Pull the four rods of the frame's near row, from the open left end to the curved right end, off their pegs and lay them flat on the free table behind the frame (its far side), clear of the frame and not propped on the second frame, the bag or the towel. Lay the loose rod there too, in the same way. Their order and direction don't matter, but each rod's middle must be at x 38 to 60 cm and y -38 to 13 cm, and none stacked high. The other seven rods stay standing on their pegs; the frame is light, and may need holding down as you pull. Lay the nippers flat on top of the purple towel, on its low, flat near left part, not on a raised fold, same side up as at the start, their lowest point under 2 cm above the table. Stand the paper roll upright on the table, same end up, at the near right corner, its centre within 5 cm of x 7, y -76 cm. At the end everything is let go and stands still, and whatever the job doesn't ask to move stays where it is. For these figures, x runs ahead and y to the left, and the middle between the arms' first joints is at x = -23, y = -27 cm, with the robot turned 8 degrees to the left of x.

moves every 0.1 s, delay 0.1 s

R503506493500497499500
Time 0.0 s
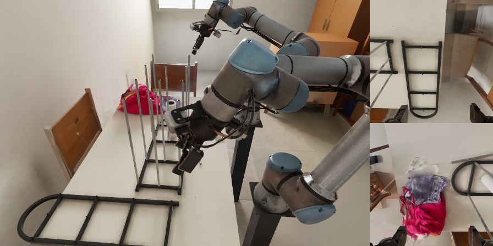C534 R511602579453588505490500401088 L495601350452587505494502400087

R506512487500494497500
R513524474500488495500
R518534464500483493500
R524546451500477491500
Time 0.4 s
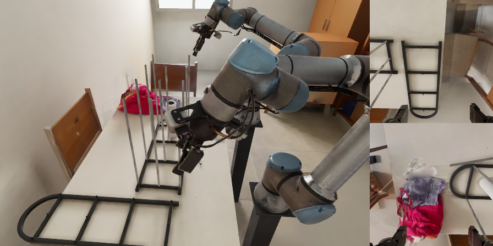C534 R513606575455590502496500400088 L495601350452587505494502400087

R529555442501473489500
R532561435502470488500
R535565432502468488500
R537566430503467488500
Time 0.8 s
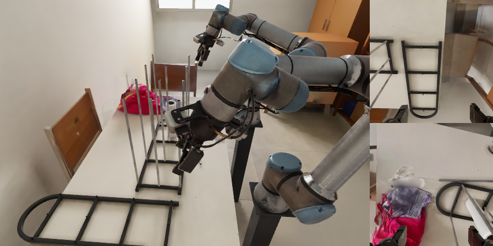C534 R519619561464593494519500402088 L495601350452587505494502400087

R538567430503466488500
R538567431504466488500
R538567431505466488500
R538566433506466489500
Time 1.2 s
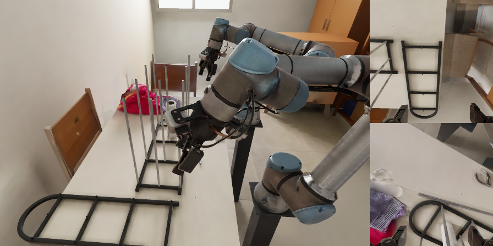C534 R528635544477596488545500411088 L495601350452587505494502400087

R538565434507467490500
R537565435507468491500
R536564436508468491500
R535563437509470492500
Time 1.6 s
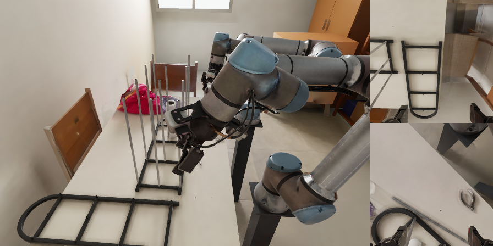C534 R537651528488599488568499427088 L495601350452587505494502400087

R535563438509470492500
R532561443510473493500
R530559447509475494500
R525557457508480496500
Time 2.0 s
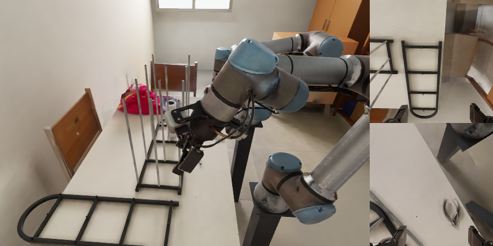C534 R545666513497600494584499445088 L495601350452587505494502400087

R520556465507484497500
R514552476505489498500
R509548485503493499500
R505535492502496499500
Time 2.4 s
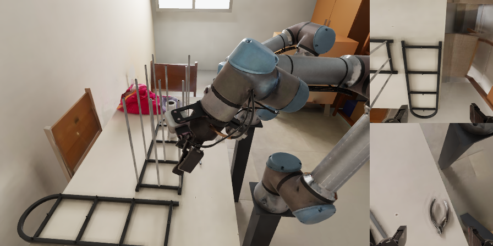C534 R549679505500600499590500456088 L495601350452587505494502400087

R503523496
R502513498
R501506499
R501503500
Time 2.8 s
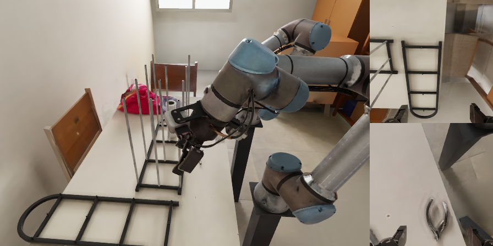C534 R550684504500600500591500458088 L495601350452587505494502400087

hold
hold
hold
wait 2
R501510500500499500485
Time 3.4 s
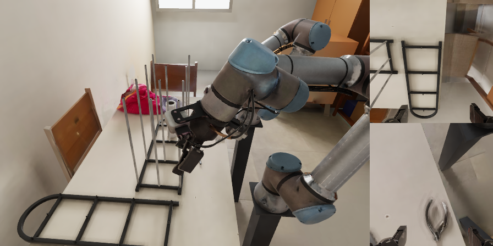C534 R550684504500600500591500458088 L495601350452587505494502400087

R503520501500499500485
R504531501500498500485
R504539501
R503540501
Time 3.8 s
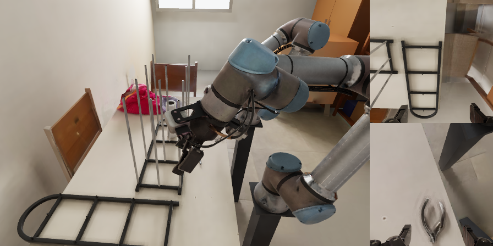C534 R551690504500600500591500459073 L495601350452587505494502400087

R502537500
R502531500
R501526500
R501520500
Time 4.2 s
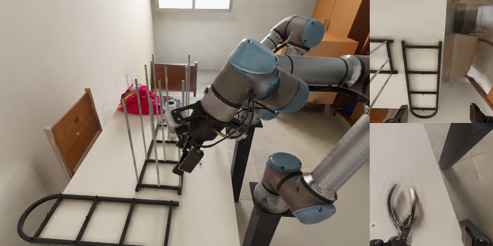C534 R551698504500600500591500459073 L495601350452587505494502400087

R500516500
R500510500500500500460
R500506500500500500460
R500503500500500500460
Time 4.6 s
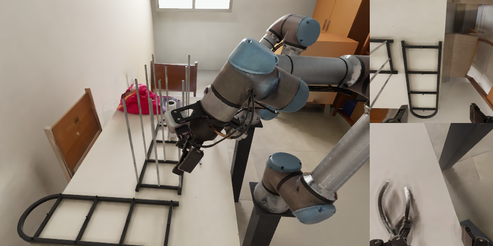C534 R551702504500600500591500459073 L495601350452587505494502400087

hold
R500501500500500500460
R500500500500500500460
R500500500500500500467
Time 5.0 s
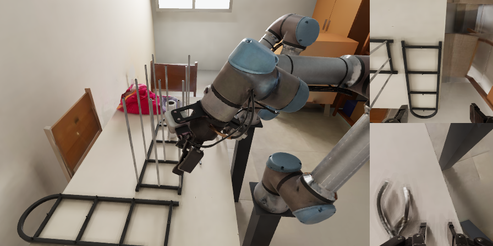C534 R551702504500600500591500459032 L495601350452587505494502400087

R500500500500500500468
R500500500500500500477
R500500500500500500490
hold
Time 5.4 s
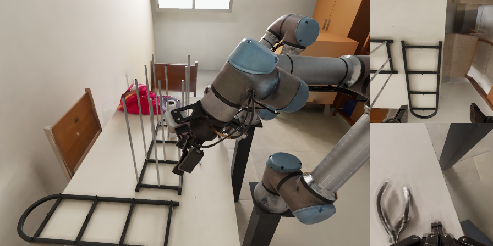C534 R551702504500600500591500459000 L495601350452587505494502400087

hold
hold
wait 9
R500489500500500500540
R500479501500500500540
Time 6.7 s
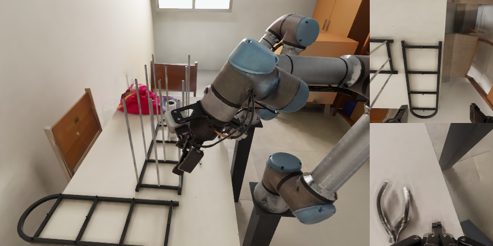C534 R551702504501600500591500459000 L495601350452587505494502400087

R495467506500500501540
R491460511500500501540
R483462522500500501540
R477467532500500500540
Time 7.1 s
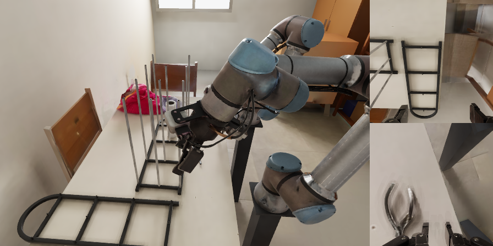C534 R550695506500600500591500459040 L495601350452587505494502400087

R474477537500500500533
R473485538500501500532
R477496533500501500523
R481504527500501500510
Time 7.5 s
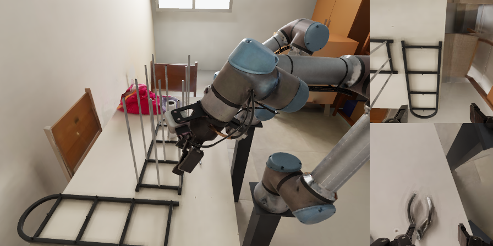C534 R544690515500600500591500459071 L495601350452587505494502400087

R487505518
R492505511
R496504506
R498502503
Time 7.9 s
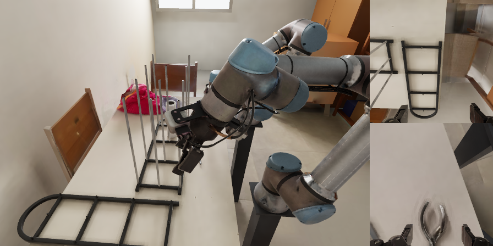C534 R541691518500600500591500459072 L495601350452587505494502400087

R499501502
hold
hold
hold
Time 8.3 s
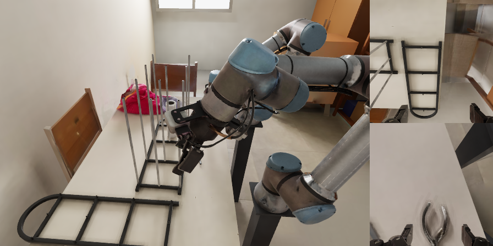C534 R541691519500600500591500459072 L495601350452587505494502400087

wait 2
R500509500
R500518500
R499525500
R500528500
R500526500
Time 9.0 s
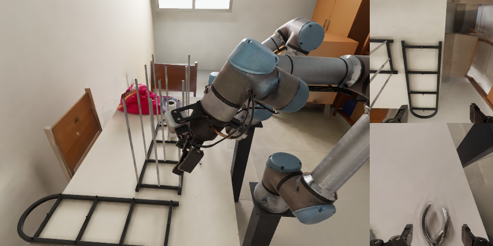C534 R541695519500600500591500459072 L495601350452587505494502400087

R500523500
R500519500
R500515500
R500510500500500500460
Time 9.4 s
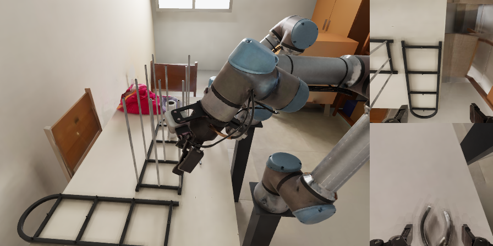C534 R541701519500600500591500459072 L495601350452587505494502400087

R500506500500500500460
R500504500500500500460
hold
R500501500500500500460
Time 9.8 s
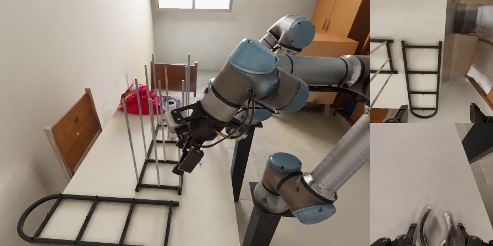C534 R541702519500600500591500459048 L495601350452587505494502400087

R500500500500500500460
R501499500500500500460
R501499500500500500460
hold
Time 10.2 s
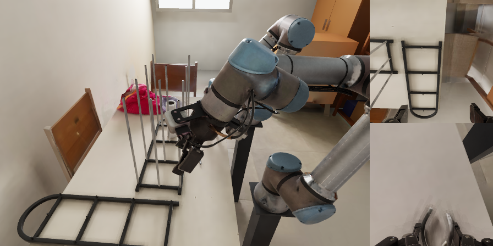C534 R541702519500600500591500459048 L495601350452587505494502400087

hold
hold
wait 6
R499490500
R499480500
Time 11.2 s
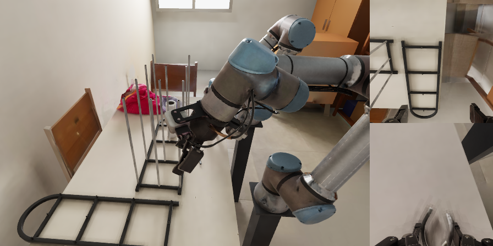C534 R541702519500600500591500459048 L495601350452587505494502400087

R499471500
R499464500
R500471500
R500479500
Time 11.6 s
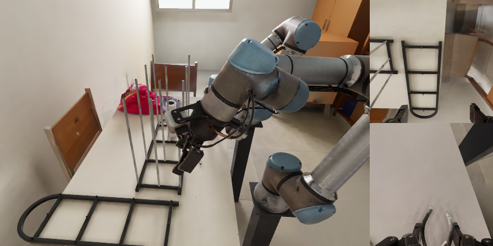C534 R541695519500600500591500459048 L495601350452587505494502400087

R500488500
R500494500
R500497500
hold
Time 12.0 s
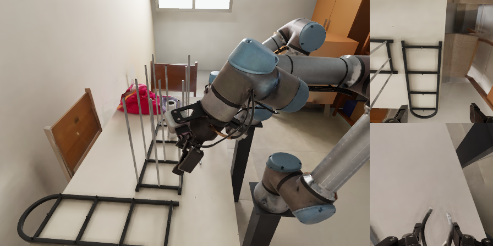C534 R541692519500600500591500459048 L495601350452587505494502400087

hold
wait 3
R499494503
R499486506500499500490
R497483519500498500490
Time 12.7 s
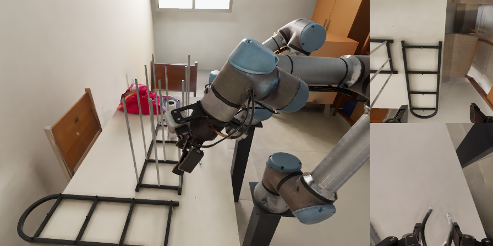C534 R541691520500600500591500459048 L495601350452587505494502400087

R495481531500496500490
R492484548500494500490
R488486562500493500490
R481489575500492500490
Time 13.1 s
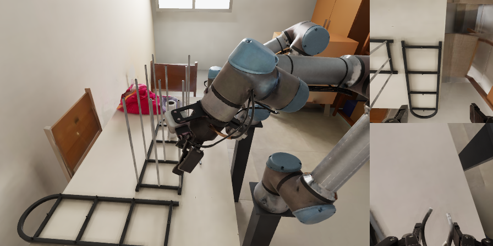C534 R539687528500600500592500462048 L495601350452587505494502400087

R474490584500491500490
R463492587500491500490
R453493588500490500490
R439494581500491500490
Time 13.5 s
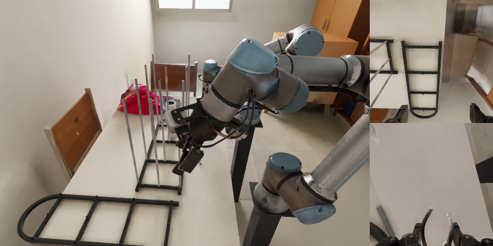C534 R532685547500600500595500469048 L495601350452587505494502400087

R428495575500492500490
R417497564500493500490
R410499556500494500490
R409503546500495500490
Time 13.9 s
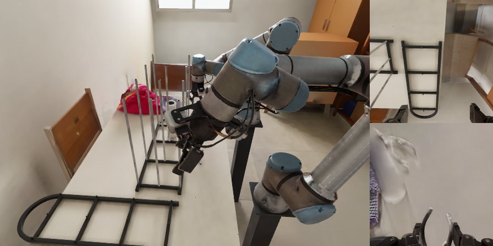C534 R514683565500600500597500475048 L495601350452587505494502400087

R409505538500496500490
R418512530500497500490
R426518524
R443527517
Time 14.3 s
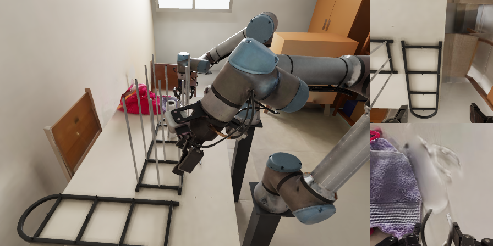C534 R493685574500600500598500478048 L495601350452587505494502400087

R458534511
R474535507
R485534504
R492529502
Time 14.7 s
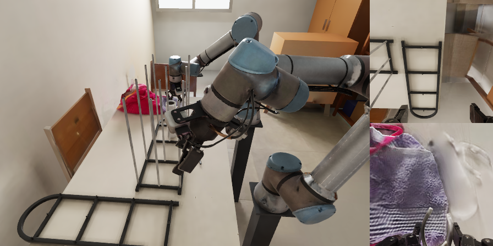C534 R484691576500600500598500479048 L495601350452587505494502400087

R496524500
R499520499
R500516499
R500511499
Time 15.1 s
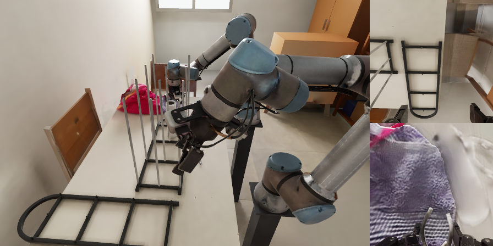C534 R482698577500600500598500479048 L495601350452587505494502400087

R501507499
R501504499
R501502499
hold
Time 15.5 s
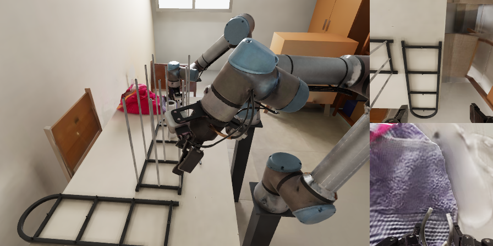C534 R482699577500600500598500479048 L495601350452587505494502400087

hold
R501501499500499500514
R501501499500499500514
R500501500500499500514
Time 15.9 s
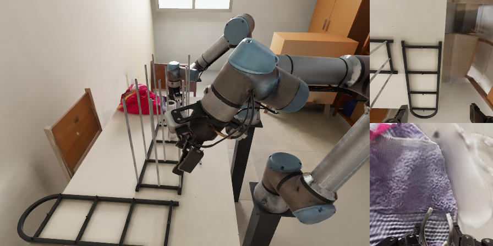C534 R482700577500600500598500479048 L495601350452587505494502400087

R500500500500500500514
R500500500500500500513
hold
hold
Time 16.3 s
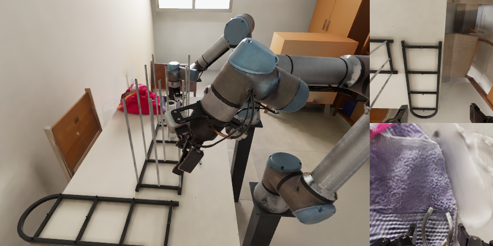C534 R482700576500600500598500480061 L495601350452587505494502400087

hold
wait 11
R500489500 L502505508
R500479500 L505510515501501500500
R500460499499498499494 L510519530502503500500
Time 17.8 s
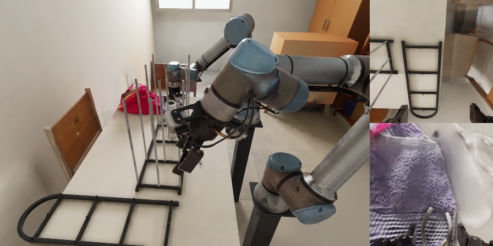C534 R483699576500600500598500479061 L495601351452587505494502400087

R500445497499497499494 L514526541503504500500
R501427493499494499494 L518536556504505499460
R503414490499492499490 L521543567505506499460
R504404486499490498500 L523549576506506499460
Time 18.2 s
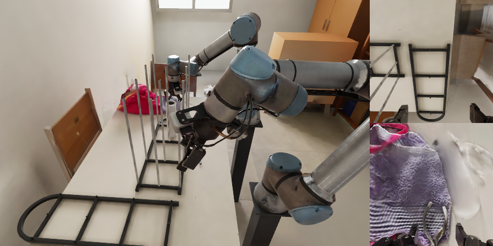C534 R483685575501600499598499482055 L498608362452587509491505401087

R506398484499488498500 L525552580506506499490
R507396481500487498500 L525553582506506500460
R508395479500486498500 L524554582505506500460
R510395477501485498500 L522552580505505500460
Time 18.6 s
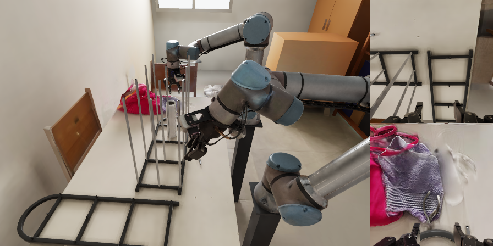C534 R484661572503600499600497492051 L504621382453587516486510402048

R511395475502485498500 L521551579505505500460
R512396472503484498500 L519549576504504500462
R513397470504484498500 L518547574503503501476
R515399467505484499500 L516546572502502501490
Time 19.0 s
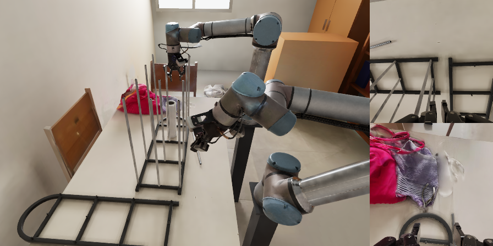C534 R486636565505600501600495505051 L509633401454587520482513403007

R517400464506484500500 L514544571502502502493
R519402460508483501500 L512543570501501503500
R521404457510482502500 L511542569501500504500
R523408453512481503500 L509542571500498505500
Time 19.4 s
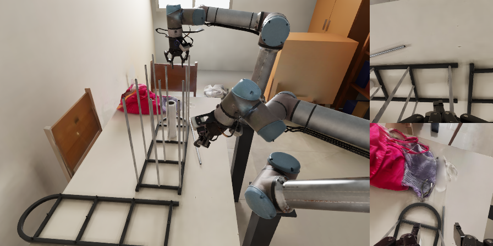C534 R490612556504600507598494519051 L512644418453586522480514403000

R525411450513480504500 L508543572500497505500
R529420446516479506500 L504545576499495507500
R532427442518478508500 L502547579498494509500
R535444439520477511500 L496550583496492511500
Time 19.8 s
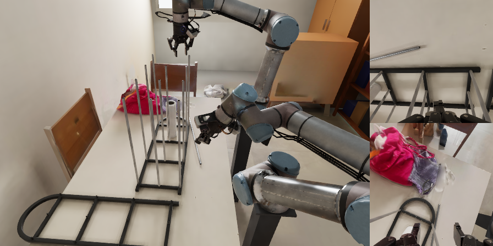C534 R496591544498598519594495534051 L513654435449584520483513402000

R537458438522476514500 L491552585494490514500
R538483441524476517500 L485554582493488515500
R538503444525476519500 L480555578493487516500
R536529453525477521500 L477555566494488515500
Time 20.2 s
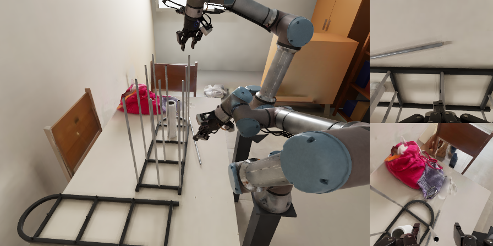C534 R505583529482592536585497552051 L510667456439578510491506401000

R534549460524478521500 L474555556494489513500
R530567471523480521500 L473551541496492510500
R526579479521482521500 L473549528497495506500
R520583489519484520500 L476542517498497504500
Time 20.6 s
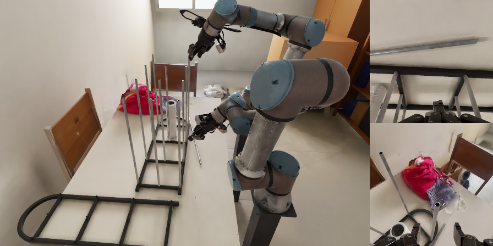C534 R513595520459578548575499566051 L504679468431572501499501400000

R515584496517486518500 L479536509
R505575505514489516500 L485525505
R497567513512491513500 L491516502
R485550521509493510500 L495508501
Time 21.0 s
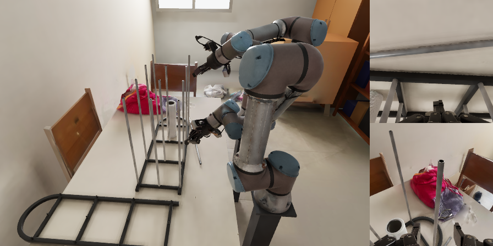C534 R515615519443564552567500574051 L500687470429571500500500400000

R477536527506495507500 L497504500
R473523528504497504500 L499502500
R472514527502499502500
R476508522
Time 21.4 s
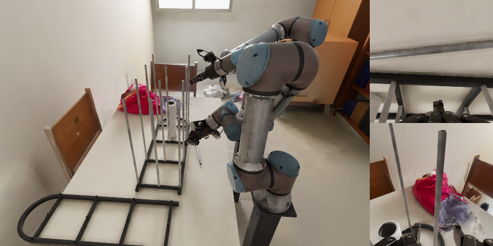C534 R510623525437558552564500577051 L499688471429571500500500400000

R479504519
R485502513
R491501508
R495501504
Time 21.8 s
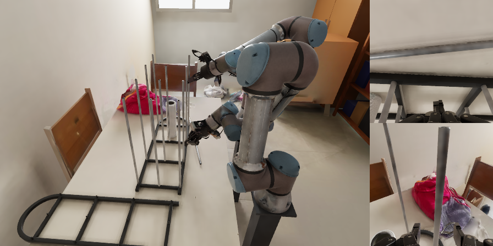C534 R505624529437558552564500577051 L499688471429571500500500400000

R497501502
R498501501
hold
hold
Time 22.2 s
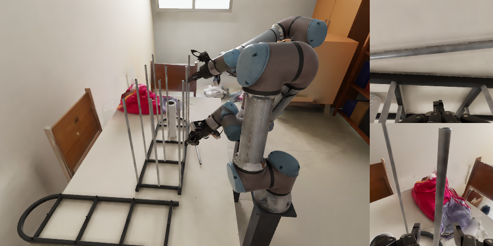C534 R504624530437558552564500577051 L499689471429571499500499400000

hold
hold
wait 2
R501500500500500500460 L500507500
R501500500500500500460 L500515500
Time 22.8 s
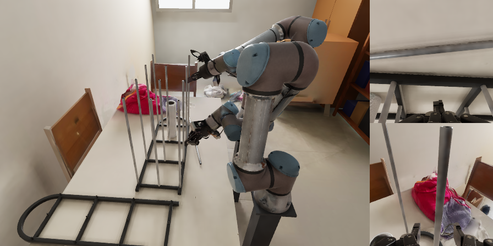C534 R504624530437558552564500577051 L499688470429571500500499400000

R501500500500500500460 L500520500
L500523500
R500500500500500501461 L500521500
R500500500500500501475 L501518500
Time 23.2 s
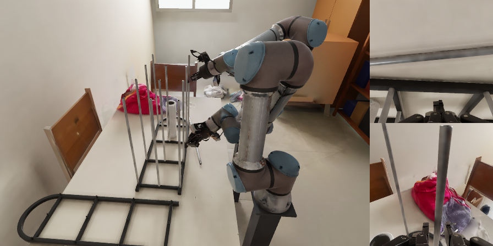C534 R504624530437558552564500577012 L499693471429571500500500400000

R500499500500500501488 L501515500
R500499500500500500489 L501512500
R500500500500500500491 L500508500
R500500500500500500491 L500506500
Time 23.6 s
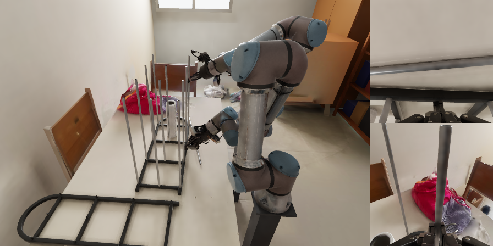C534 R504624530437557552564500577009 L499696471429571500500500400000

R500500500500500500491 L500503500
L500502500
hold
hold
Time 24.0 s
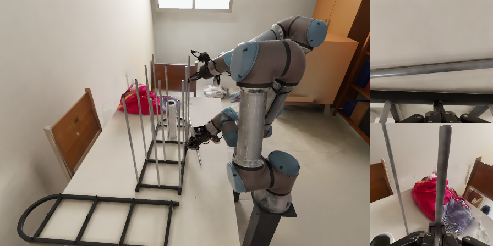C534 R504624530437557552564500577009 L499697471429571500500500400000

R500496500
R500493500
R500487500
R499483500
R499478500
R500475500
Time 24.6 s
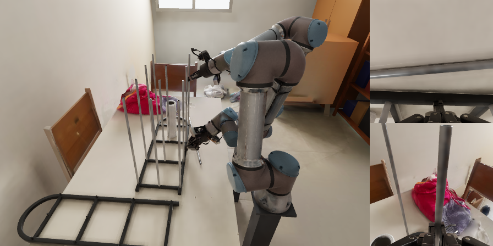C534 R504621530437557552564500577009 L499697471429571500500500400000

R500480500
R500486500
R500492500
R500495500
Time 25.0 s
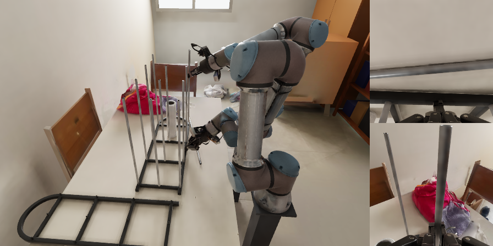C534 R504617530437557552564500577009 L499697471429571500500500400000

R500497500
hold
hold
hold
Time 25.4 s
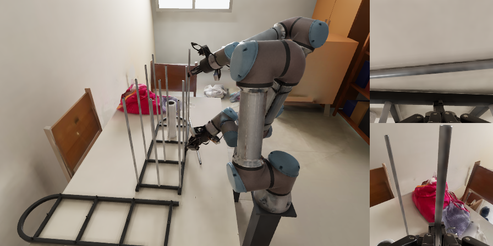C534 R504616530437557552564500577009 L499697471429571500500500400000

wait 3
R497494502
R494487505
R484486514498498500491
R475486523497497500491
R461490536495496500491
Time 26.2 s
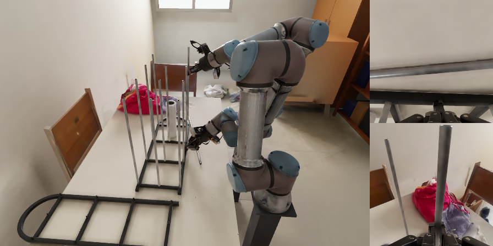C534 R502613532437558552564501577009 L499697471429571500500500400000

R449493546494495500491
R438497555493495500491
R430501561492495500491
R424505564491495499491
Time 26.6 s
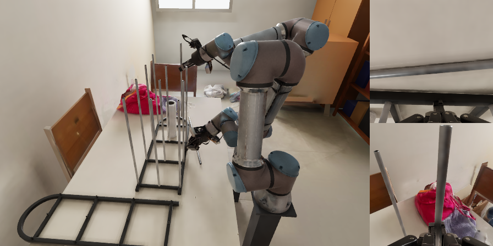C534 R490612543435561546561505579009 L499697471429571500500500400000

R420507565489495499491
R415511564488496498491
R412513562487497497491
R409517556485498495491
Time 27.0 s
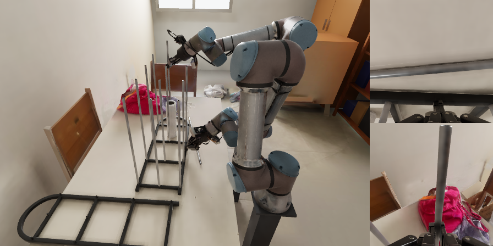C534 R470614558435566537558512581009 L499697471429571500500500400000

R406521551483499493491
R405527541480502489491
R404531531478504486491
R407536515475507481491
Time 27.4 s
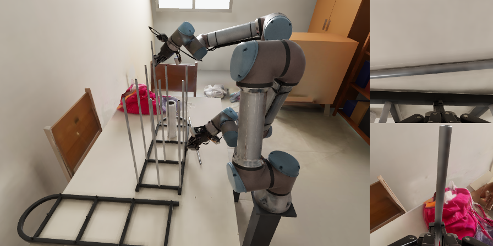C534 R447619569439575527559519579009 L499697471429571500500499400000

R410540502473509478491
R420545484472510475491
R428548470472512472491
R440551455472512471491
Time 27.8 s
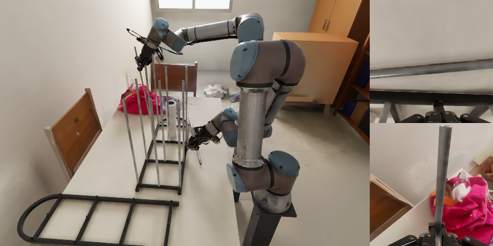C534 R426628569456589512568524569009 L499697471429571500500499400000

R450553445472513469491
R460555436473513469491
R468556430473513469491
R477558425474512470491
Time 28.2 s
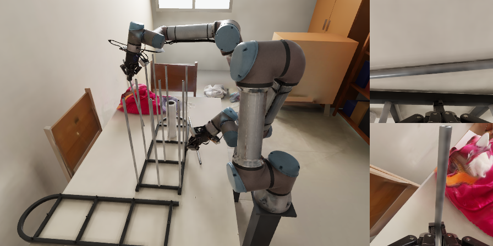C534 R414641555481598494581520556009 L499697471429571500500499400000

R483560421474512471491
R492563421475512472491
R498566421475512473491
R511570430476514476491
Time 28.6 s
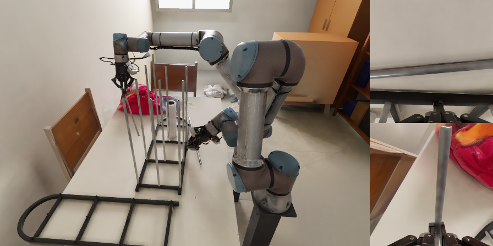C534 R410655537502596473589510544009 L499697471429571500500499400000

R521573438476516479491
R534573456479519484491
R545574471481521487491
R547571486485520491491
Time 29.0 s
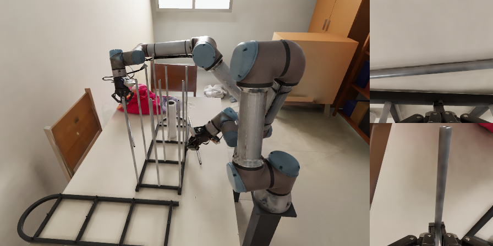C534 R415673523513588454595502530009 L499697471429571500500499400000

R546564497488519495491
R537559501492514497491
R528555502494511499491
R518546502497507499491
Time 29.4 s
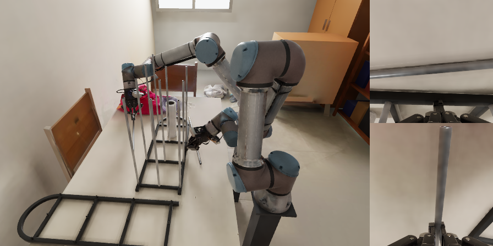C534 R425688522509583445599500516009 L499697471429571500500499400000

R511540501498504500491
R506531501
R504527501
R503522500
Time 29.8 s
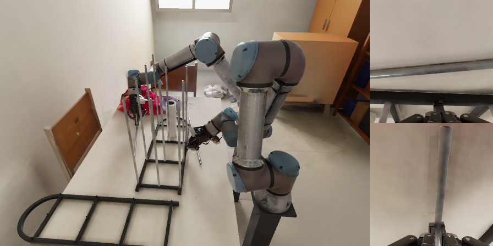C534 R428696522507582443599500513009 L499697471429571500500499400000

R502517500
R502512500
R501509500
R501506500
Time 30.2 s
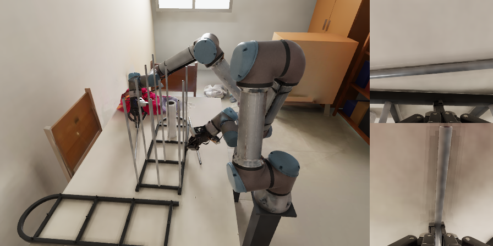C534 R428700522507582443599501513009 L499697471429571500500499400000

R501504500
R501503500
R501503500
R501502500
R501502500
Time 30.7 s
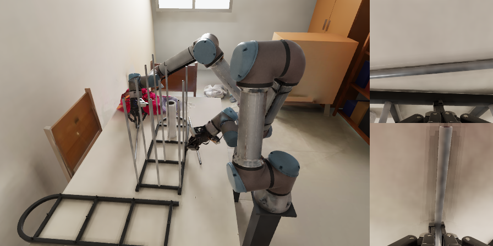C534 R428701522507582443599500513009 L499697471429571500500499400000

hold
hold
R500500500500500500514
R500499500500500500509
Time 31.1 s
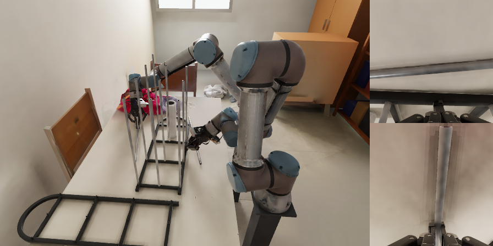C534 R428701522507582443599500513009 L499697471429571500500499400000

R500499500500500500509
R500499500500500500509
hold
hold
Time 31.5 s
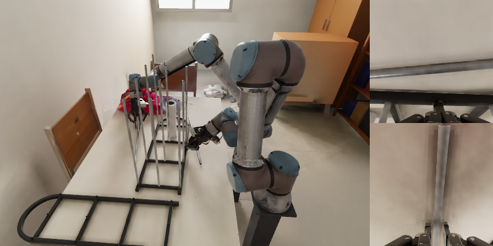C534 R428701522507582443599500513018 L499697471429571500500499400000

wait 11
R500490500
R500479501
R503466508500497499537
R507455516500495499537
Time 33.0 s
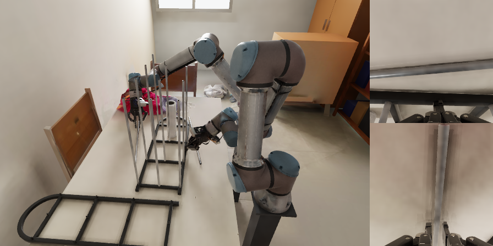C534 R428698523507582443599500513018 L499697471429571500500499400000

R516451534501488498537
R524449549501483497537
R536450561503478498525
R545451568504475498511
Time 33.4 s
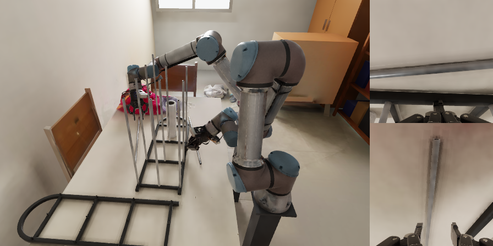C534 R432686531514582445597498523055 L499697471429571500500499400000

R558452566507475501500
R567452562509475504500
R576452551512477507500
R582453541514478510500
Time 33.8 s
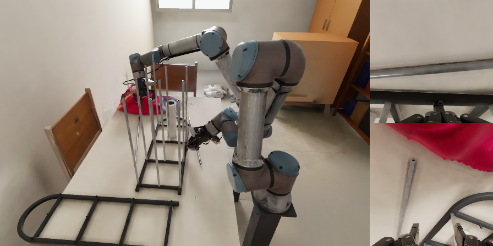C534 R445674547523586454591498542055 L499697471429571500500499400000

R586453527516480513500
R588453517518480515500
R587453502520481518500
R586454491521481519500
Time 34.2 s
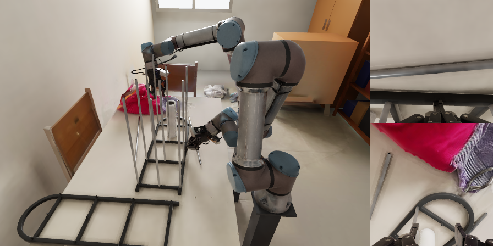C534 R466662554519593470582501557055 L499697471429571500500499400000

R582455478522481521500
R579456469522481522500
R574457460522481523500
R570459453522481524500
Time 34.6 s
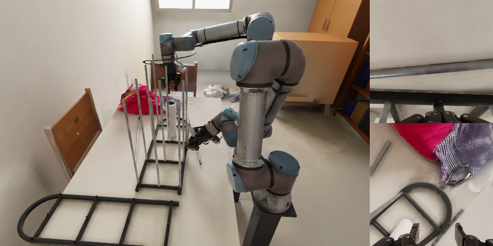C534 R485650548505599490572503570055 L499697471429571500500499400000

R565460447521482525500
R560462442520482526500
R555464438519483527500
R550465435518483527500
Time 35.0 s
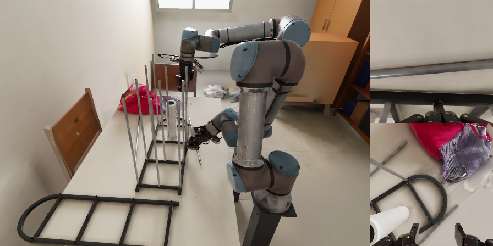C534 R500640535484598507559504581055 L499697471429571500500499400000

R544468434517485527500
R540470432516486527500
R534474431516487527500
R529476430515488527500
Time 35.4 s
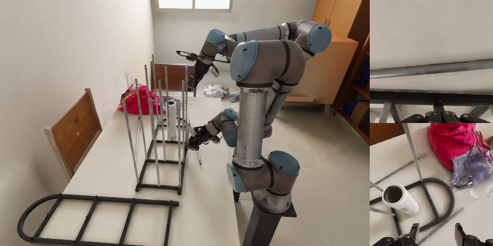C534 R511632519461590518547503588055 L499697471429571500500499400000

R523480431514489526500
R519482431514490526500
R512486435513492525500
R507488438512493524500
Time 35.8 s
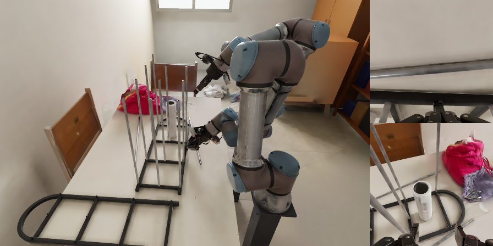C534 R516627502440577523538502592055 L499697471429571500500499400000

R497490447510494522500
R488492455509495519500
R476495470507496515500
R465497483505497511500
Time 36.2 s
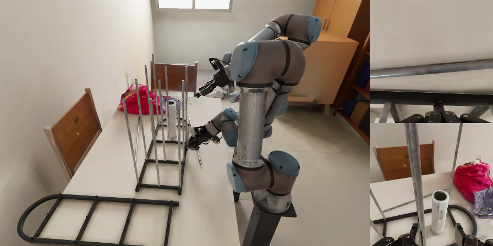C534 R514624490427563526534501594055 L499697471429571500500499400000

R462498495503498507500
R462499502502499504500
R467500506
R472501507
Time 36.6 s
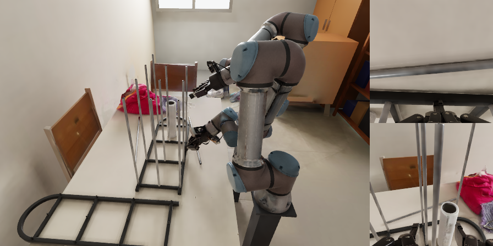C534 R507624488423558526532500595055 L499697471429571500500499400000

R480502505
R487502503
R493502502
R496502501
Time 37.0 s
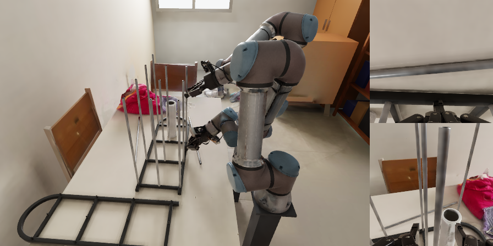C534 R501624490422557526532500595055 L499697471429571500500499400000

R498501500
hold
hold
hold
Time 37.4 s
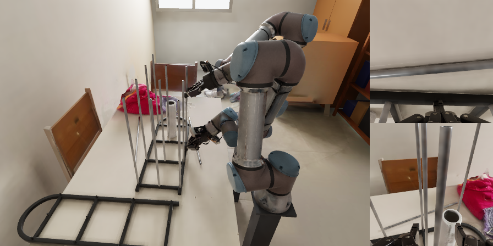C534 R500624490423557527532500595055 L499697471429571500500499400000

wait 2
R501500500500500500460
R501500500500500500460
R501500500500500500460
hold
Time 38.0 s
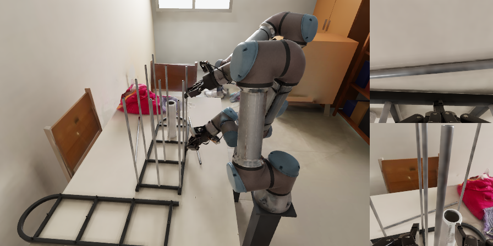C534 R501624490423558527532500595049 L499697471429571500500499400000

R500500501500500500460
R500500501500500500471
R500500501500500500485
R500500500500500500485
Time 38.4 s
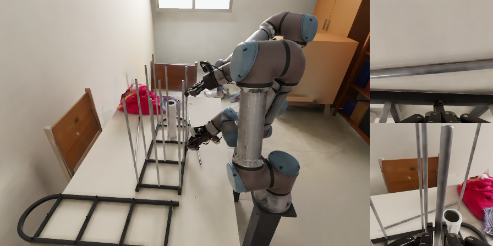C534 R501624490423557526532500595009 L499697471429571500500499400000

R500500500500500500491
R500500500500500500491
R500500500500500500491
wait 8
R500497500
R500493500
R500488500
R500483500
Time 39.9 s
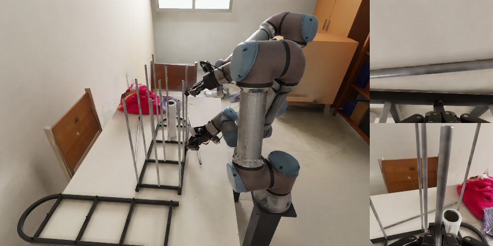C534 R501623490423558527532500595009 L499697471429571500500499400000

R499477500
R500474500
R499479500
R500485500
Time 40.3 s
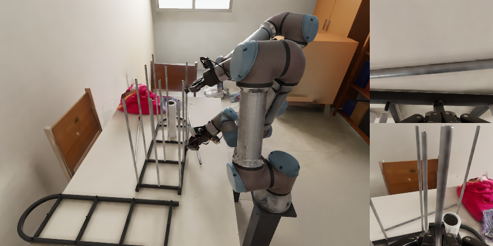C534 R501618490423558527532500595009 L499697471429571500500499400000

R500491500
R500495500
R500497500
R500498500
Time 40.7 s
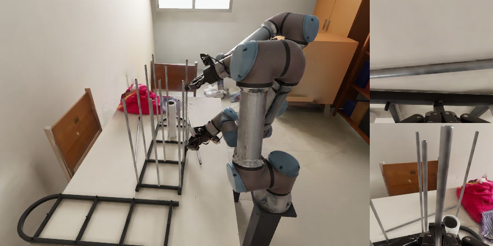C534 R501616490423558527532500595009 L499697471429571500500499400000

hold
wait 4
R499493504
R499487507499501499491
R497485522499502497491
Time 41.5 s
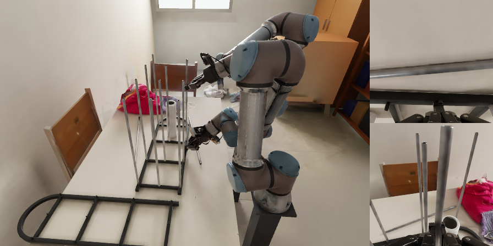C534 R501615490423557527532500595009 L499697471429571499500499400000

R495485535498503495491
R491489555496505493491
R488492570495506491491
R484496581494507490491
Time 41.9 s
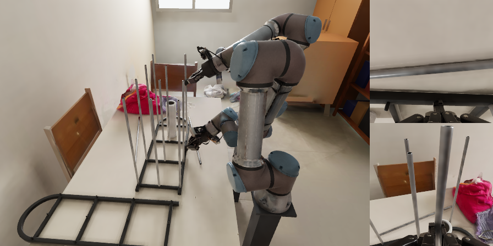C534 R499611500426561528535501594009 L499697471429571499500499400000

R480500588494507490491
R474502591493507491491
R468504592493508493491
R460505591493508494491
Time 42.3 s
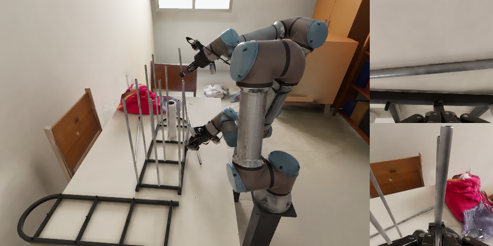C534 R493611521433569529541502591009 L499697471429571499500499400000

R454506590493508496491
R446507588493508497491
R439508586493508498491
R432511583492509498491
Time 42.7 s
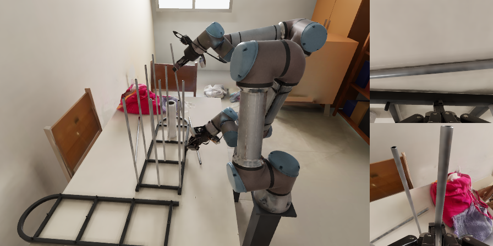C534 R482613542438573529548506588009 L499697471429571499500499400000

R427512579492509498491
R421515574491510497491
R416517569491511497491
R411520560489512495491
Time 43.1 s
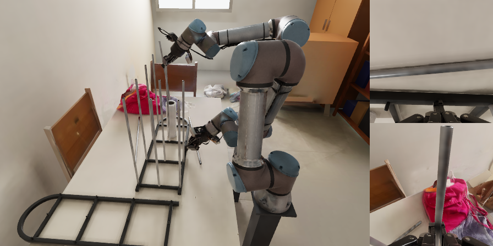C534 R466615559441575529554510584009 L499697471429571499500499400000

R407523552488514493491
R406529536485516489491
R406533523482518486491
R412538502479519481491
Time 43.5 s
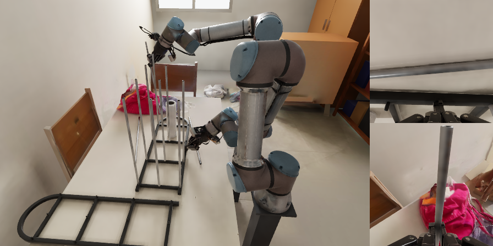C534 R441620572450582527565515574009 L499697471429571499500499400000

R419542486476520478491
R431546466474519475491
R442549452473519474491
R455553440472518473491
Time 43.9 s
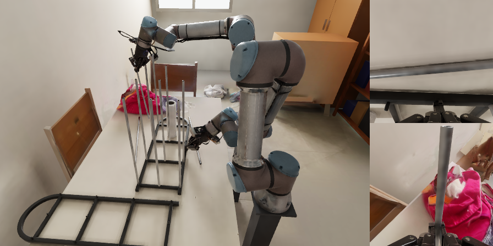C534 R422630568470594515579516560009 L499697471429571499500499400000

R465555431472517474491
R476559425472516475491
R483561422472515476491
R491565422471515478491
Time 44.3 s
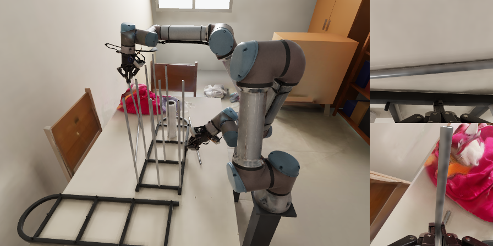C534 R414643552491599495589510545009 L499697471429571499500499400000

R497569423471515479491
R504574428471516482491
R508579432471516484491
R513581441472516487491
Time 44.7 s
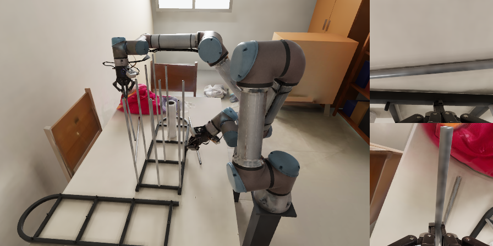C534 R413660534505596471595504531009 L499697471429571499500499400000

R516584449474516489491
R516581460477514492491
R515577469481513493491
R512569478486510495491
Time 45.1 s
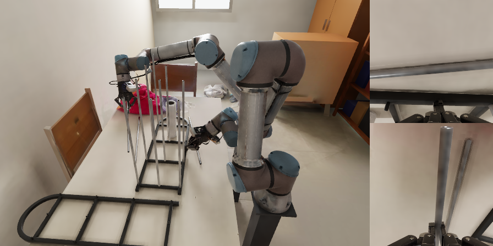C534 R416679522508587451598501519009 L499697471429571499500499400000

R509562485490507497491
R506552491493504498491
R504544495496503499491
R503534497498501499491
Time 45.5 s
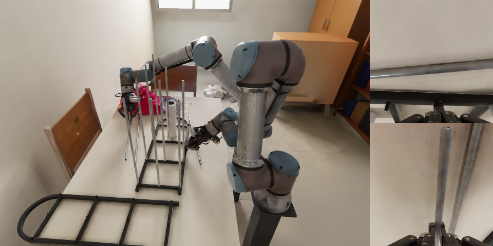C534 R418693519507583444599500513009 L499697471429571499500499400000

R502528499
R502522499
R502518500
R501513500
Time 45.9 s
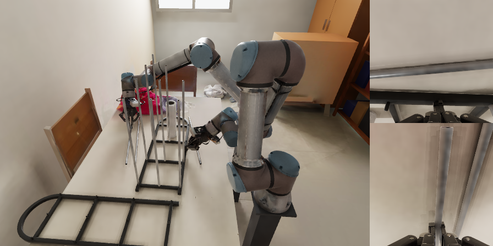C534 R419699518507582444599500513009 L499697471429571499500499400000

R501509500
R501506500
R501504500
R501503500
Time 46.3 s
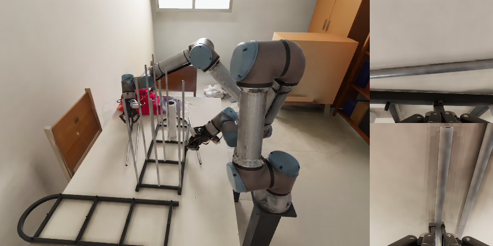C534 R419700518507582444599500513009 L499697471429571499500499400000

R501503500
R501502500
hold
hold
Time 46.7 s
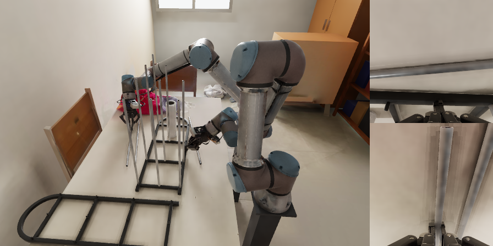C534 R419701518508582444599500513009 L499697471429571499500499400000

hold
hold
R500499500500501500514
R500499500500500500509
R500499500500500500509
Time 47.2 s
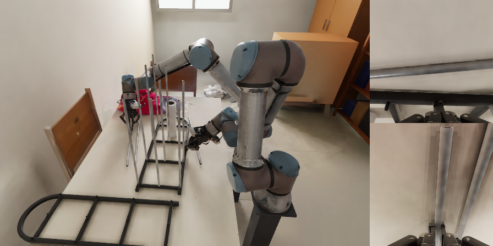C534 R419701518508582443599499513009 L499697471429571499500499400000

R499499500500500500509
hold
hold
hold
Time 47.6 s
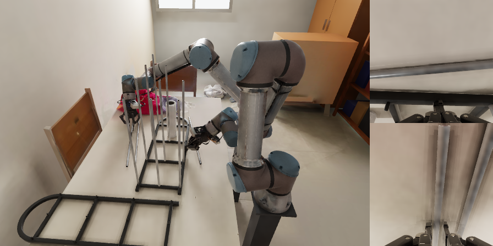C534 R419701518508582443599499513018 L499697471429571499500499400000

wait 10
R501489500
R501478501
R507465508500498501537
R512452516501495501537
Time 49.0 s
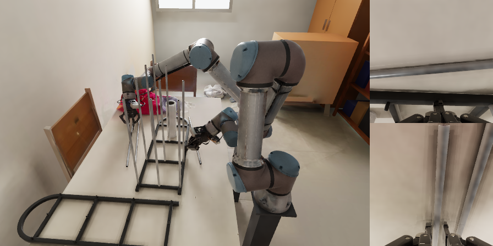C534 R419699518508582443599499513018 L499697471429571499500499400000

R525448534502490502537
R536447548503486502537
R548449560504482503525
R557452567505479504511
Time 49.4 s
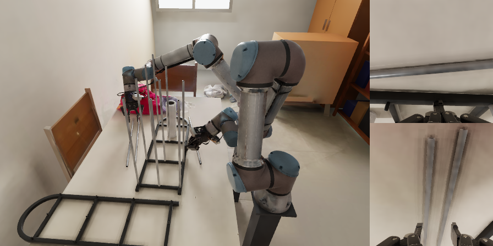C534 R425687527512583446598500521055 L499697471429571499500499400000

R566455568507477505500
R571456567508476507500
R577457560510475509500
R581457554512474511500
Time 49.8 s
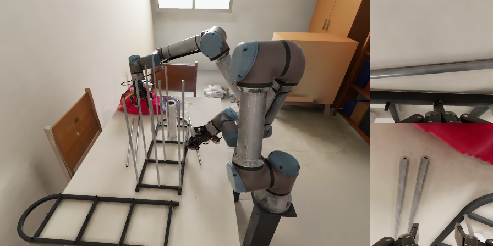C534 R441676543517587453592503540055 L499697471429571499500499400000

R584456543513473513500
R586456534515472515500
R585456518516471517500
R584456505517470519500
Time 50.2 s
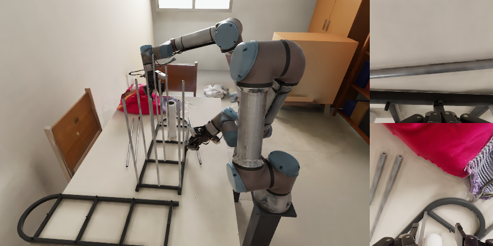C534 R461666553516593467580507560055 L499697471429571499500499400000

R578456488517469521500
R574457474517469523500
R567459460517469524500
R561460450516469525500
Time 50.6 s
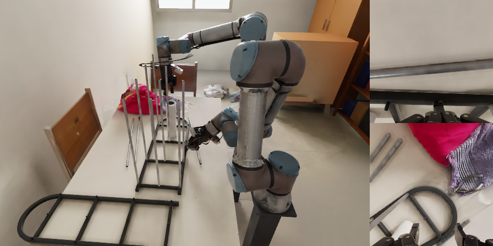C534 R479655550505598483560510579055 L499697471429571499500499400000

R555462440515470525500
R550463434514470526500
R545465428512471526500
R541466423511472526500
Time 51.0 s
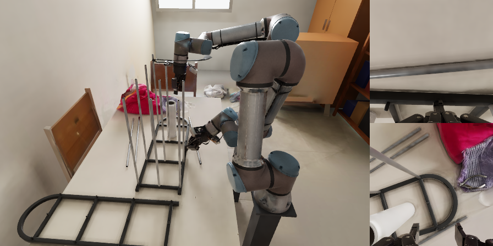C534 R492646535487599495536510593055 L499697471429571499500499400000

R537467420509473527500
R534468417508473527500
R531469415506474527500
R530470413505475527500
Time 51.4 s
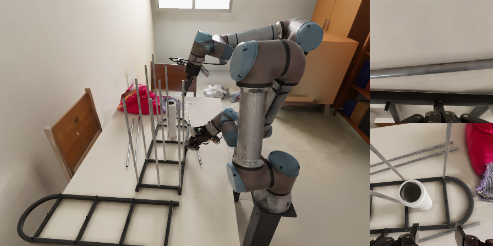C534 R501639515466594497512508599055 L499697471429571499500499400000

R528472411504476528500
R527473410502477528500
R525475408501478528500
R523476407499478528500
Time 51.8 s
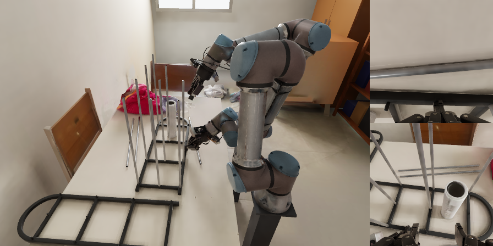C534 R507632494447584491490505599055 L499697471429571499500499400000

R519478407498480528500
R516480407497480527500
R505483412496483525500
R496485417496485522500
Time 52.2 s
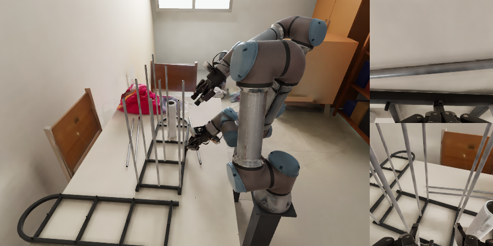C534 R511627471431570479472502596055 L499697471429571499500499400000

R483489431496489517500
R471492443497492512500
R466494458498495508500
R464496469499497505500
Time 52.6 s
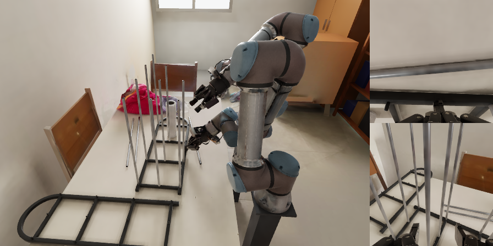C534 R506625455425559471464500593055 L499697471429571499500499400000

R468497479499498503500
R473498485
R481498491
R488499495
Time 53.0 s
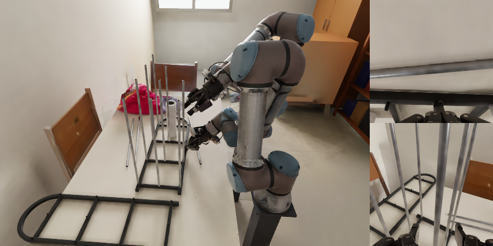C534 R499624450424557469462500593055 L499697471429571499500499400000

R493499497
R496499499
R498498499
R499498500
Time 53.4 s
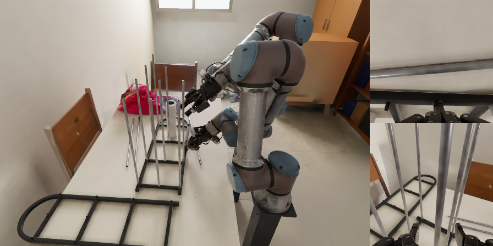C534 R497625449424557469462500593055 L499697471429571499500499400000

R499498500
hold
hold
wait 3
R500500500500500499460
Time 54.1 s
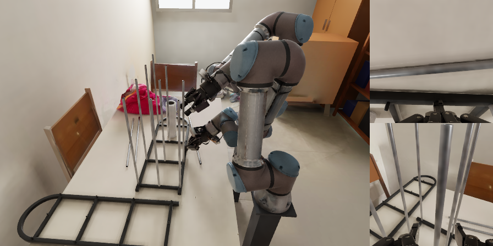C534 R497624449424557469462500593055 L499697471429571499500499400000

R500500500500500500460
R500500500500500500460
hold
R500500500500500500460
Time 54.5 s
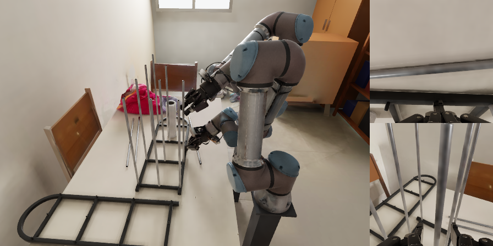C534 R497624449424557469462500592029 L499697471429571499500499400000

R500500500500500500471
R500500500500500500485
R500500500500500500485
R500500500500500500491
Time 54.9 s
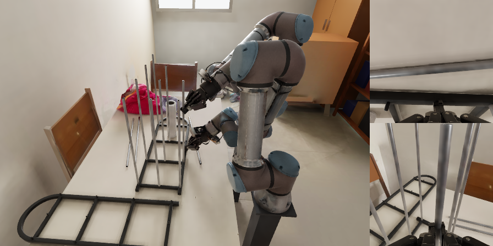C534 R497624449424557469462500592009 L499697471429571499500499400000

R500500500500500500491
R500500500500500500491
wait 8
R500497500
R500493500
R500488500
R500483500
R500478500
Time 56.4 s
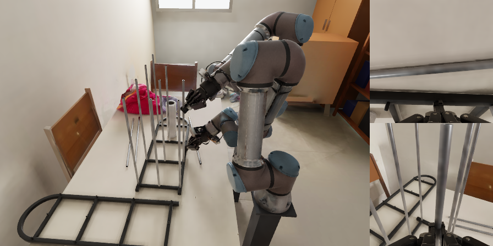C534 R497622449424557469462500592009 L499697471429571499500499400000

R500475500
R500480500
R500486500
R500492500
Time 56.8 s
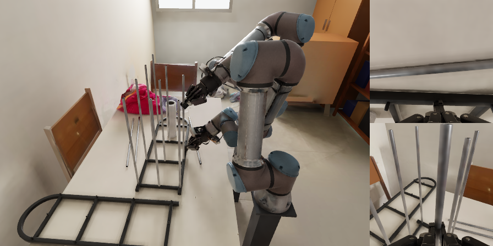C534 R497617449424557469462500592009 L499697471429571499500499400000

R500496500
hold
hold
hold
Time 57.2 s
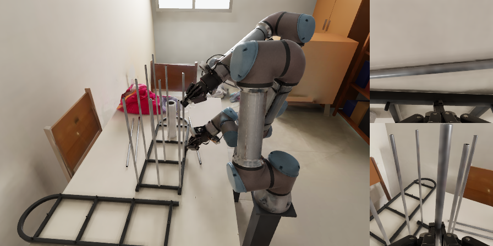C534 R497616449424557469462500592009 L499697471429571499500499400000

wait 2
R499493503500501500491
R499484507
R495477523499504501491
R492470537498506502491
R489468558498509501491
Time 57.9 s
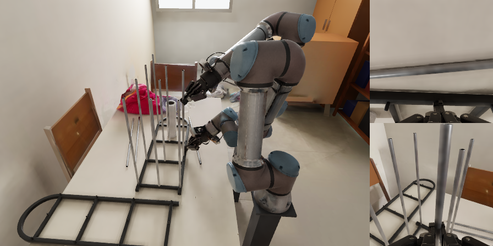C534 R496612452423557470464500593009 L499697471429571499500499400000

R487468574498512501491
R489473588498515497491
R491476596499516494491
R495481601499518490491
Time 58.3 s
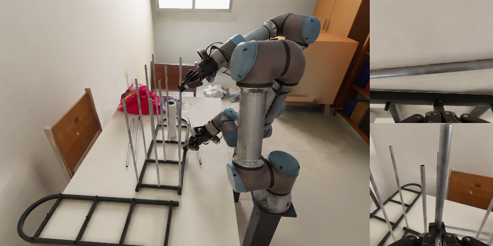C534 R493604471421557477474502596009 L499697471429571499500499400000

R497486603499519487491
R498491604499520485491
R497493604498521484491
R493498603498521484491
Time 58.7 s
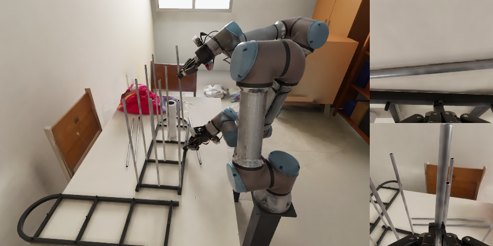C534 R492601496425565489490505599009 L499697471429571499500499400000

R488501603497521485491
R480505601496522488491
R473507600496522490491
R464511597495522493491
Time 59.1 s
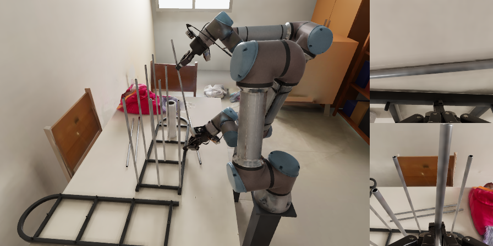C534 R488602520432573501509507599009 L499697471429571499500499400000

R456513595495522494491
R448517592496523496491
R442519589496523497491
R435521584496523498491
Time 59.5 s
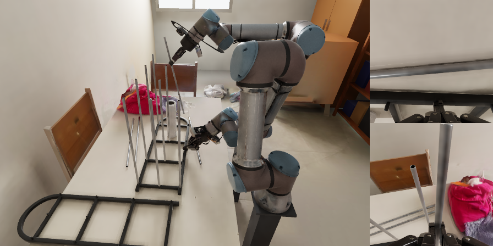C534 R477605543437577510528510596009 L499697471429571499500499400000

R430523580496523499491
R425526573496523498491
R421529568495524497491
R417533558494525495491
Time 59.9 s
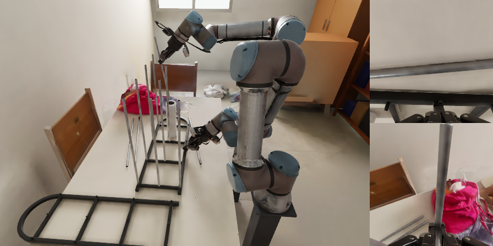C534 R459611561441578519546513588009 L499697471429571499500499400000

R415537550492526492491
R415542536488527489491
R416547524485527485491
R422551506481526482491
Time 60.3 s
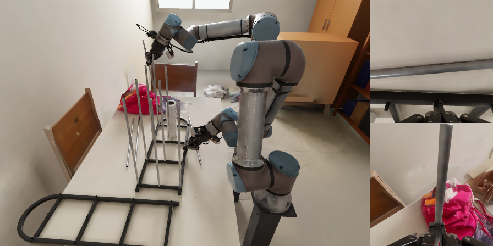C534 R439619572451584525565515575009 L499697471429571499500499400000

R428555492478526479491
R439558476475524478491
R447560463473523477491
R457563451471521477491
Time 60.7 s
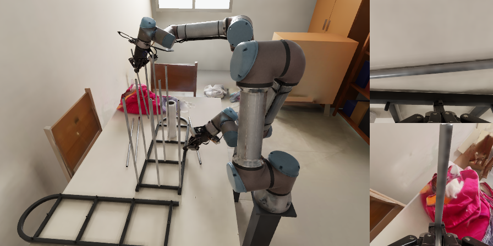C534 R422632570471594516581515556009 L499697471429571499500499400000

R465564442470520477491
R473565435469518478491
R478566431469517479491
R484567428469516481491
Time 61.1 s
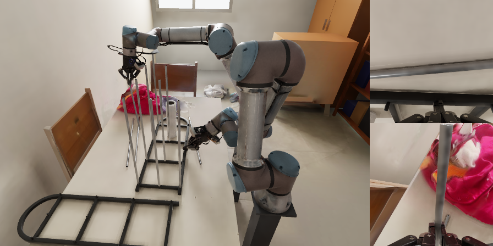C534 R414646558488599497590512541009 L499697471429571499500499400000

R487568426470515482491
R490570425470514484491
R492572425471513485491
R495572429473512487491
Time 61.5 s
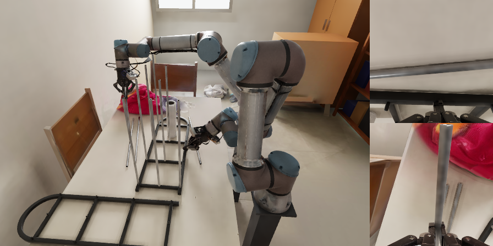C534 R410664539502595470597506525009 L499697471429571499500499400000

R496572433474511489491
R498570443478509491491
R499567451481508493491
R500561464486506495491
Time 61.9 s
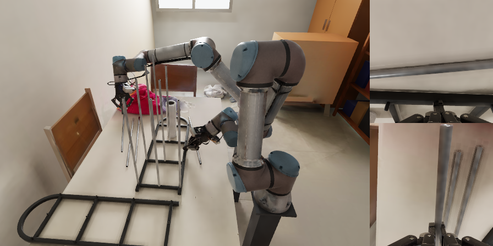C534 R409681523506587451599502516009 L499697471429571499500499400000

R501555474490504496491
R501547483494502498491
R501540489496501498491
R501532494
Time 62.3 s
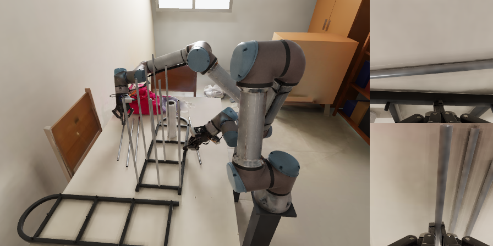C534 R409693518507582444599500513009 L499697471429571499500499400000

R501526496
R501520498
R501516498
R501511499
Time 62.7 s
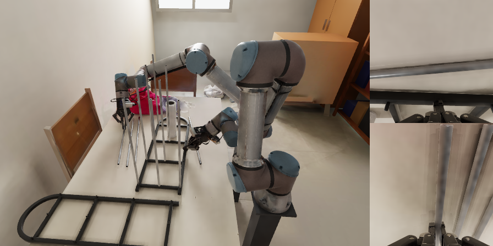C534 R409699517507582443599500512009 L499697471429571499500499400000

R501508499
R501505499
R501504499
R501503499
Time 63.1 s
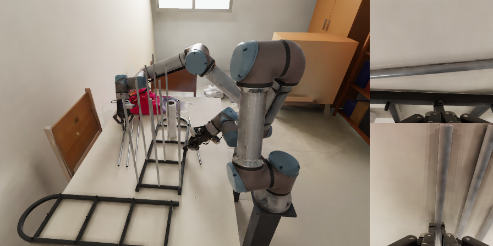C534 R409701517507582443599500512009 L499697471429571499500499400000

R501501499
hold
hold
hold
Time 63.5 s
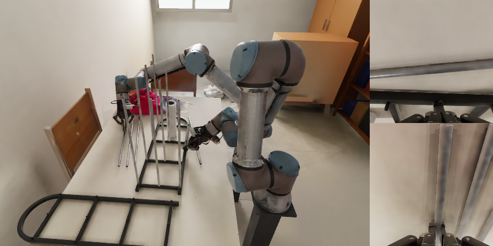C534 R409701517508582443599499513009 L499697471429571499500499400000

R500499500500500500514
R500499500500500500509
R500499500500500501509
R500499500500500501509
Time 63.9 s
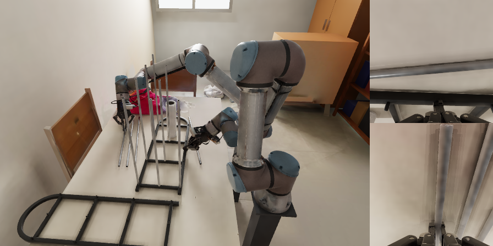C534 R410701517508582443599499513015 L499697471429571499500499400000

hold
R499498501
hold
hold
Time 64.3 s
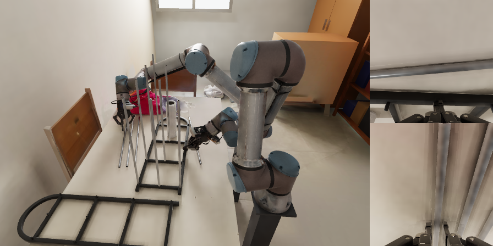C534 R410701516507582443599500512018 L499697471429571499500499400000

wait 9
R501490500
R501480500
R508466508501498501537
R514454515502496502537
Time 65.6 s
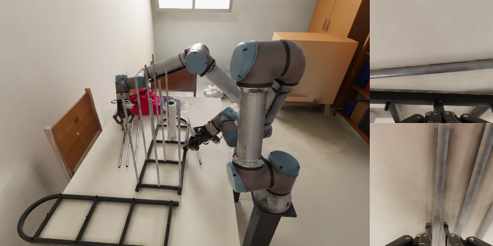C534 R410698517507582443599500513018 L499697471429571499500499400000

R529451530504492504537
R543450543505489506537
R555452553506485508525
R563454560506482510511
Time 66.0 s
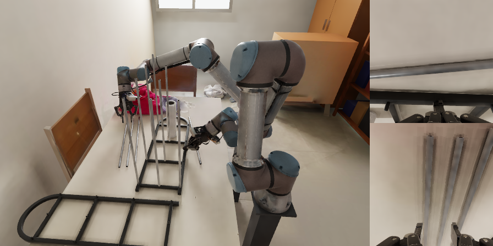C534 R417686525508584446598503520055 L499697471429571499500499400000

R570457562507479511500
R574459562507478512500
R577459559508476514500
R579459555508474515500
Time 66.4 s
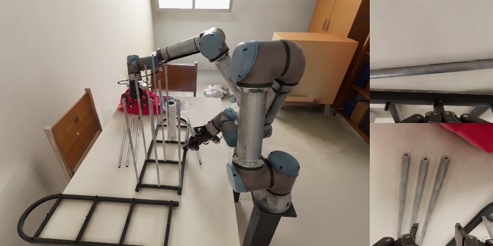C534 R431677538508587451593510534055 L499697471429571499500499400000

R581459548509472516500
R581459542509470517500
R581458530510468518500
R580458521510466519500
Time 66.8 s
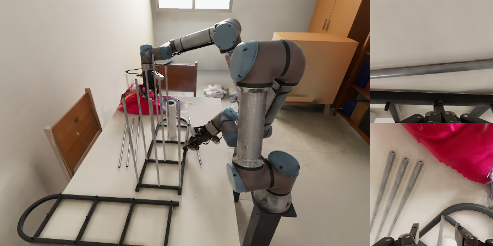C534 R452665551506592460579520558055 L499697471429571499500499400000

R577459506511464520500
R573459494511463521500
R568461479511462522500
R562463467511462522500
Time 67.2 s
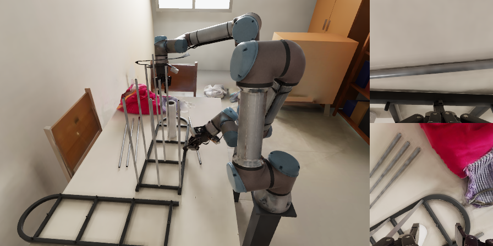C534 R470655552501595470554525580055 L499697471429571499500499400000

R556465453511463523500
R551467443510463523500
R545469434509464523500
R541471428508465524500
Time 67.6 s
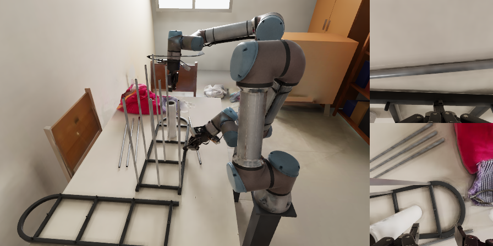C534 R483646541490597477521525594055 L499697471429571499500499400000

R536473422506466524500
R533474417505467524500
R529476412503469524500
R526477409502470524500
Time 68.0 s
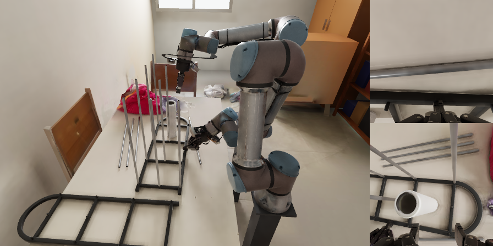C534 R492640522478595477489521597055 L499697471429571499500499400000

R524479407501471524500
R522480405500471523500
R520482403498472523500
R518483402497473522500
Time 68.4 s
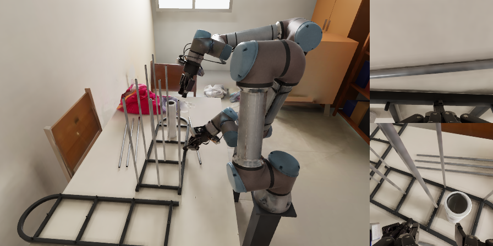C534 R497634499466589471462516591055 L499697471429571499500499400000

R517484400496474522500
R516484399495475522500
R514486398493476521500
R513486397492477520500
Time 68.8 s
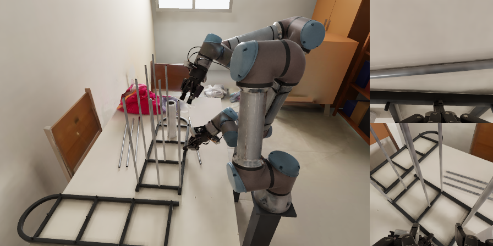C534 R500630476457581459441509580055 L499697471429571499500499400000

R511487395491478519500
R510488394490479518500
R507489395490480517500
R504489395490481515500
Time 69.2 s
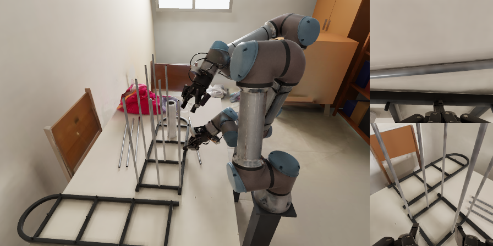C534 R502627454454571447428505569055 L499697471429571499500499400000

R498491402491484513500
R493492408492487510500
R488495420493491508500
R483497430495493505500
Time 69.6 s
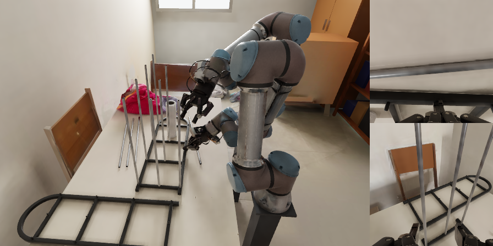C534 R502625430455562436419501558055 L499697471429571499500499400000

R481499443497496503500
R481500453498498502500
R483500464
R485500471
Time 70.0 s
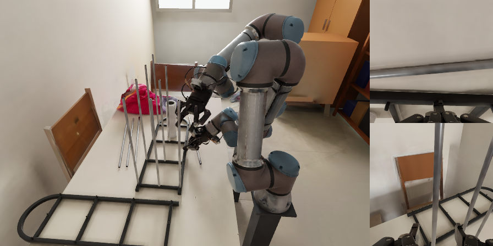C534 R497624414455558432416500555055 L499697471429571499500499400000

R490501481
R493501488
R496501493
R498501497
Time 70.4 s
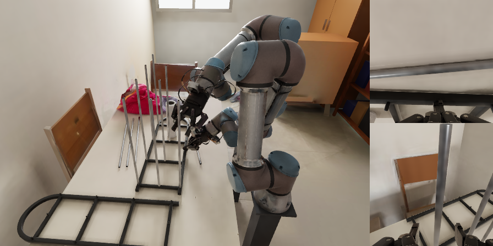C534 R495624410455557431416500555055 L499697471429571499500499400000

hold
hold
hold
hold
R500500500500500500460
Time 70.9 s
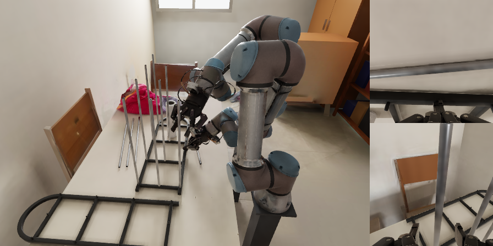C534 R494624409455557431416500555055 L499697471429571499500499400000

R501500500500500500460
R500500500500500500460
hold
R500500500500500500460
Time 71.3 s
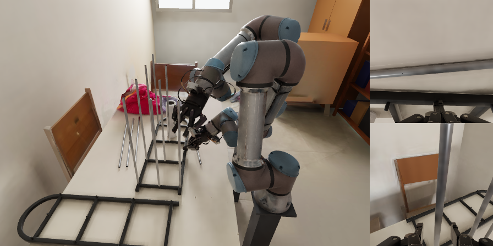C534 R494624409455557431416500555029 L499697471429571499500499400000

R500500500500500500471
R500500500500500500485
R500500500500500500485
R500500500500500500491
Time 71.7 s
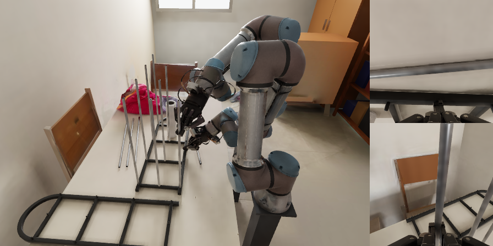C534 R494624409455557431416500555009 L499697471429571499500499400000

R500500500500500500491
R500500500500500500491
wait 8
R500497500
R500493500
R500488500
R500482500
R500476500
R500472500
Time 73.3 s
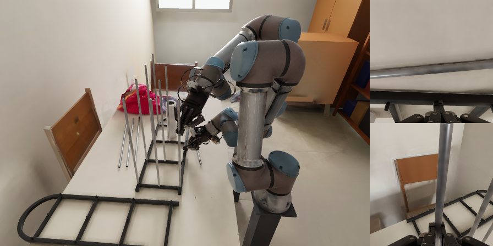C534 R494622409455557431416500555009 L499697471429571499500499400000

R500478500
R501484500
R501490500
R501494500
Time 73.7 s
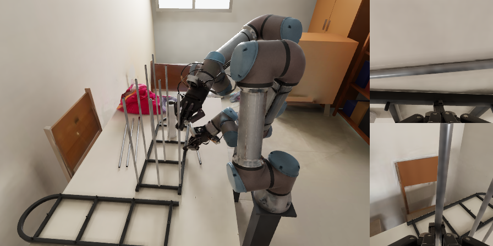C534 R494617409455557431416500555009 L499697471429571499500499400000

R500496500
R500497500
R500498500
hold
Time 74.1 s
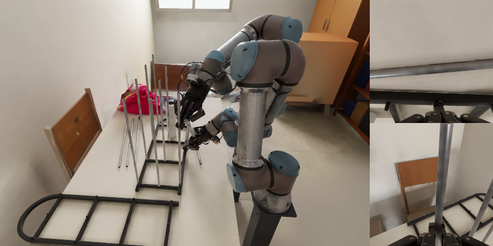C534 R494616409455557431416500555009 L499697471429571499500499400000

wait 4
R500493504
R499485509500501500491
R497481525501505501491
R495478539501508502491
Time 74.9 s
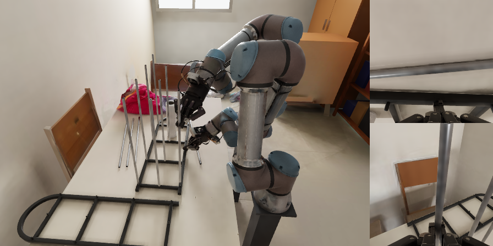C534 R494614410455557432417500555009 L499697471429571499500499400000

R494478560501513503491
R493480577502517503491
R493482591502519503491
R494483599503521502491
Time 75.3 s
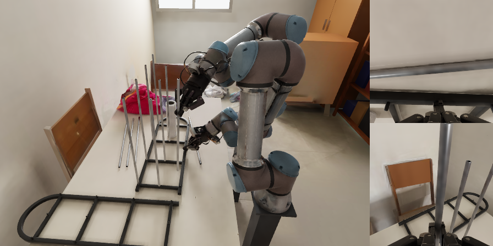C534 R493608425446557438423497564009 L499697471429571499500499400000

R497484604504522501491 L505490499
R499486607505523499491 L510480498
R502487608506523497491 L515467489501501497500
R504489609506524495491 L518457480502502494500
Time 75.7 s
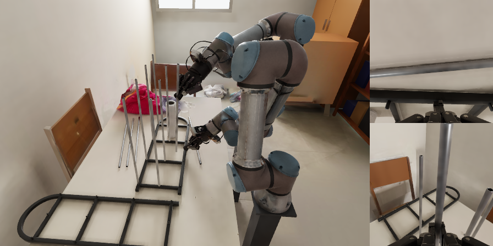C534 R492604450435558451436494577009 L501694470429571499500499400000

R505490609506524493491 L518452460503504488500
R506492609506524491491 L517450443504506483500
R505494608505523490491 L516451427504507479500
R503496608504523489491 L516453417504508477500
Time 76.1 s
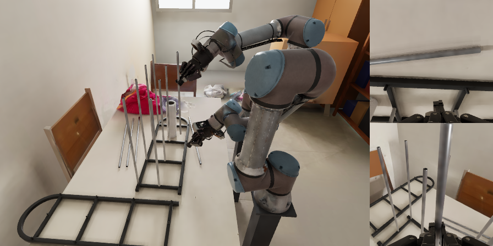C534 R492601476430564467453493588009 L505683460438578503497502400000

R498498607503523489491 L519454412503507476540
R493500606502523489491 L521455409502507477540
R485502604500523489491 L525454409501505478540
R479504603499523490491 L528453409500504480540
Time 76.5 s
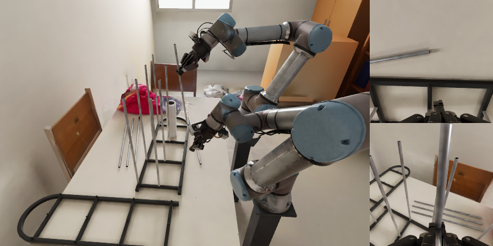C534 R491601502432571482470495595009 L509672439455589508492504400013

R470507600497523491491 L532454411499502482540
R464509599496523492491 L534454414498501484540
R456512596495523494491 L534458422497500486540
R449514593494523495491 L533461429496500488540
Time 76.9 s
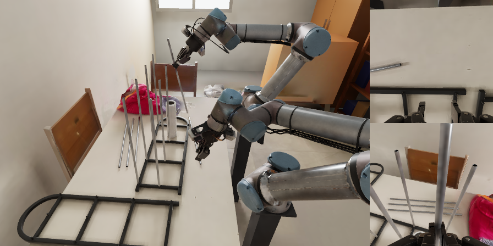C534 R483602526435575494489498599009 L516661418469595507491504401050

R442517589494523496491 L529466440496500491538
R436519586493522497491 L526471448496500492524
R430521581493522498491 L521476458497499494510
R426524577493523498491 L517480466497499495508
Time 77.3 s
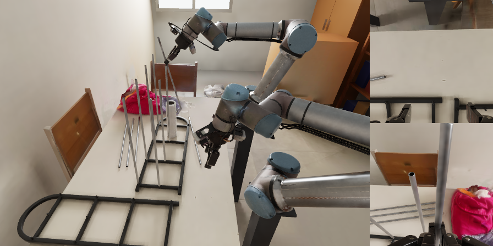C534 R469606547437577502508504600009 L523654403477597503491501400086

R422527571493524497491 L512486477498499497500
R418530565492524496491 L507491486
R415535555490525494491 L504495492
R413538547489526492491 L502497496
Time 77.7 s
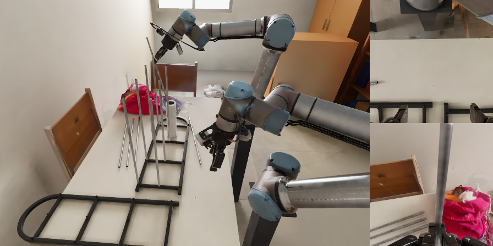C534 R450612564440579509527510596009 L526651398480598501492500400088

R414544534486528489491 L501498498
R416548522484529486491
R422553506481529484491
R427556494478529482491
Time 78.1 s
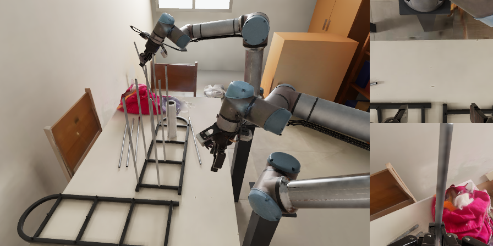C534 R429622571450586512550517585009 L526651398480598501492500400088

R436559478475529481491
R444561467474529481491
R453562455472528481491
R459563447471527481491
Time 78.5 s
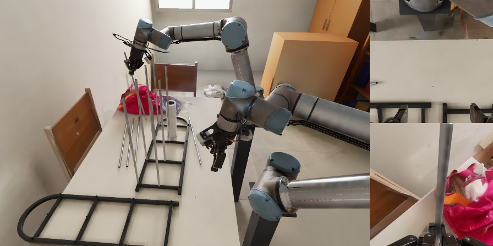C534 R414635566466594503571524566009 L526650398480598501492500400088

R466563439471525482491
R470563433471524482491
R473563428472522482491
R476563424473521482491
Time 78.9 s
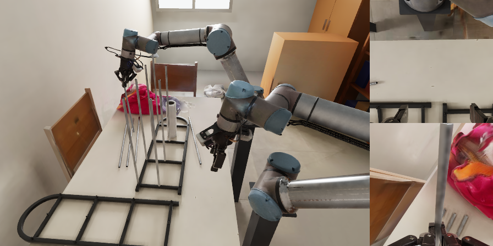C534 R406650551479597486587525543009 L526650398479598501492500400088

R477562421474519481491
R478562418475517481491
R478562417476514481491
R479562415477512481491
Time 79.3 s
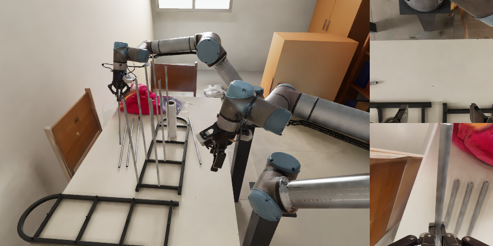C534 R400665532490594467595519524009 L526650398479598501492500400088

R480562418479509482491
R481561422481507483491
R484559432484505485491
R486558441486503487491
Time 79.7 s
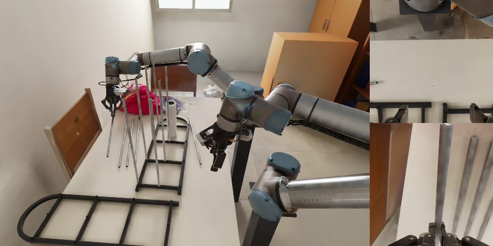C534 R395679513500588452599508515009 L526650398479598501492500400088

R490554455489502490491
R493551466492502493491
R496545478495501495491
R498539486497501497491
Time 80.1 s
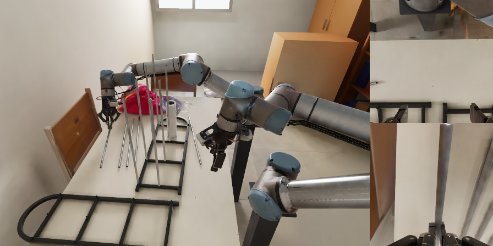C534 R393691502506583445599501513009 L526650398479598501492500400088

R499532492
R499526496
R500521498
R501518499
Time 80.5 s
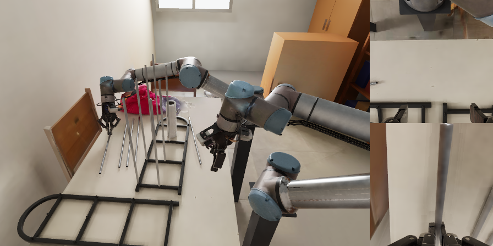C534 R392697501506582444599500512009 L526650398479598501492500400088

R501513499
R501510499
R501507499
R501505500
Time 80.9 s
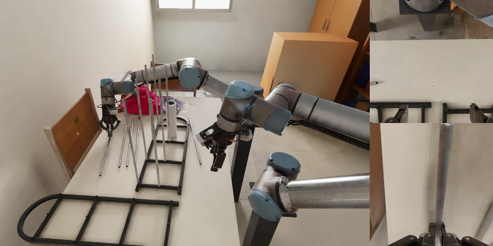C534 R392700501507582444599500512009 L526650398479598501492500400088

R501504500
R501504500
R501503500
hold
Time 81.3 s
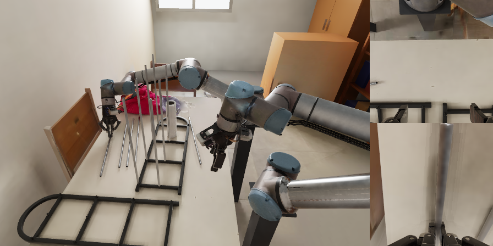C534 R392701501507582443599500512009 L526650398480598501492500400088

hold
hold
hold
R499499500500500500514
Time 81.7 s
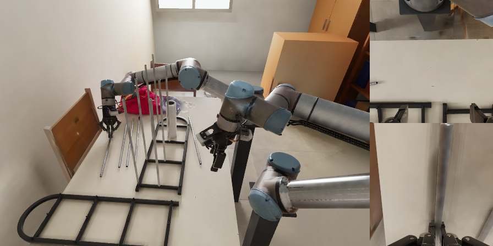C534 R392701500507582443599500512009 L526650398480598501492500400088

R499499500500500500509
R499499500500500500509
R499498500500500500509
hold
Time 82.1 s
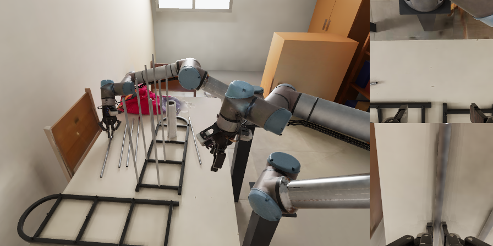C534 R392701500507582443599500512019 L526650398480598501492500400088

hold
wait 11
R501490501
R501479501
R507465509
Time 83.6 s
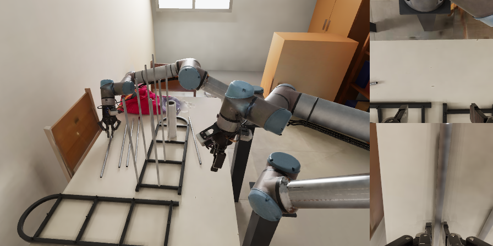C534 R392701500507582443599499512018 L526650398480598501492500400088

R512452517500501500500
R524447534499503499540
R536448548499504498540
R547450561499505497540
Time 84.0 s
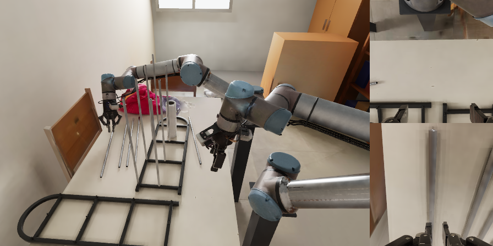C534 R396690506507582443599499511018 L526650398480598501492500400088

R555453569499506496540
R562455573499508496540
R566457574499509496540
R570457573499510497530
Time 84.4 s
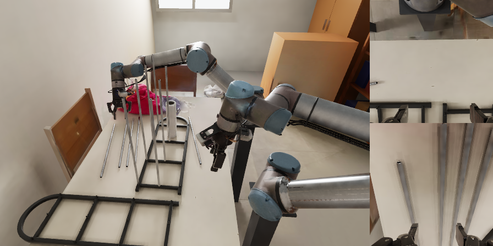C534 R409679522507581442600495505058 L526650398480598501492500400088

R573458570499511497530
R577457565499513497520
R580456560499515498507
R584454548499519498500
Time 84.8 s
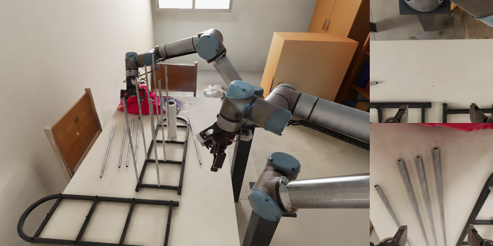C534 R427669539503580440600493495087 L526650398480598501492500400088

R588453538498522499500
R589453521498526500500
R590453507499529501500
R589454490499531502500
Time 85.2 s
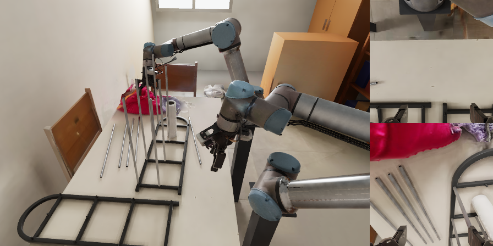C534 R448658548492579440597492477087 L526650398480598501492500400088

R587456477500533503500
R583458465500534504500
R580460456500534505500
R574464451500534505500
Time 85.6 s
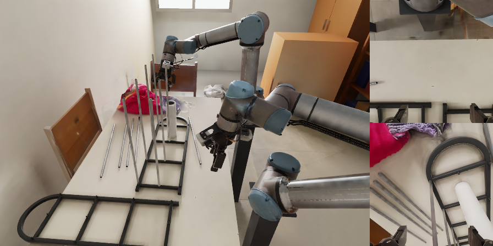C534 R468647542474579444587494451087 L526650398480598501492500400088

R569468448500533505500
R561473448500530505500
R553477450501527505500
R542485455501523504500
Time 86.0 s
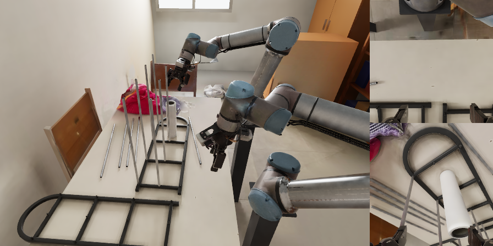C534 R484639529458578454571497430087 L526650398480598501492500400088

R533491459501519504500
R518501467501514503500
R506509473500510502500
R500510482500506501500
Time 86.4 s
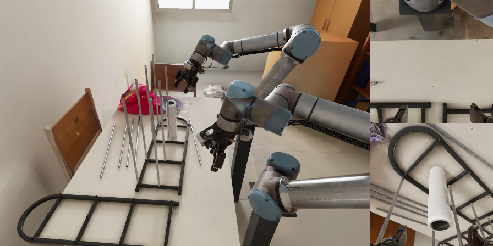C534 R491638520449577462560500420087 L526650398480598501492500400088

R498508489500503501500
R498505494
R499502497
hold
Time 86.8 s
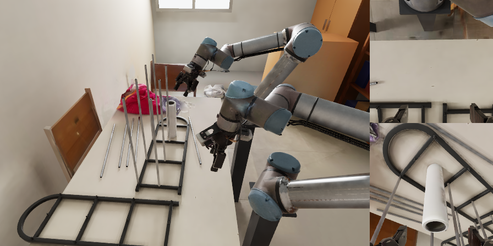C534 R491640517448577463558500418087 L526650398480598501492500400088

hold
hold
hold
hold
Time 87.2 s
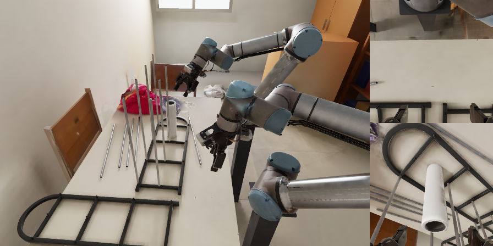C534 R491640517447577463558500418087 L526650398480598501492500400088

R495508496
R489516492
R482527487
R476536483
R474538481
R475538481
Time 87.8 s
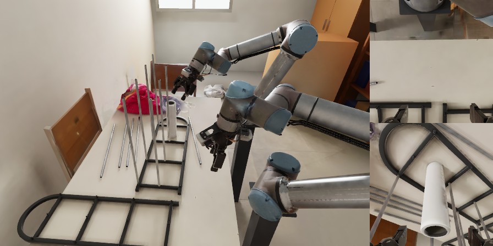C534 R486647514447577463558500418087 L526650398480598501492500400088

R478533484
R482528486
R485522489
R488518492
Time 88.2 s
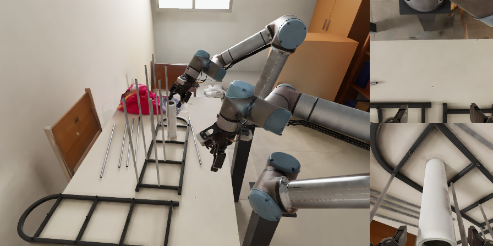C534 R481654510447577463558500418087 L526650398480598501492500400088

R492512494500500500460
R495507497500500500460
R497504498500500500460
R499502499
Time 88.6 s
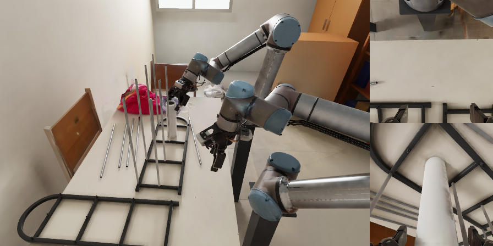C534 R479657509448577463558500418081 L526650398480598501492500400088

R499500500500500500460
R499500500500500500460
R500501500500500500460
R500501500500500500460
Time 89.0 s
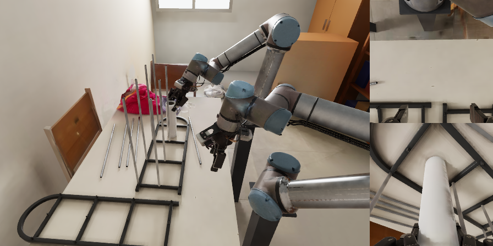C534 R479657509447577463558500418051 L526650398480598501492500400088

R500500500500500500460
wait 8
R500494500
R500488500
R500479500
R500469500
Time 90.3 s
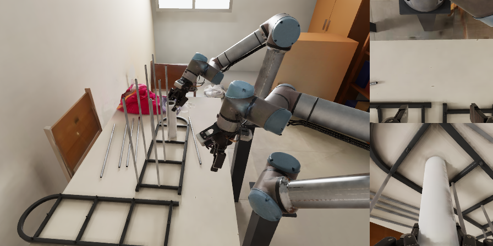C534 R479656509448577463558500418051 L526650398480598501492500400088

R500467500
R500466500
R500474500
R500482500
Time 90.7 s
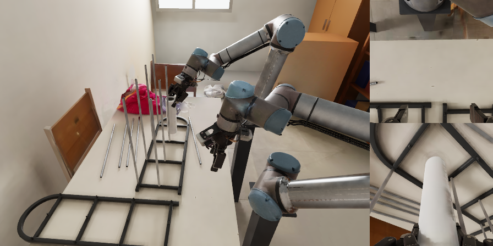C534 R479650509448577463558500418051 L526650398480598501492500400088

R499489500
R499493500
R499496500
hold
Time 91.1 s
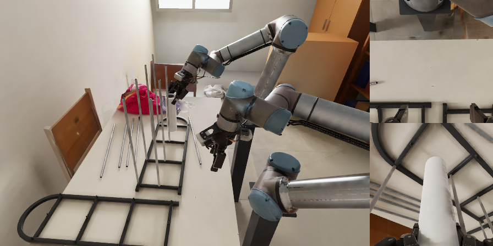C534 R479646509448577463558500418051 L526650398480598501492500400088

hold
hold
hold
hold
R500502500
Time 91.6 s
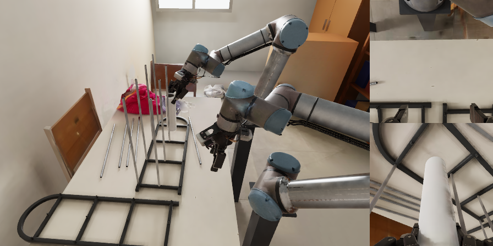C534 R479646509447576463558500418051 L526650398480598501492500400088

R501503500
R501502500
hold
hold
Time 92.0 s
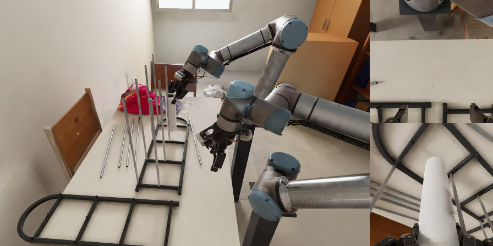C534 R479646509447577463558500418051 L526650398480598501492500400088

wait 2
R505499508
R510499516
R519497531
R527496543
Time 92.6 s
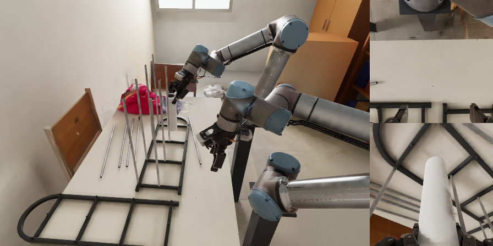C534 R481646511448577463558500418051 L526650398480598501492500400088

R536496558
R543495568
R547495574500499500490
R550495577
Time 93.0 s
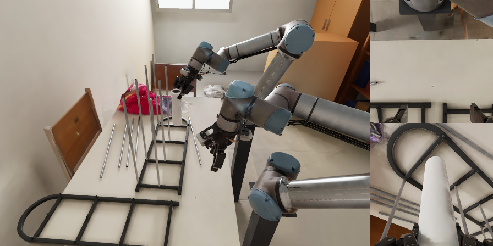C534 R489645526448577463558500418051 L526650398480598501492500400088

R551496578
R552496577
R552496577
R553496576
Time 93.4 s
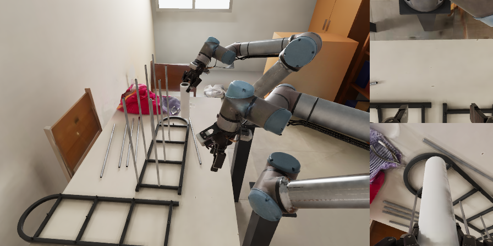C534 R500645543449577463558500419051 L526650398480598501492500400088

R553495576
R554496576
R556496577
R558497579
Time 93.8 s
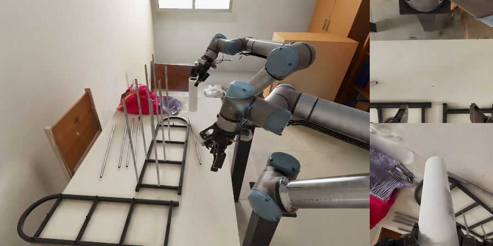C534 R514644564448577463558500419051 L526650398480598501492500400088

R560499580
R562500582
R563503580
R563505579
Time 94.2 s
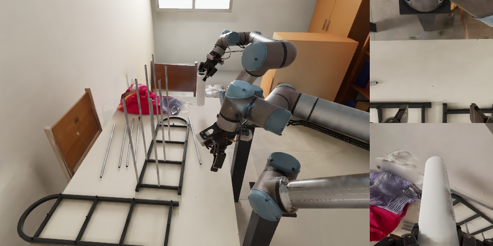C534 R528644584448577463558500419051 L526650398480598501492500400088

R560508573
R556511568500501500490
R547516557
R540520548
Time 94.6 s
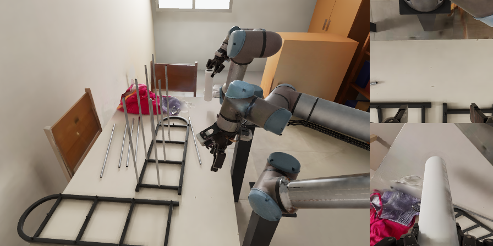C534 R542646601448577463558500419051 L526650398480598501492500400088

R529523535
R521525525
R513524515
R507522508
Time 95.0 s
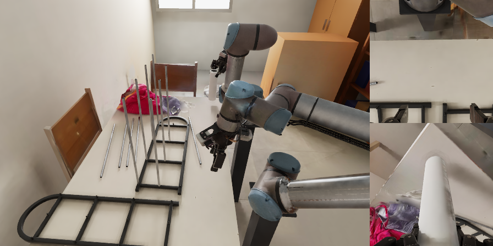C534 R549652609448577463558500418051 L526650398480598501492500400088

R504518504
R502515502
R501510501
R501506501
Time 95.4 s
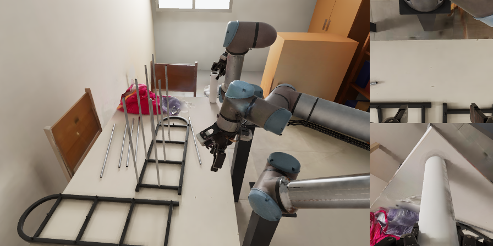C534 R549656610448577463558500418051 L526650398480598501492500400088

R501503501
R501502501
hold
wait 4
R500500500500500500537
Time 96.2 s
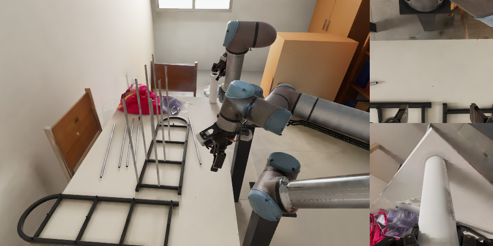C534 R550657611448577463558500418051 L526650398480598501492500400088

R500500500500500500537
R500500500500500500537
R500500500500500500537
R500500500500500500532
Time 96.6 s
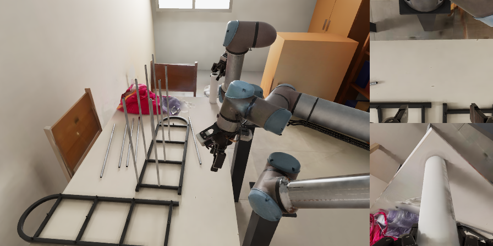C534 R550657611448577463558500418070 L526650398480598501492500400088

R500500500500500500518
R500500499
R500500499
R500500499
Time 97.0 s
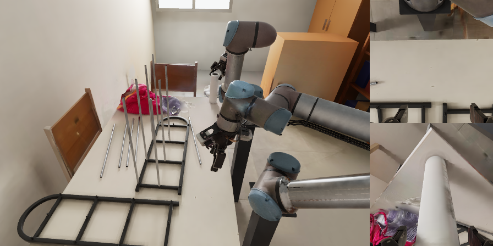C534 R550657611448577463558500418087 L526650398480598501492500400088

R500499500
R500499500
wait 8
R504493503
R509485507
R518470513
R526458517
R530449519500501499500
R532444520
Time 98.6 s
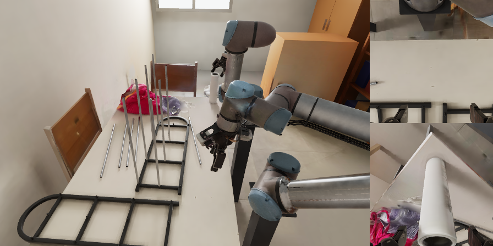C534 R554649614448577463558500418087 L526650398480598501492500400088

R527446514501504496500
R522450508502506494500
R509462493503510489500
R498472481504513485500
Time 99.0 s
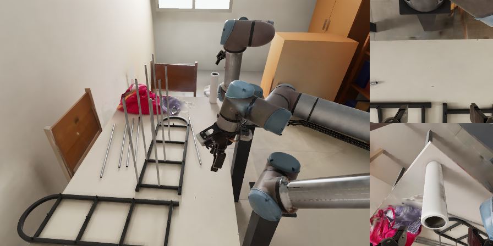C534 R561636617449579466555499416087 L526650398480598501492500400088

R484486464505517480500
R473497451505521477500
R467508440504525476500
R463515433503527476500
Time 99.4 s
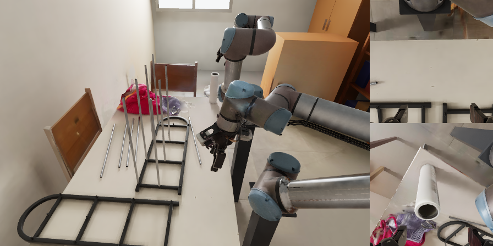C534 R556633608460588476541494409087 L526650398480598501492500400088

R464519430501529477500
R465522428500530479500
R467523428499530481460
R469524429499530483460
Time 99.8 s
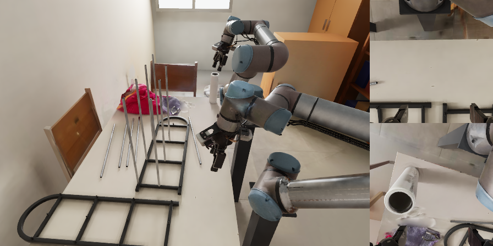C534 R547638591473595484516489402087 L526650398480598501492500400088

R472525429498530485460
R473525429498531487490
R475526428497531488469
R476526428497531489483
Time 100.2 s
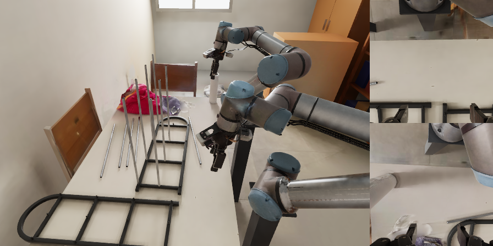C534 R541643577481597488493487401055 L526650398480598501492500400088

R477526427497531490500
R478527426497531491500
R479528424497532492500
R479528423497532492500
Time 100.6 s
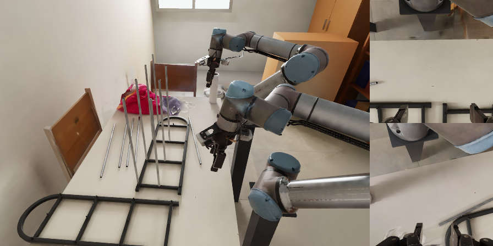C534 R535649557487599490464486408045 L526650398480598501492500400088

R480529422497532493500
R480529421497532493500
R481529419498533494500
R481530417499533494500
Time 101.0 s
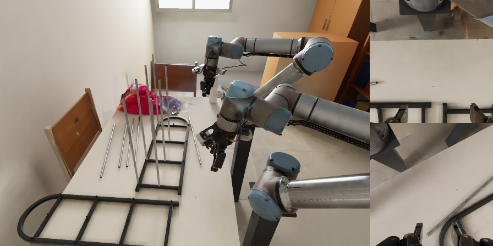C534 R530655541490599491442487419045 L526650398480598501492500400088

R481530415500533494500
R482531414500533495500
R482531412501533495500
R481531410502533495500
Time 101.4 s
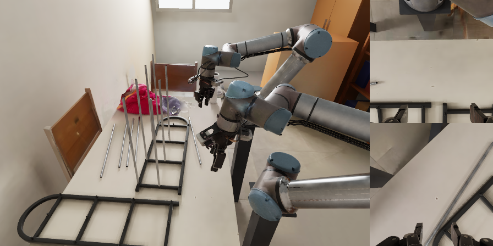C534 R525663518493600493420490441045 L526650398480598501492500400088

R482532410502533495500
R482533409503533495500
R484534414503531495500
R485535419503528495500
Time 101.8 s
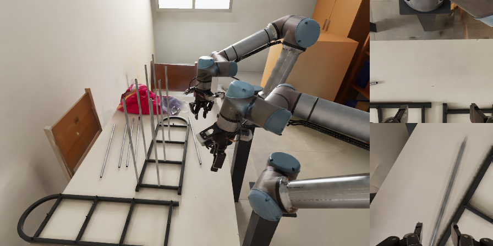C534 R520670497496600497406495465045 L526650398480598501492500400088

R488538432503523495500
R491541444503519496500
R494542462502513497500
R497541476501509498500
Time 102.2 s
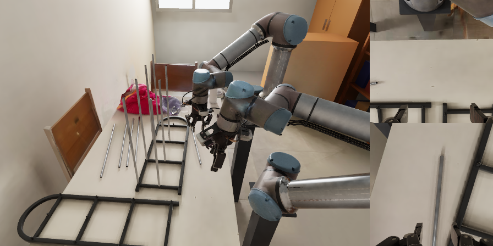C534 R517679481499600499401499484045 L526650398480598501492500400088

R498531486501505499500
R499521493
R501513497
R501507499
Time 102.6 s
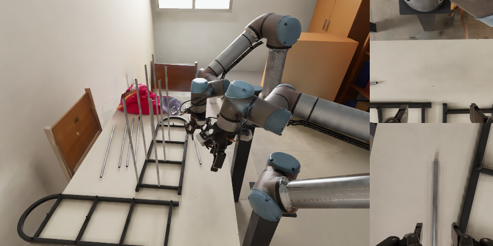C534 R516686478500600500401500488045 L526650398480598501492500400088

R502504500
R501502500
hold
hold
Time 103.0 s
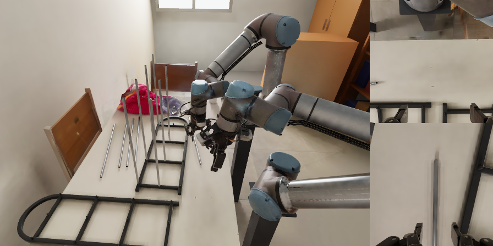C534 R516687478500600500401500488045 L526650398480598501492500400088

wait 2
R500509500
R500519500
R500528500
R500534500
R500533500
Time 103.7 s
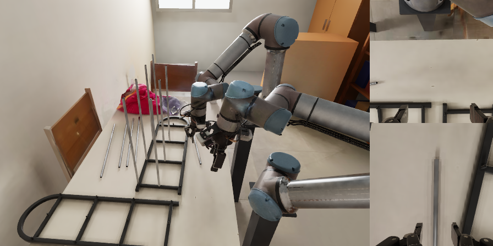C534 R516691478500600500401500488045 L526650398480598501492500400088

R500531500
R500525500
R499521500
R499516500
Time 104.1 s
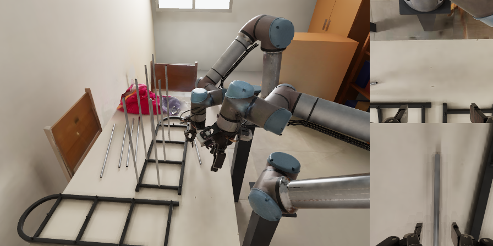C534 R517699478500600500401500488045 L526650398480598501492500400088

R499513500
R500509500500500500460
R500506500500500500460
R500503500500500500460
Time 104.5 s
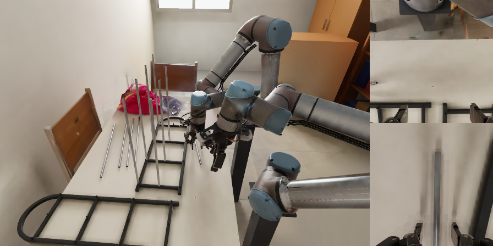C534 R516701478500600500401500488045 L526650398480598501492500400088

hold
R500501500500500500467
R500500500500500500481
R500500500500500500490
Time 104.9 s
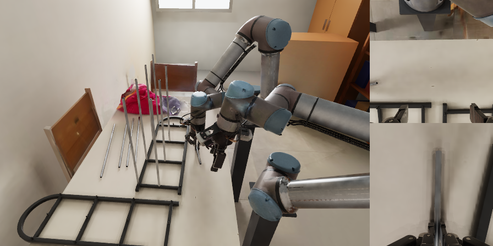C534 R516702478500600500401500488011 L526650398480598501492500400088

R500500500500500500490
R500500500500500500490
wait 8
R500490500
R500480500
R500470500
R498462499
R498469500
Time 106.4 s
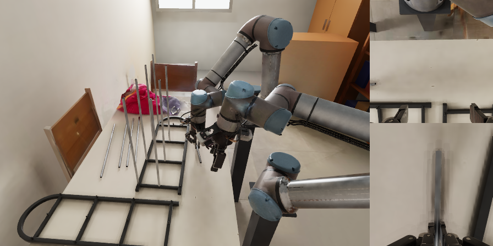C534 R517697478501600501401501488011 L526650398480598501492500400088

R499478500
R499486500
R499492500
R498495499
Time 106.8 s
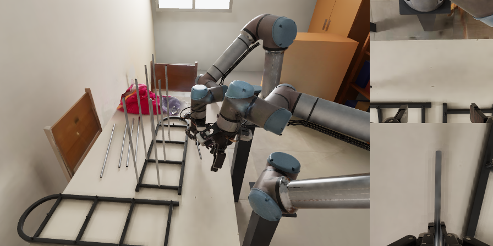C534 R517693478501600501401501488011 L526650398480598501492500400088

R498497499
R498498499
hold
hold
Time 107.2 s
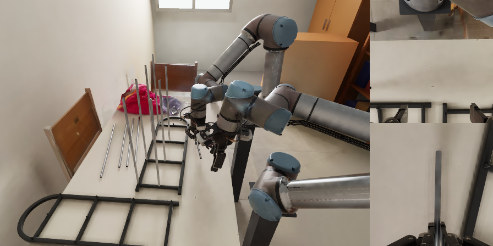C534 R516692478500600500401500488011 L526650398480598501492500400088

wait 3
R499492504500499501490
R498484508500497502490
R493478522502492505490
R489475535503487508490
R482475553504481513490
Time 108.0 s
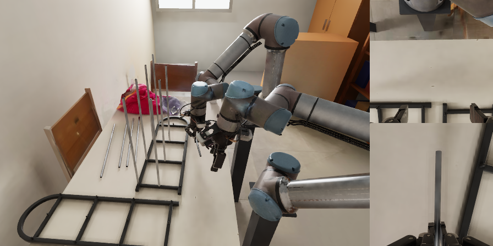C534 R515688481497600501401497484011 L526650398480598501492500400088

R476475566505476516490
R470476575504471519490
R466477580504468520490
R462479581503466521490
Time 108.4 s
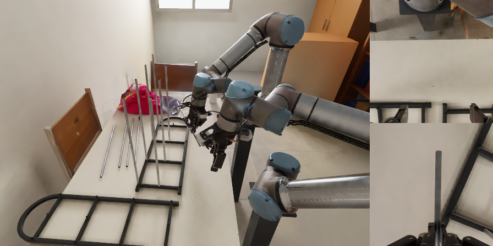C534 R508682496483599502408485464011 L526650398480598501492500400088

R459480580503465520490
R457482577501464519490
R455484574500463519490
R453486571498462517490
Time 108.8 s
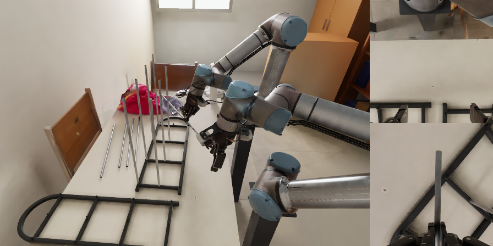C534 R498677515468594495426472439011 L526650398480598501492500400088

R451487569497461516490
R448489566495460515490
R446491563494459513490
R442492559492457511490
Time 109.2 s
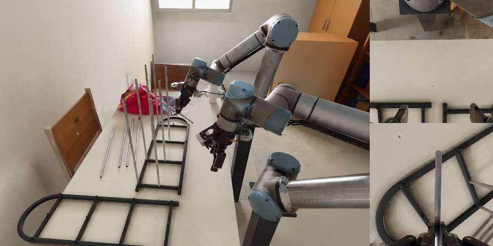C534 R486674531460590480454462420011 L526650398480598501492500400088

R439494554491456509490
R436496546491454507490
R434497538492453505490
R431499526493452502490
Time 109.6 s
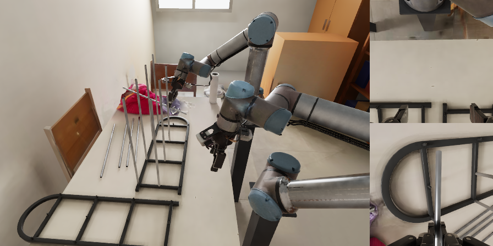C534 R471673544466585460490454412011 L526650398480598501492500400088

R430501516495452500490
R429503502498452498490
R429504490501451497490
R430506477504452497490
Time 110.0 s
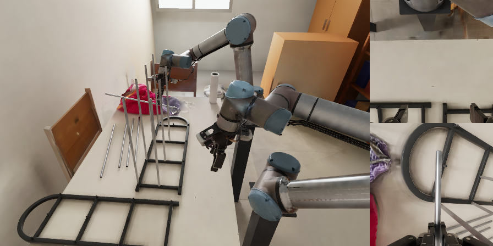C534 R453672547485584447525452416011 L526650398480598501492500400088

R431507467507452498490
R433509459510453500490
R434510454512454501490
R436511451514455503490
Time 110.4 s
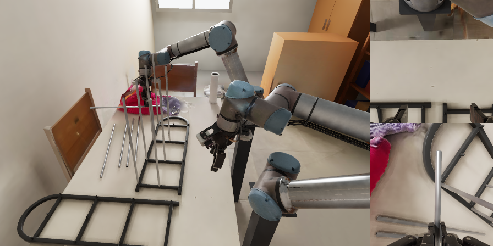C534 R436674540507587452556456429011 L526650398480598501492500400088

R437512450515455505490
R439514452516455508490
R440515455516455510490
R442518464516455512490
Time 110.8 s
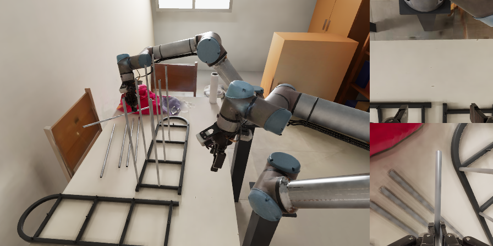C534 R421676528517593468581468450011 L526650398480598501492500400088

R444520472516455514490
R449523487516456516490
R454525499515458517490
R461530510513462516490
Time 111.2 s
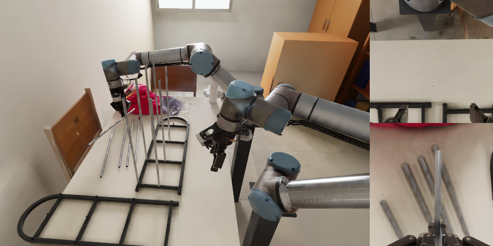C534 R408681523513598487597484481011 L526650398480598501492500400088

R467534517512466516490
R475540517509474512490
R483545514507481509490
R490543509504488505490
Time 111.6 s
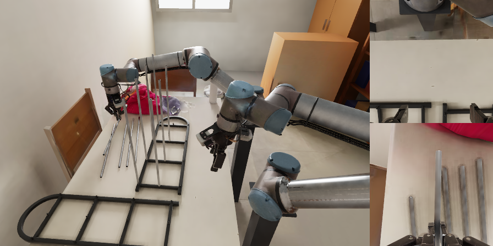C534 R400689526503600498600497506011 L526650398480598501492500400088

R495540505502493503490
R498533503501496501490
R500528501
R501522501
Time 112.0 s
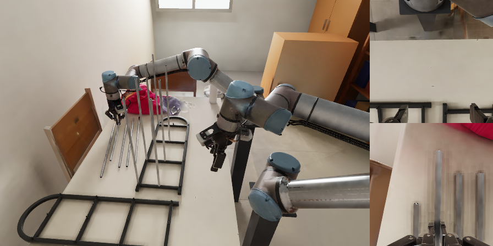C534 R398697528500600500599500512011 L526650398480598501492500400088

R502518500
R502513500
R502509500
R501507500
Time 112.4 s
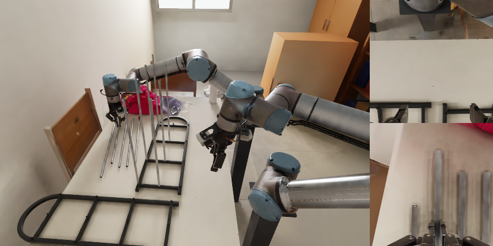C534 R398700528500600500599500512011 L526650398480598501492500400088

R501505500
R501504500
R501503500
hold
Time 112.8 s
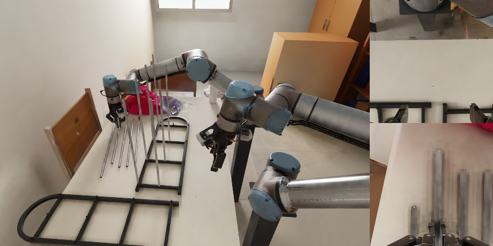C534 R398702528500600500599500512011 L526650398480598501492500400088

hold
hold
hold
R500499500500500500514
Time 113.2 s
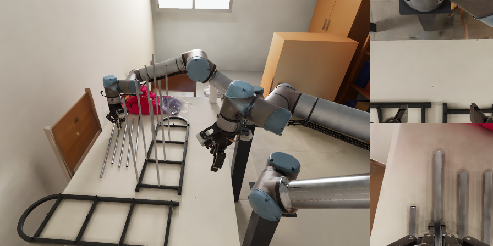C534 R398702528501600500599499513011 L526650398480598501492500400088

R500499500500500500507
R500499500500500500507
R500499500500500500507
hold
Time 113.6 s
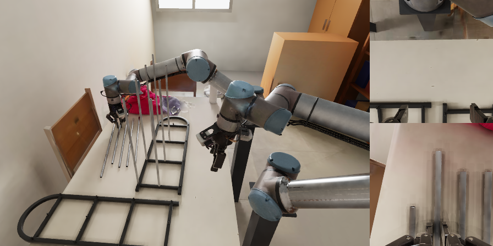C534 R399702528501600500599499513019 L526650398480598501492500400088

hold
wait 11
R500489500
R500479500
R500463500500500500540
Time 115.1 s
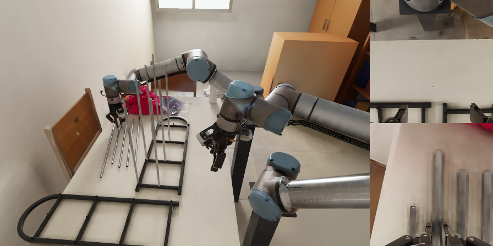C534 R398701528500600500599500513017 L526650398480598501492500400088

R500452500500500500540
R500447500500500500540
R500447500500500500540
R501454500500500500540
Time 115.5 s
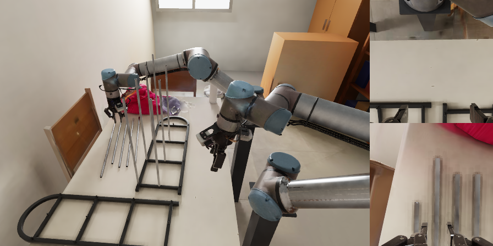C534 R398689528500600500599500513043 L526650398480598501492500400088

R501460500500500500540
R501472500500500500531
R500482500500500500530
R500491500500500500521
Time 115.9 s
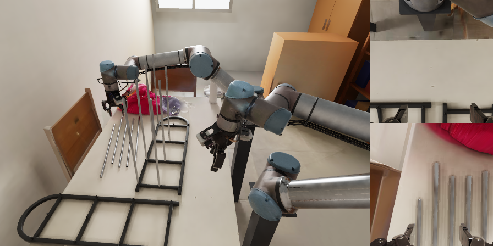C534 R398680528500600500599500513080 L526650398480598501492500400088

R500496500500500500508
hold
hold
hold
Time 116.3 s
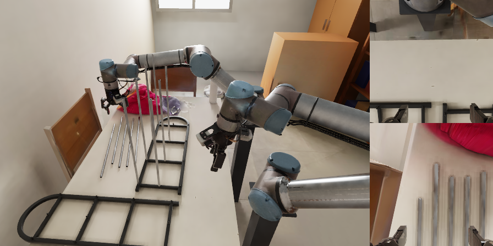C534 R398679528500600500599500513088 L526650398480598501492500400088

hold
hold
hold
hold
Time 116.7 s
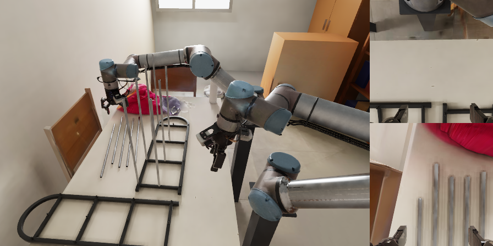C534 R398679528500600500599500513088 L526650398480598501492500400088

hold
hold
hold
hold
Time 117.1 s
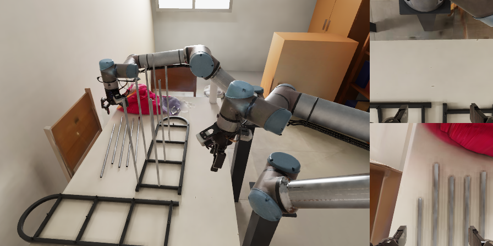C534 R398679528500600500599500513088 L526650398480598501492500400088

hold
hold
hold
hold
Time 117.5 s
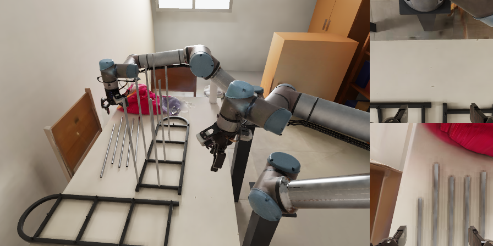C534 R398679528500600500599500513088 L526650398480598501492500400088

done
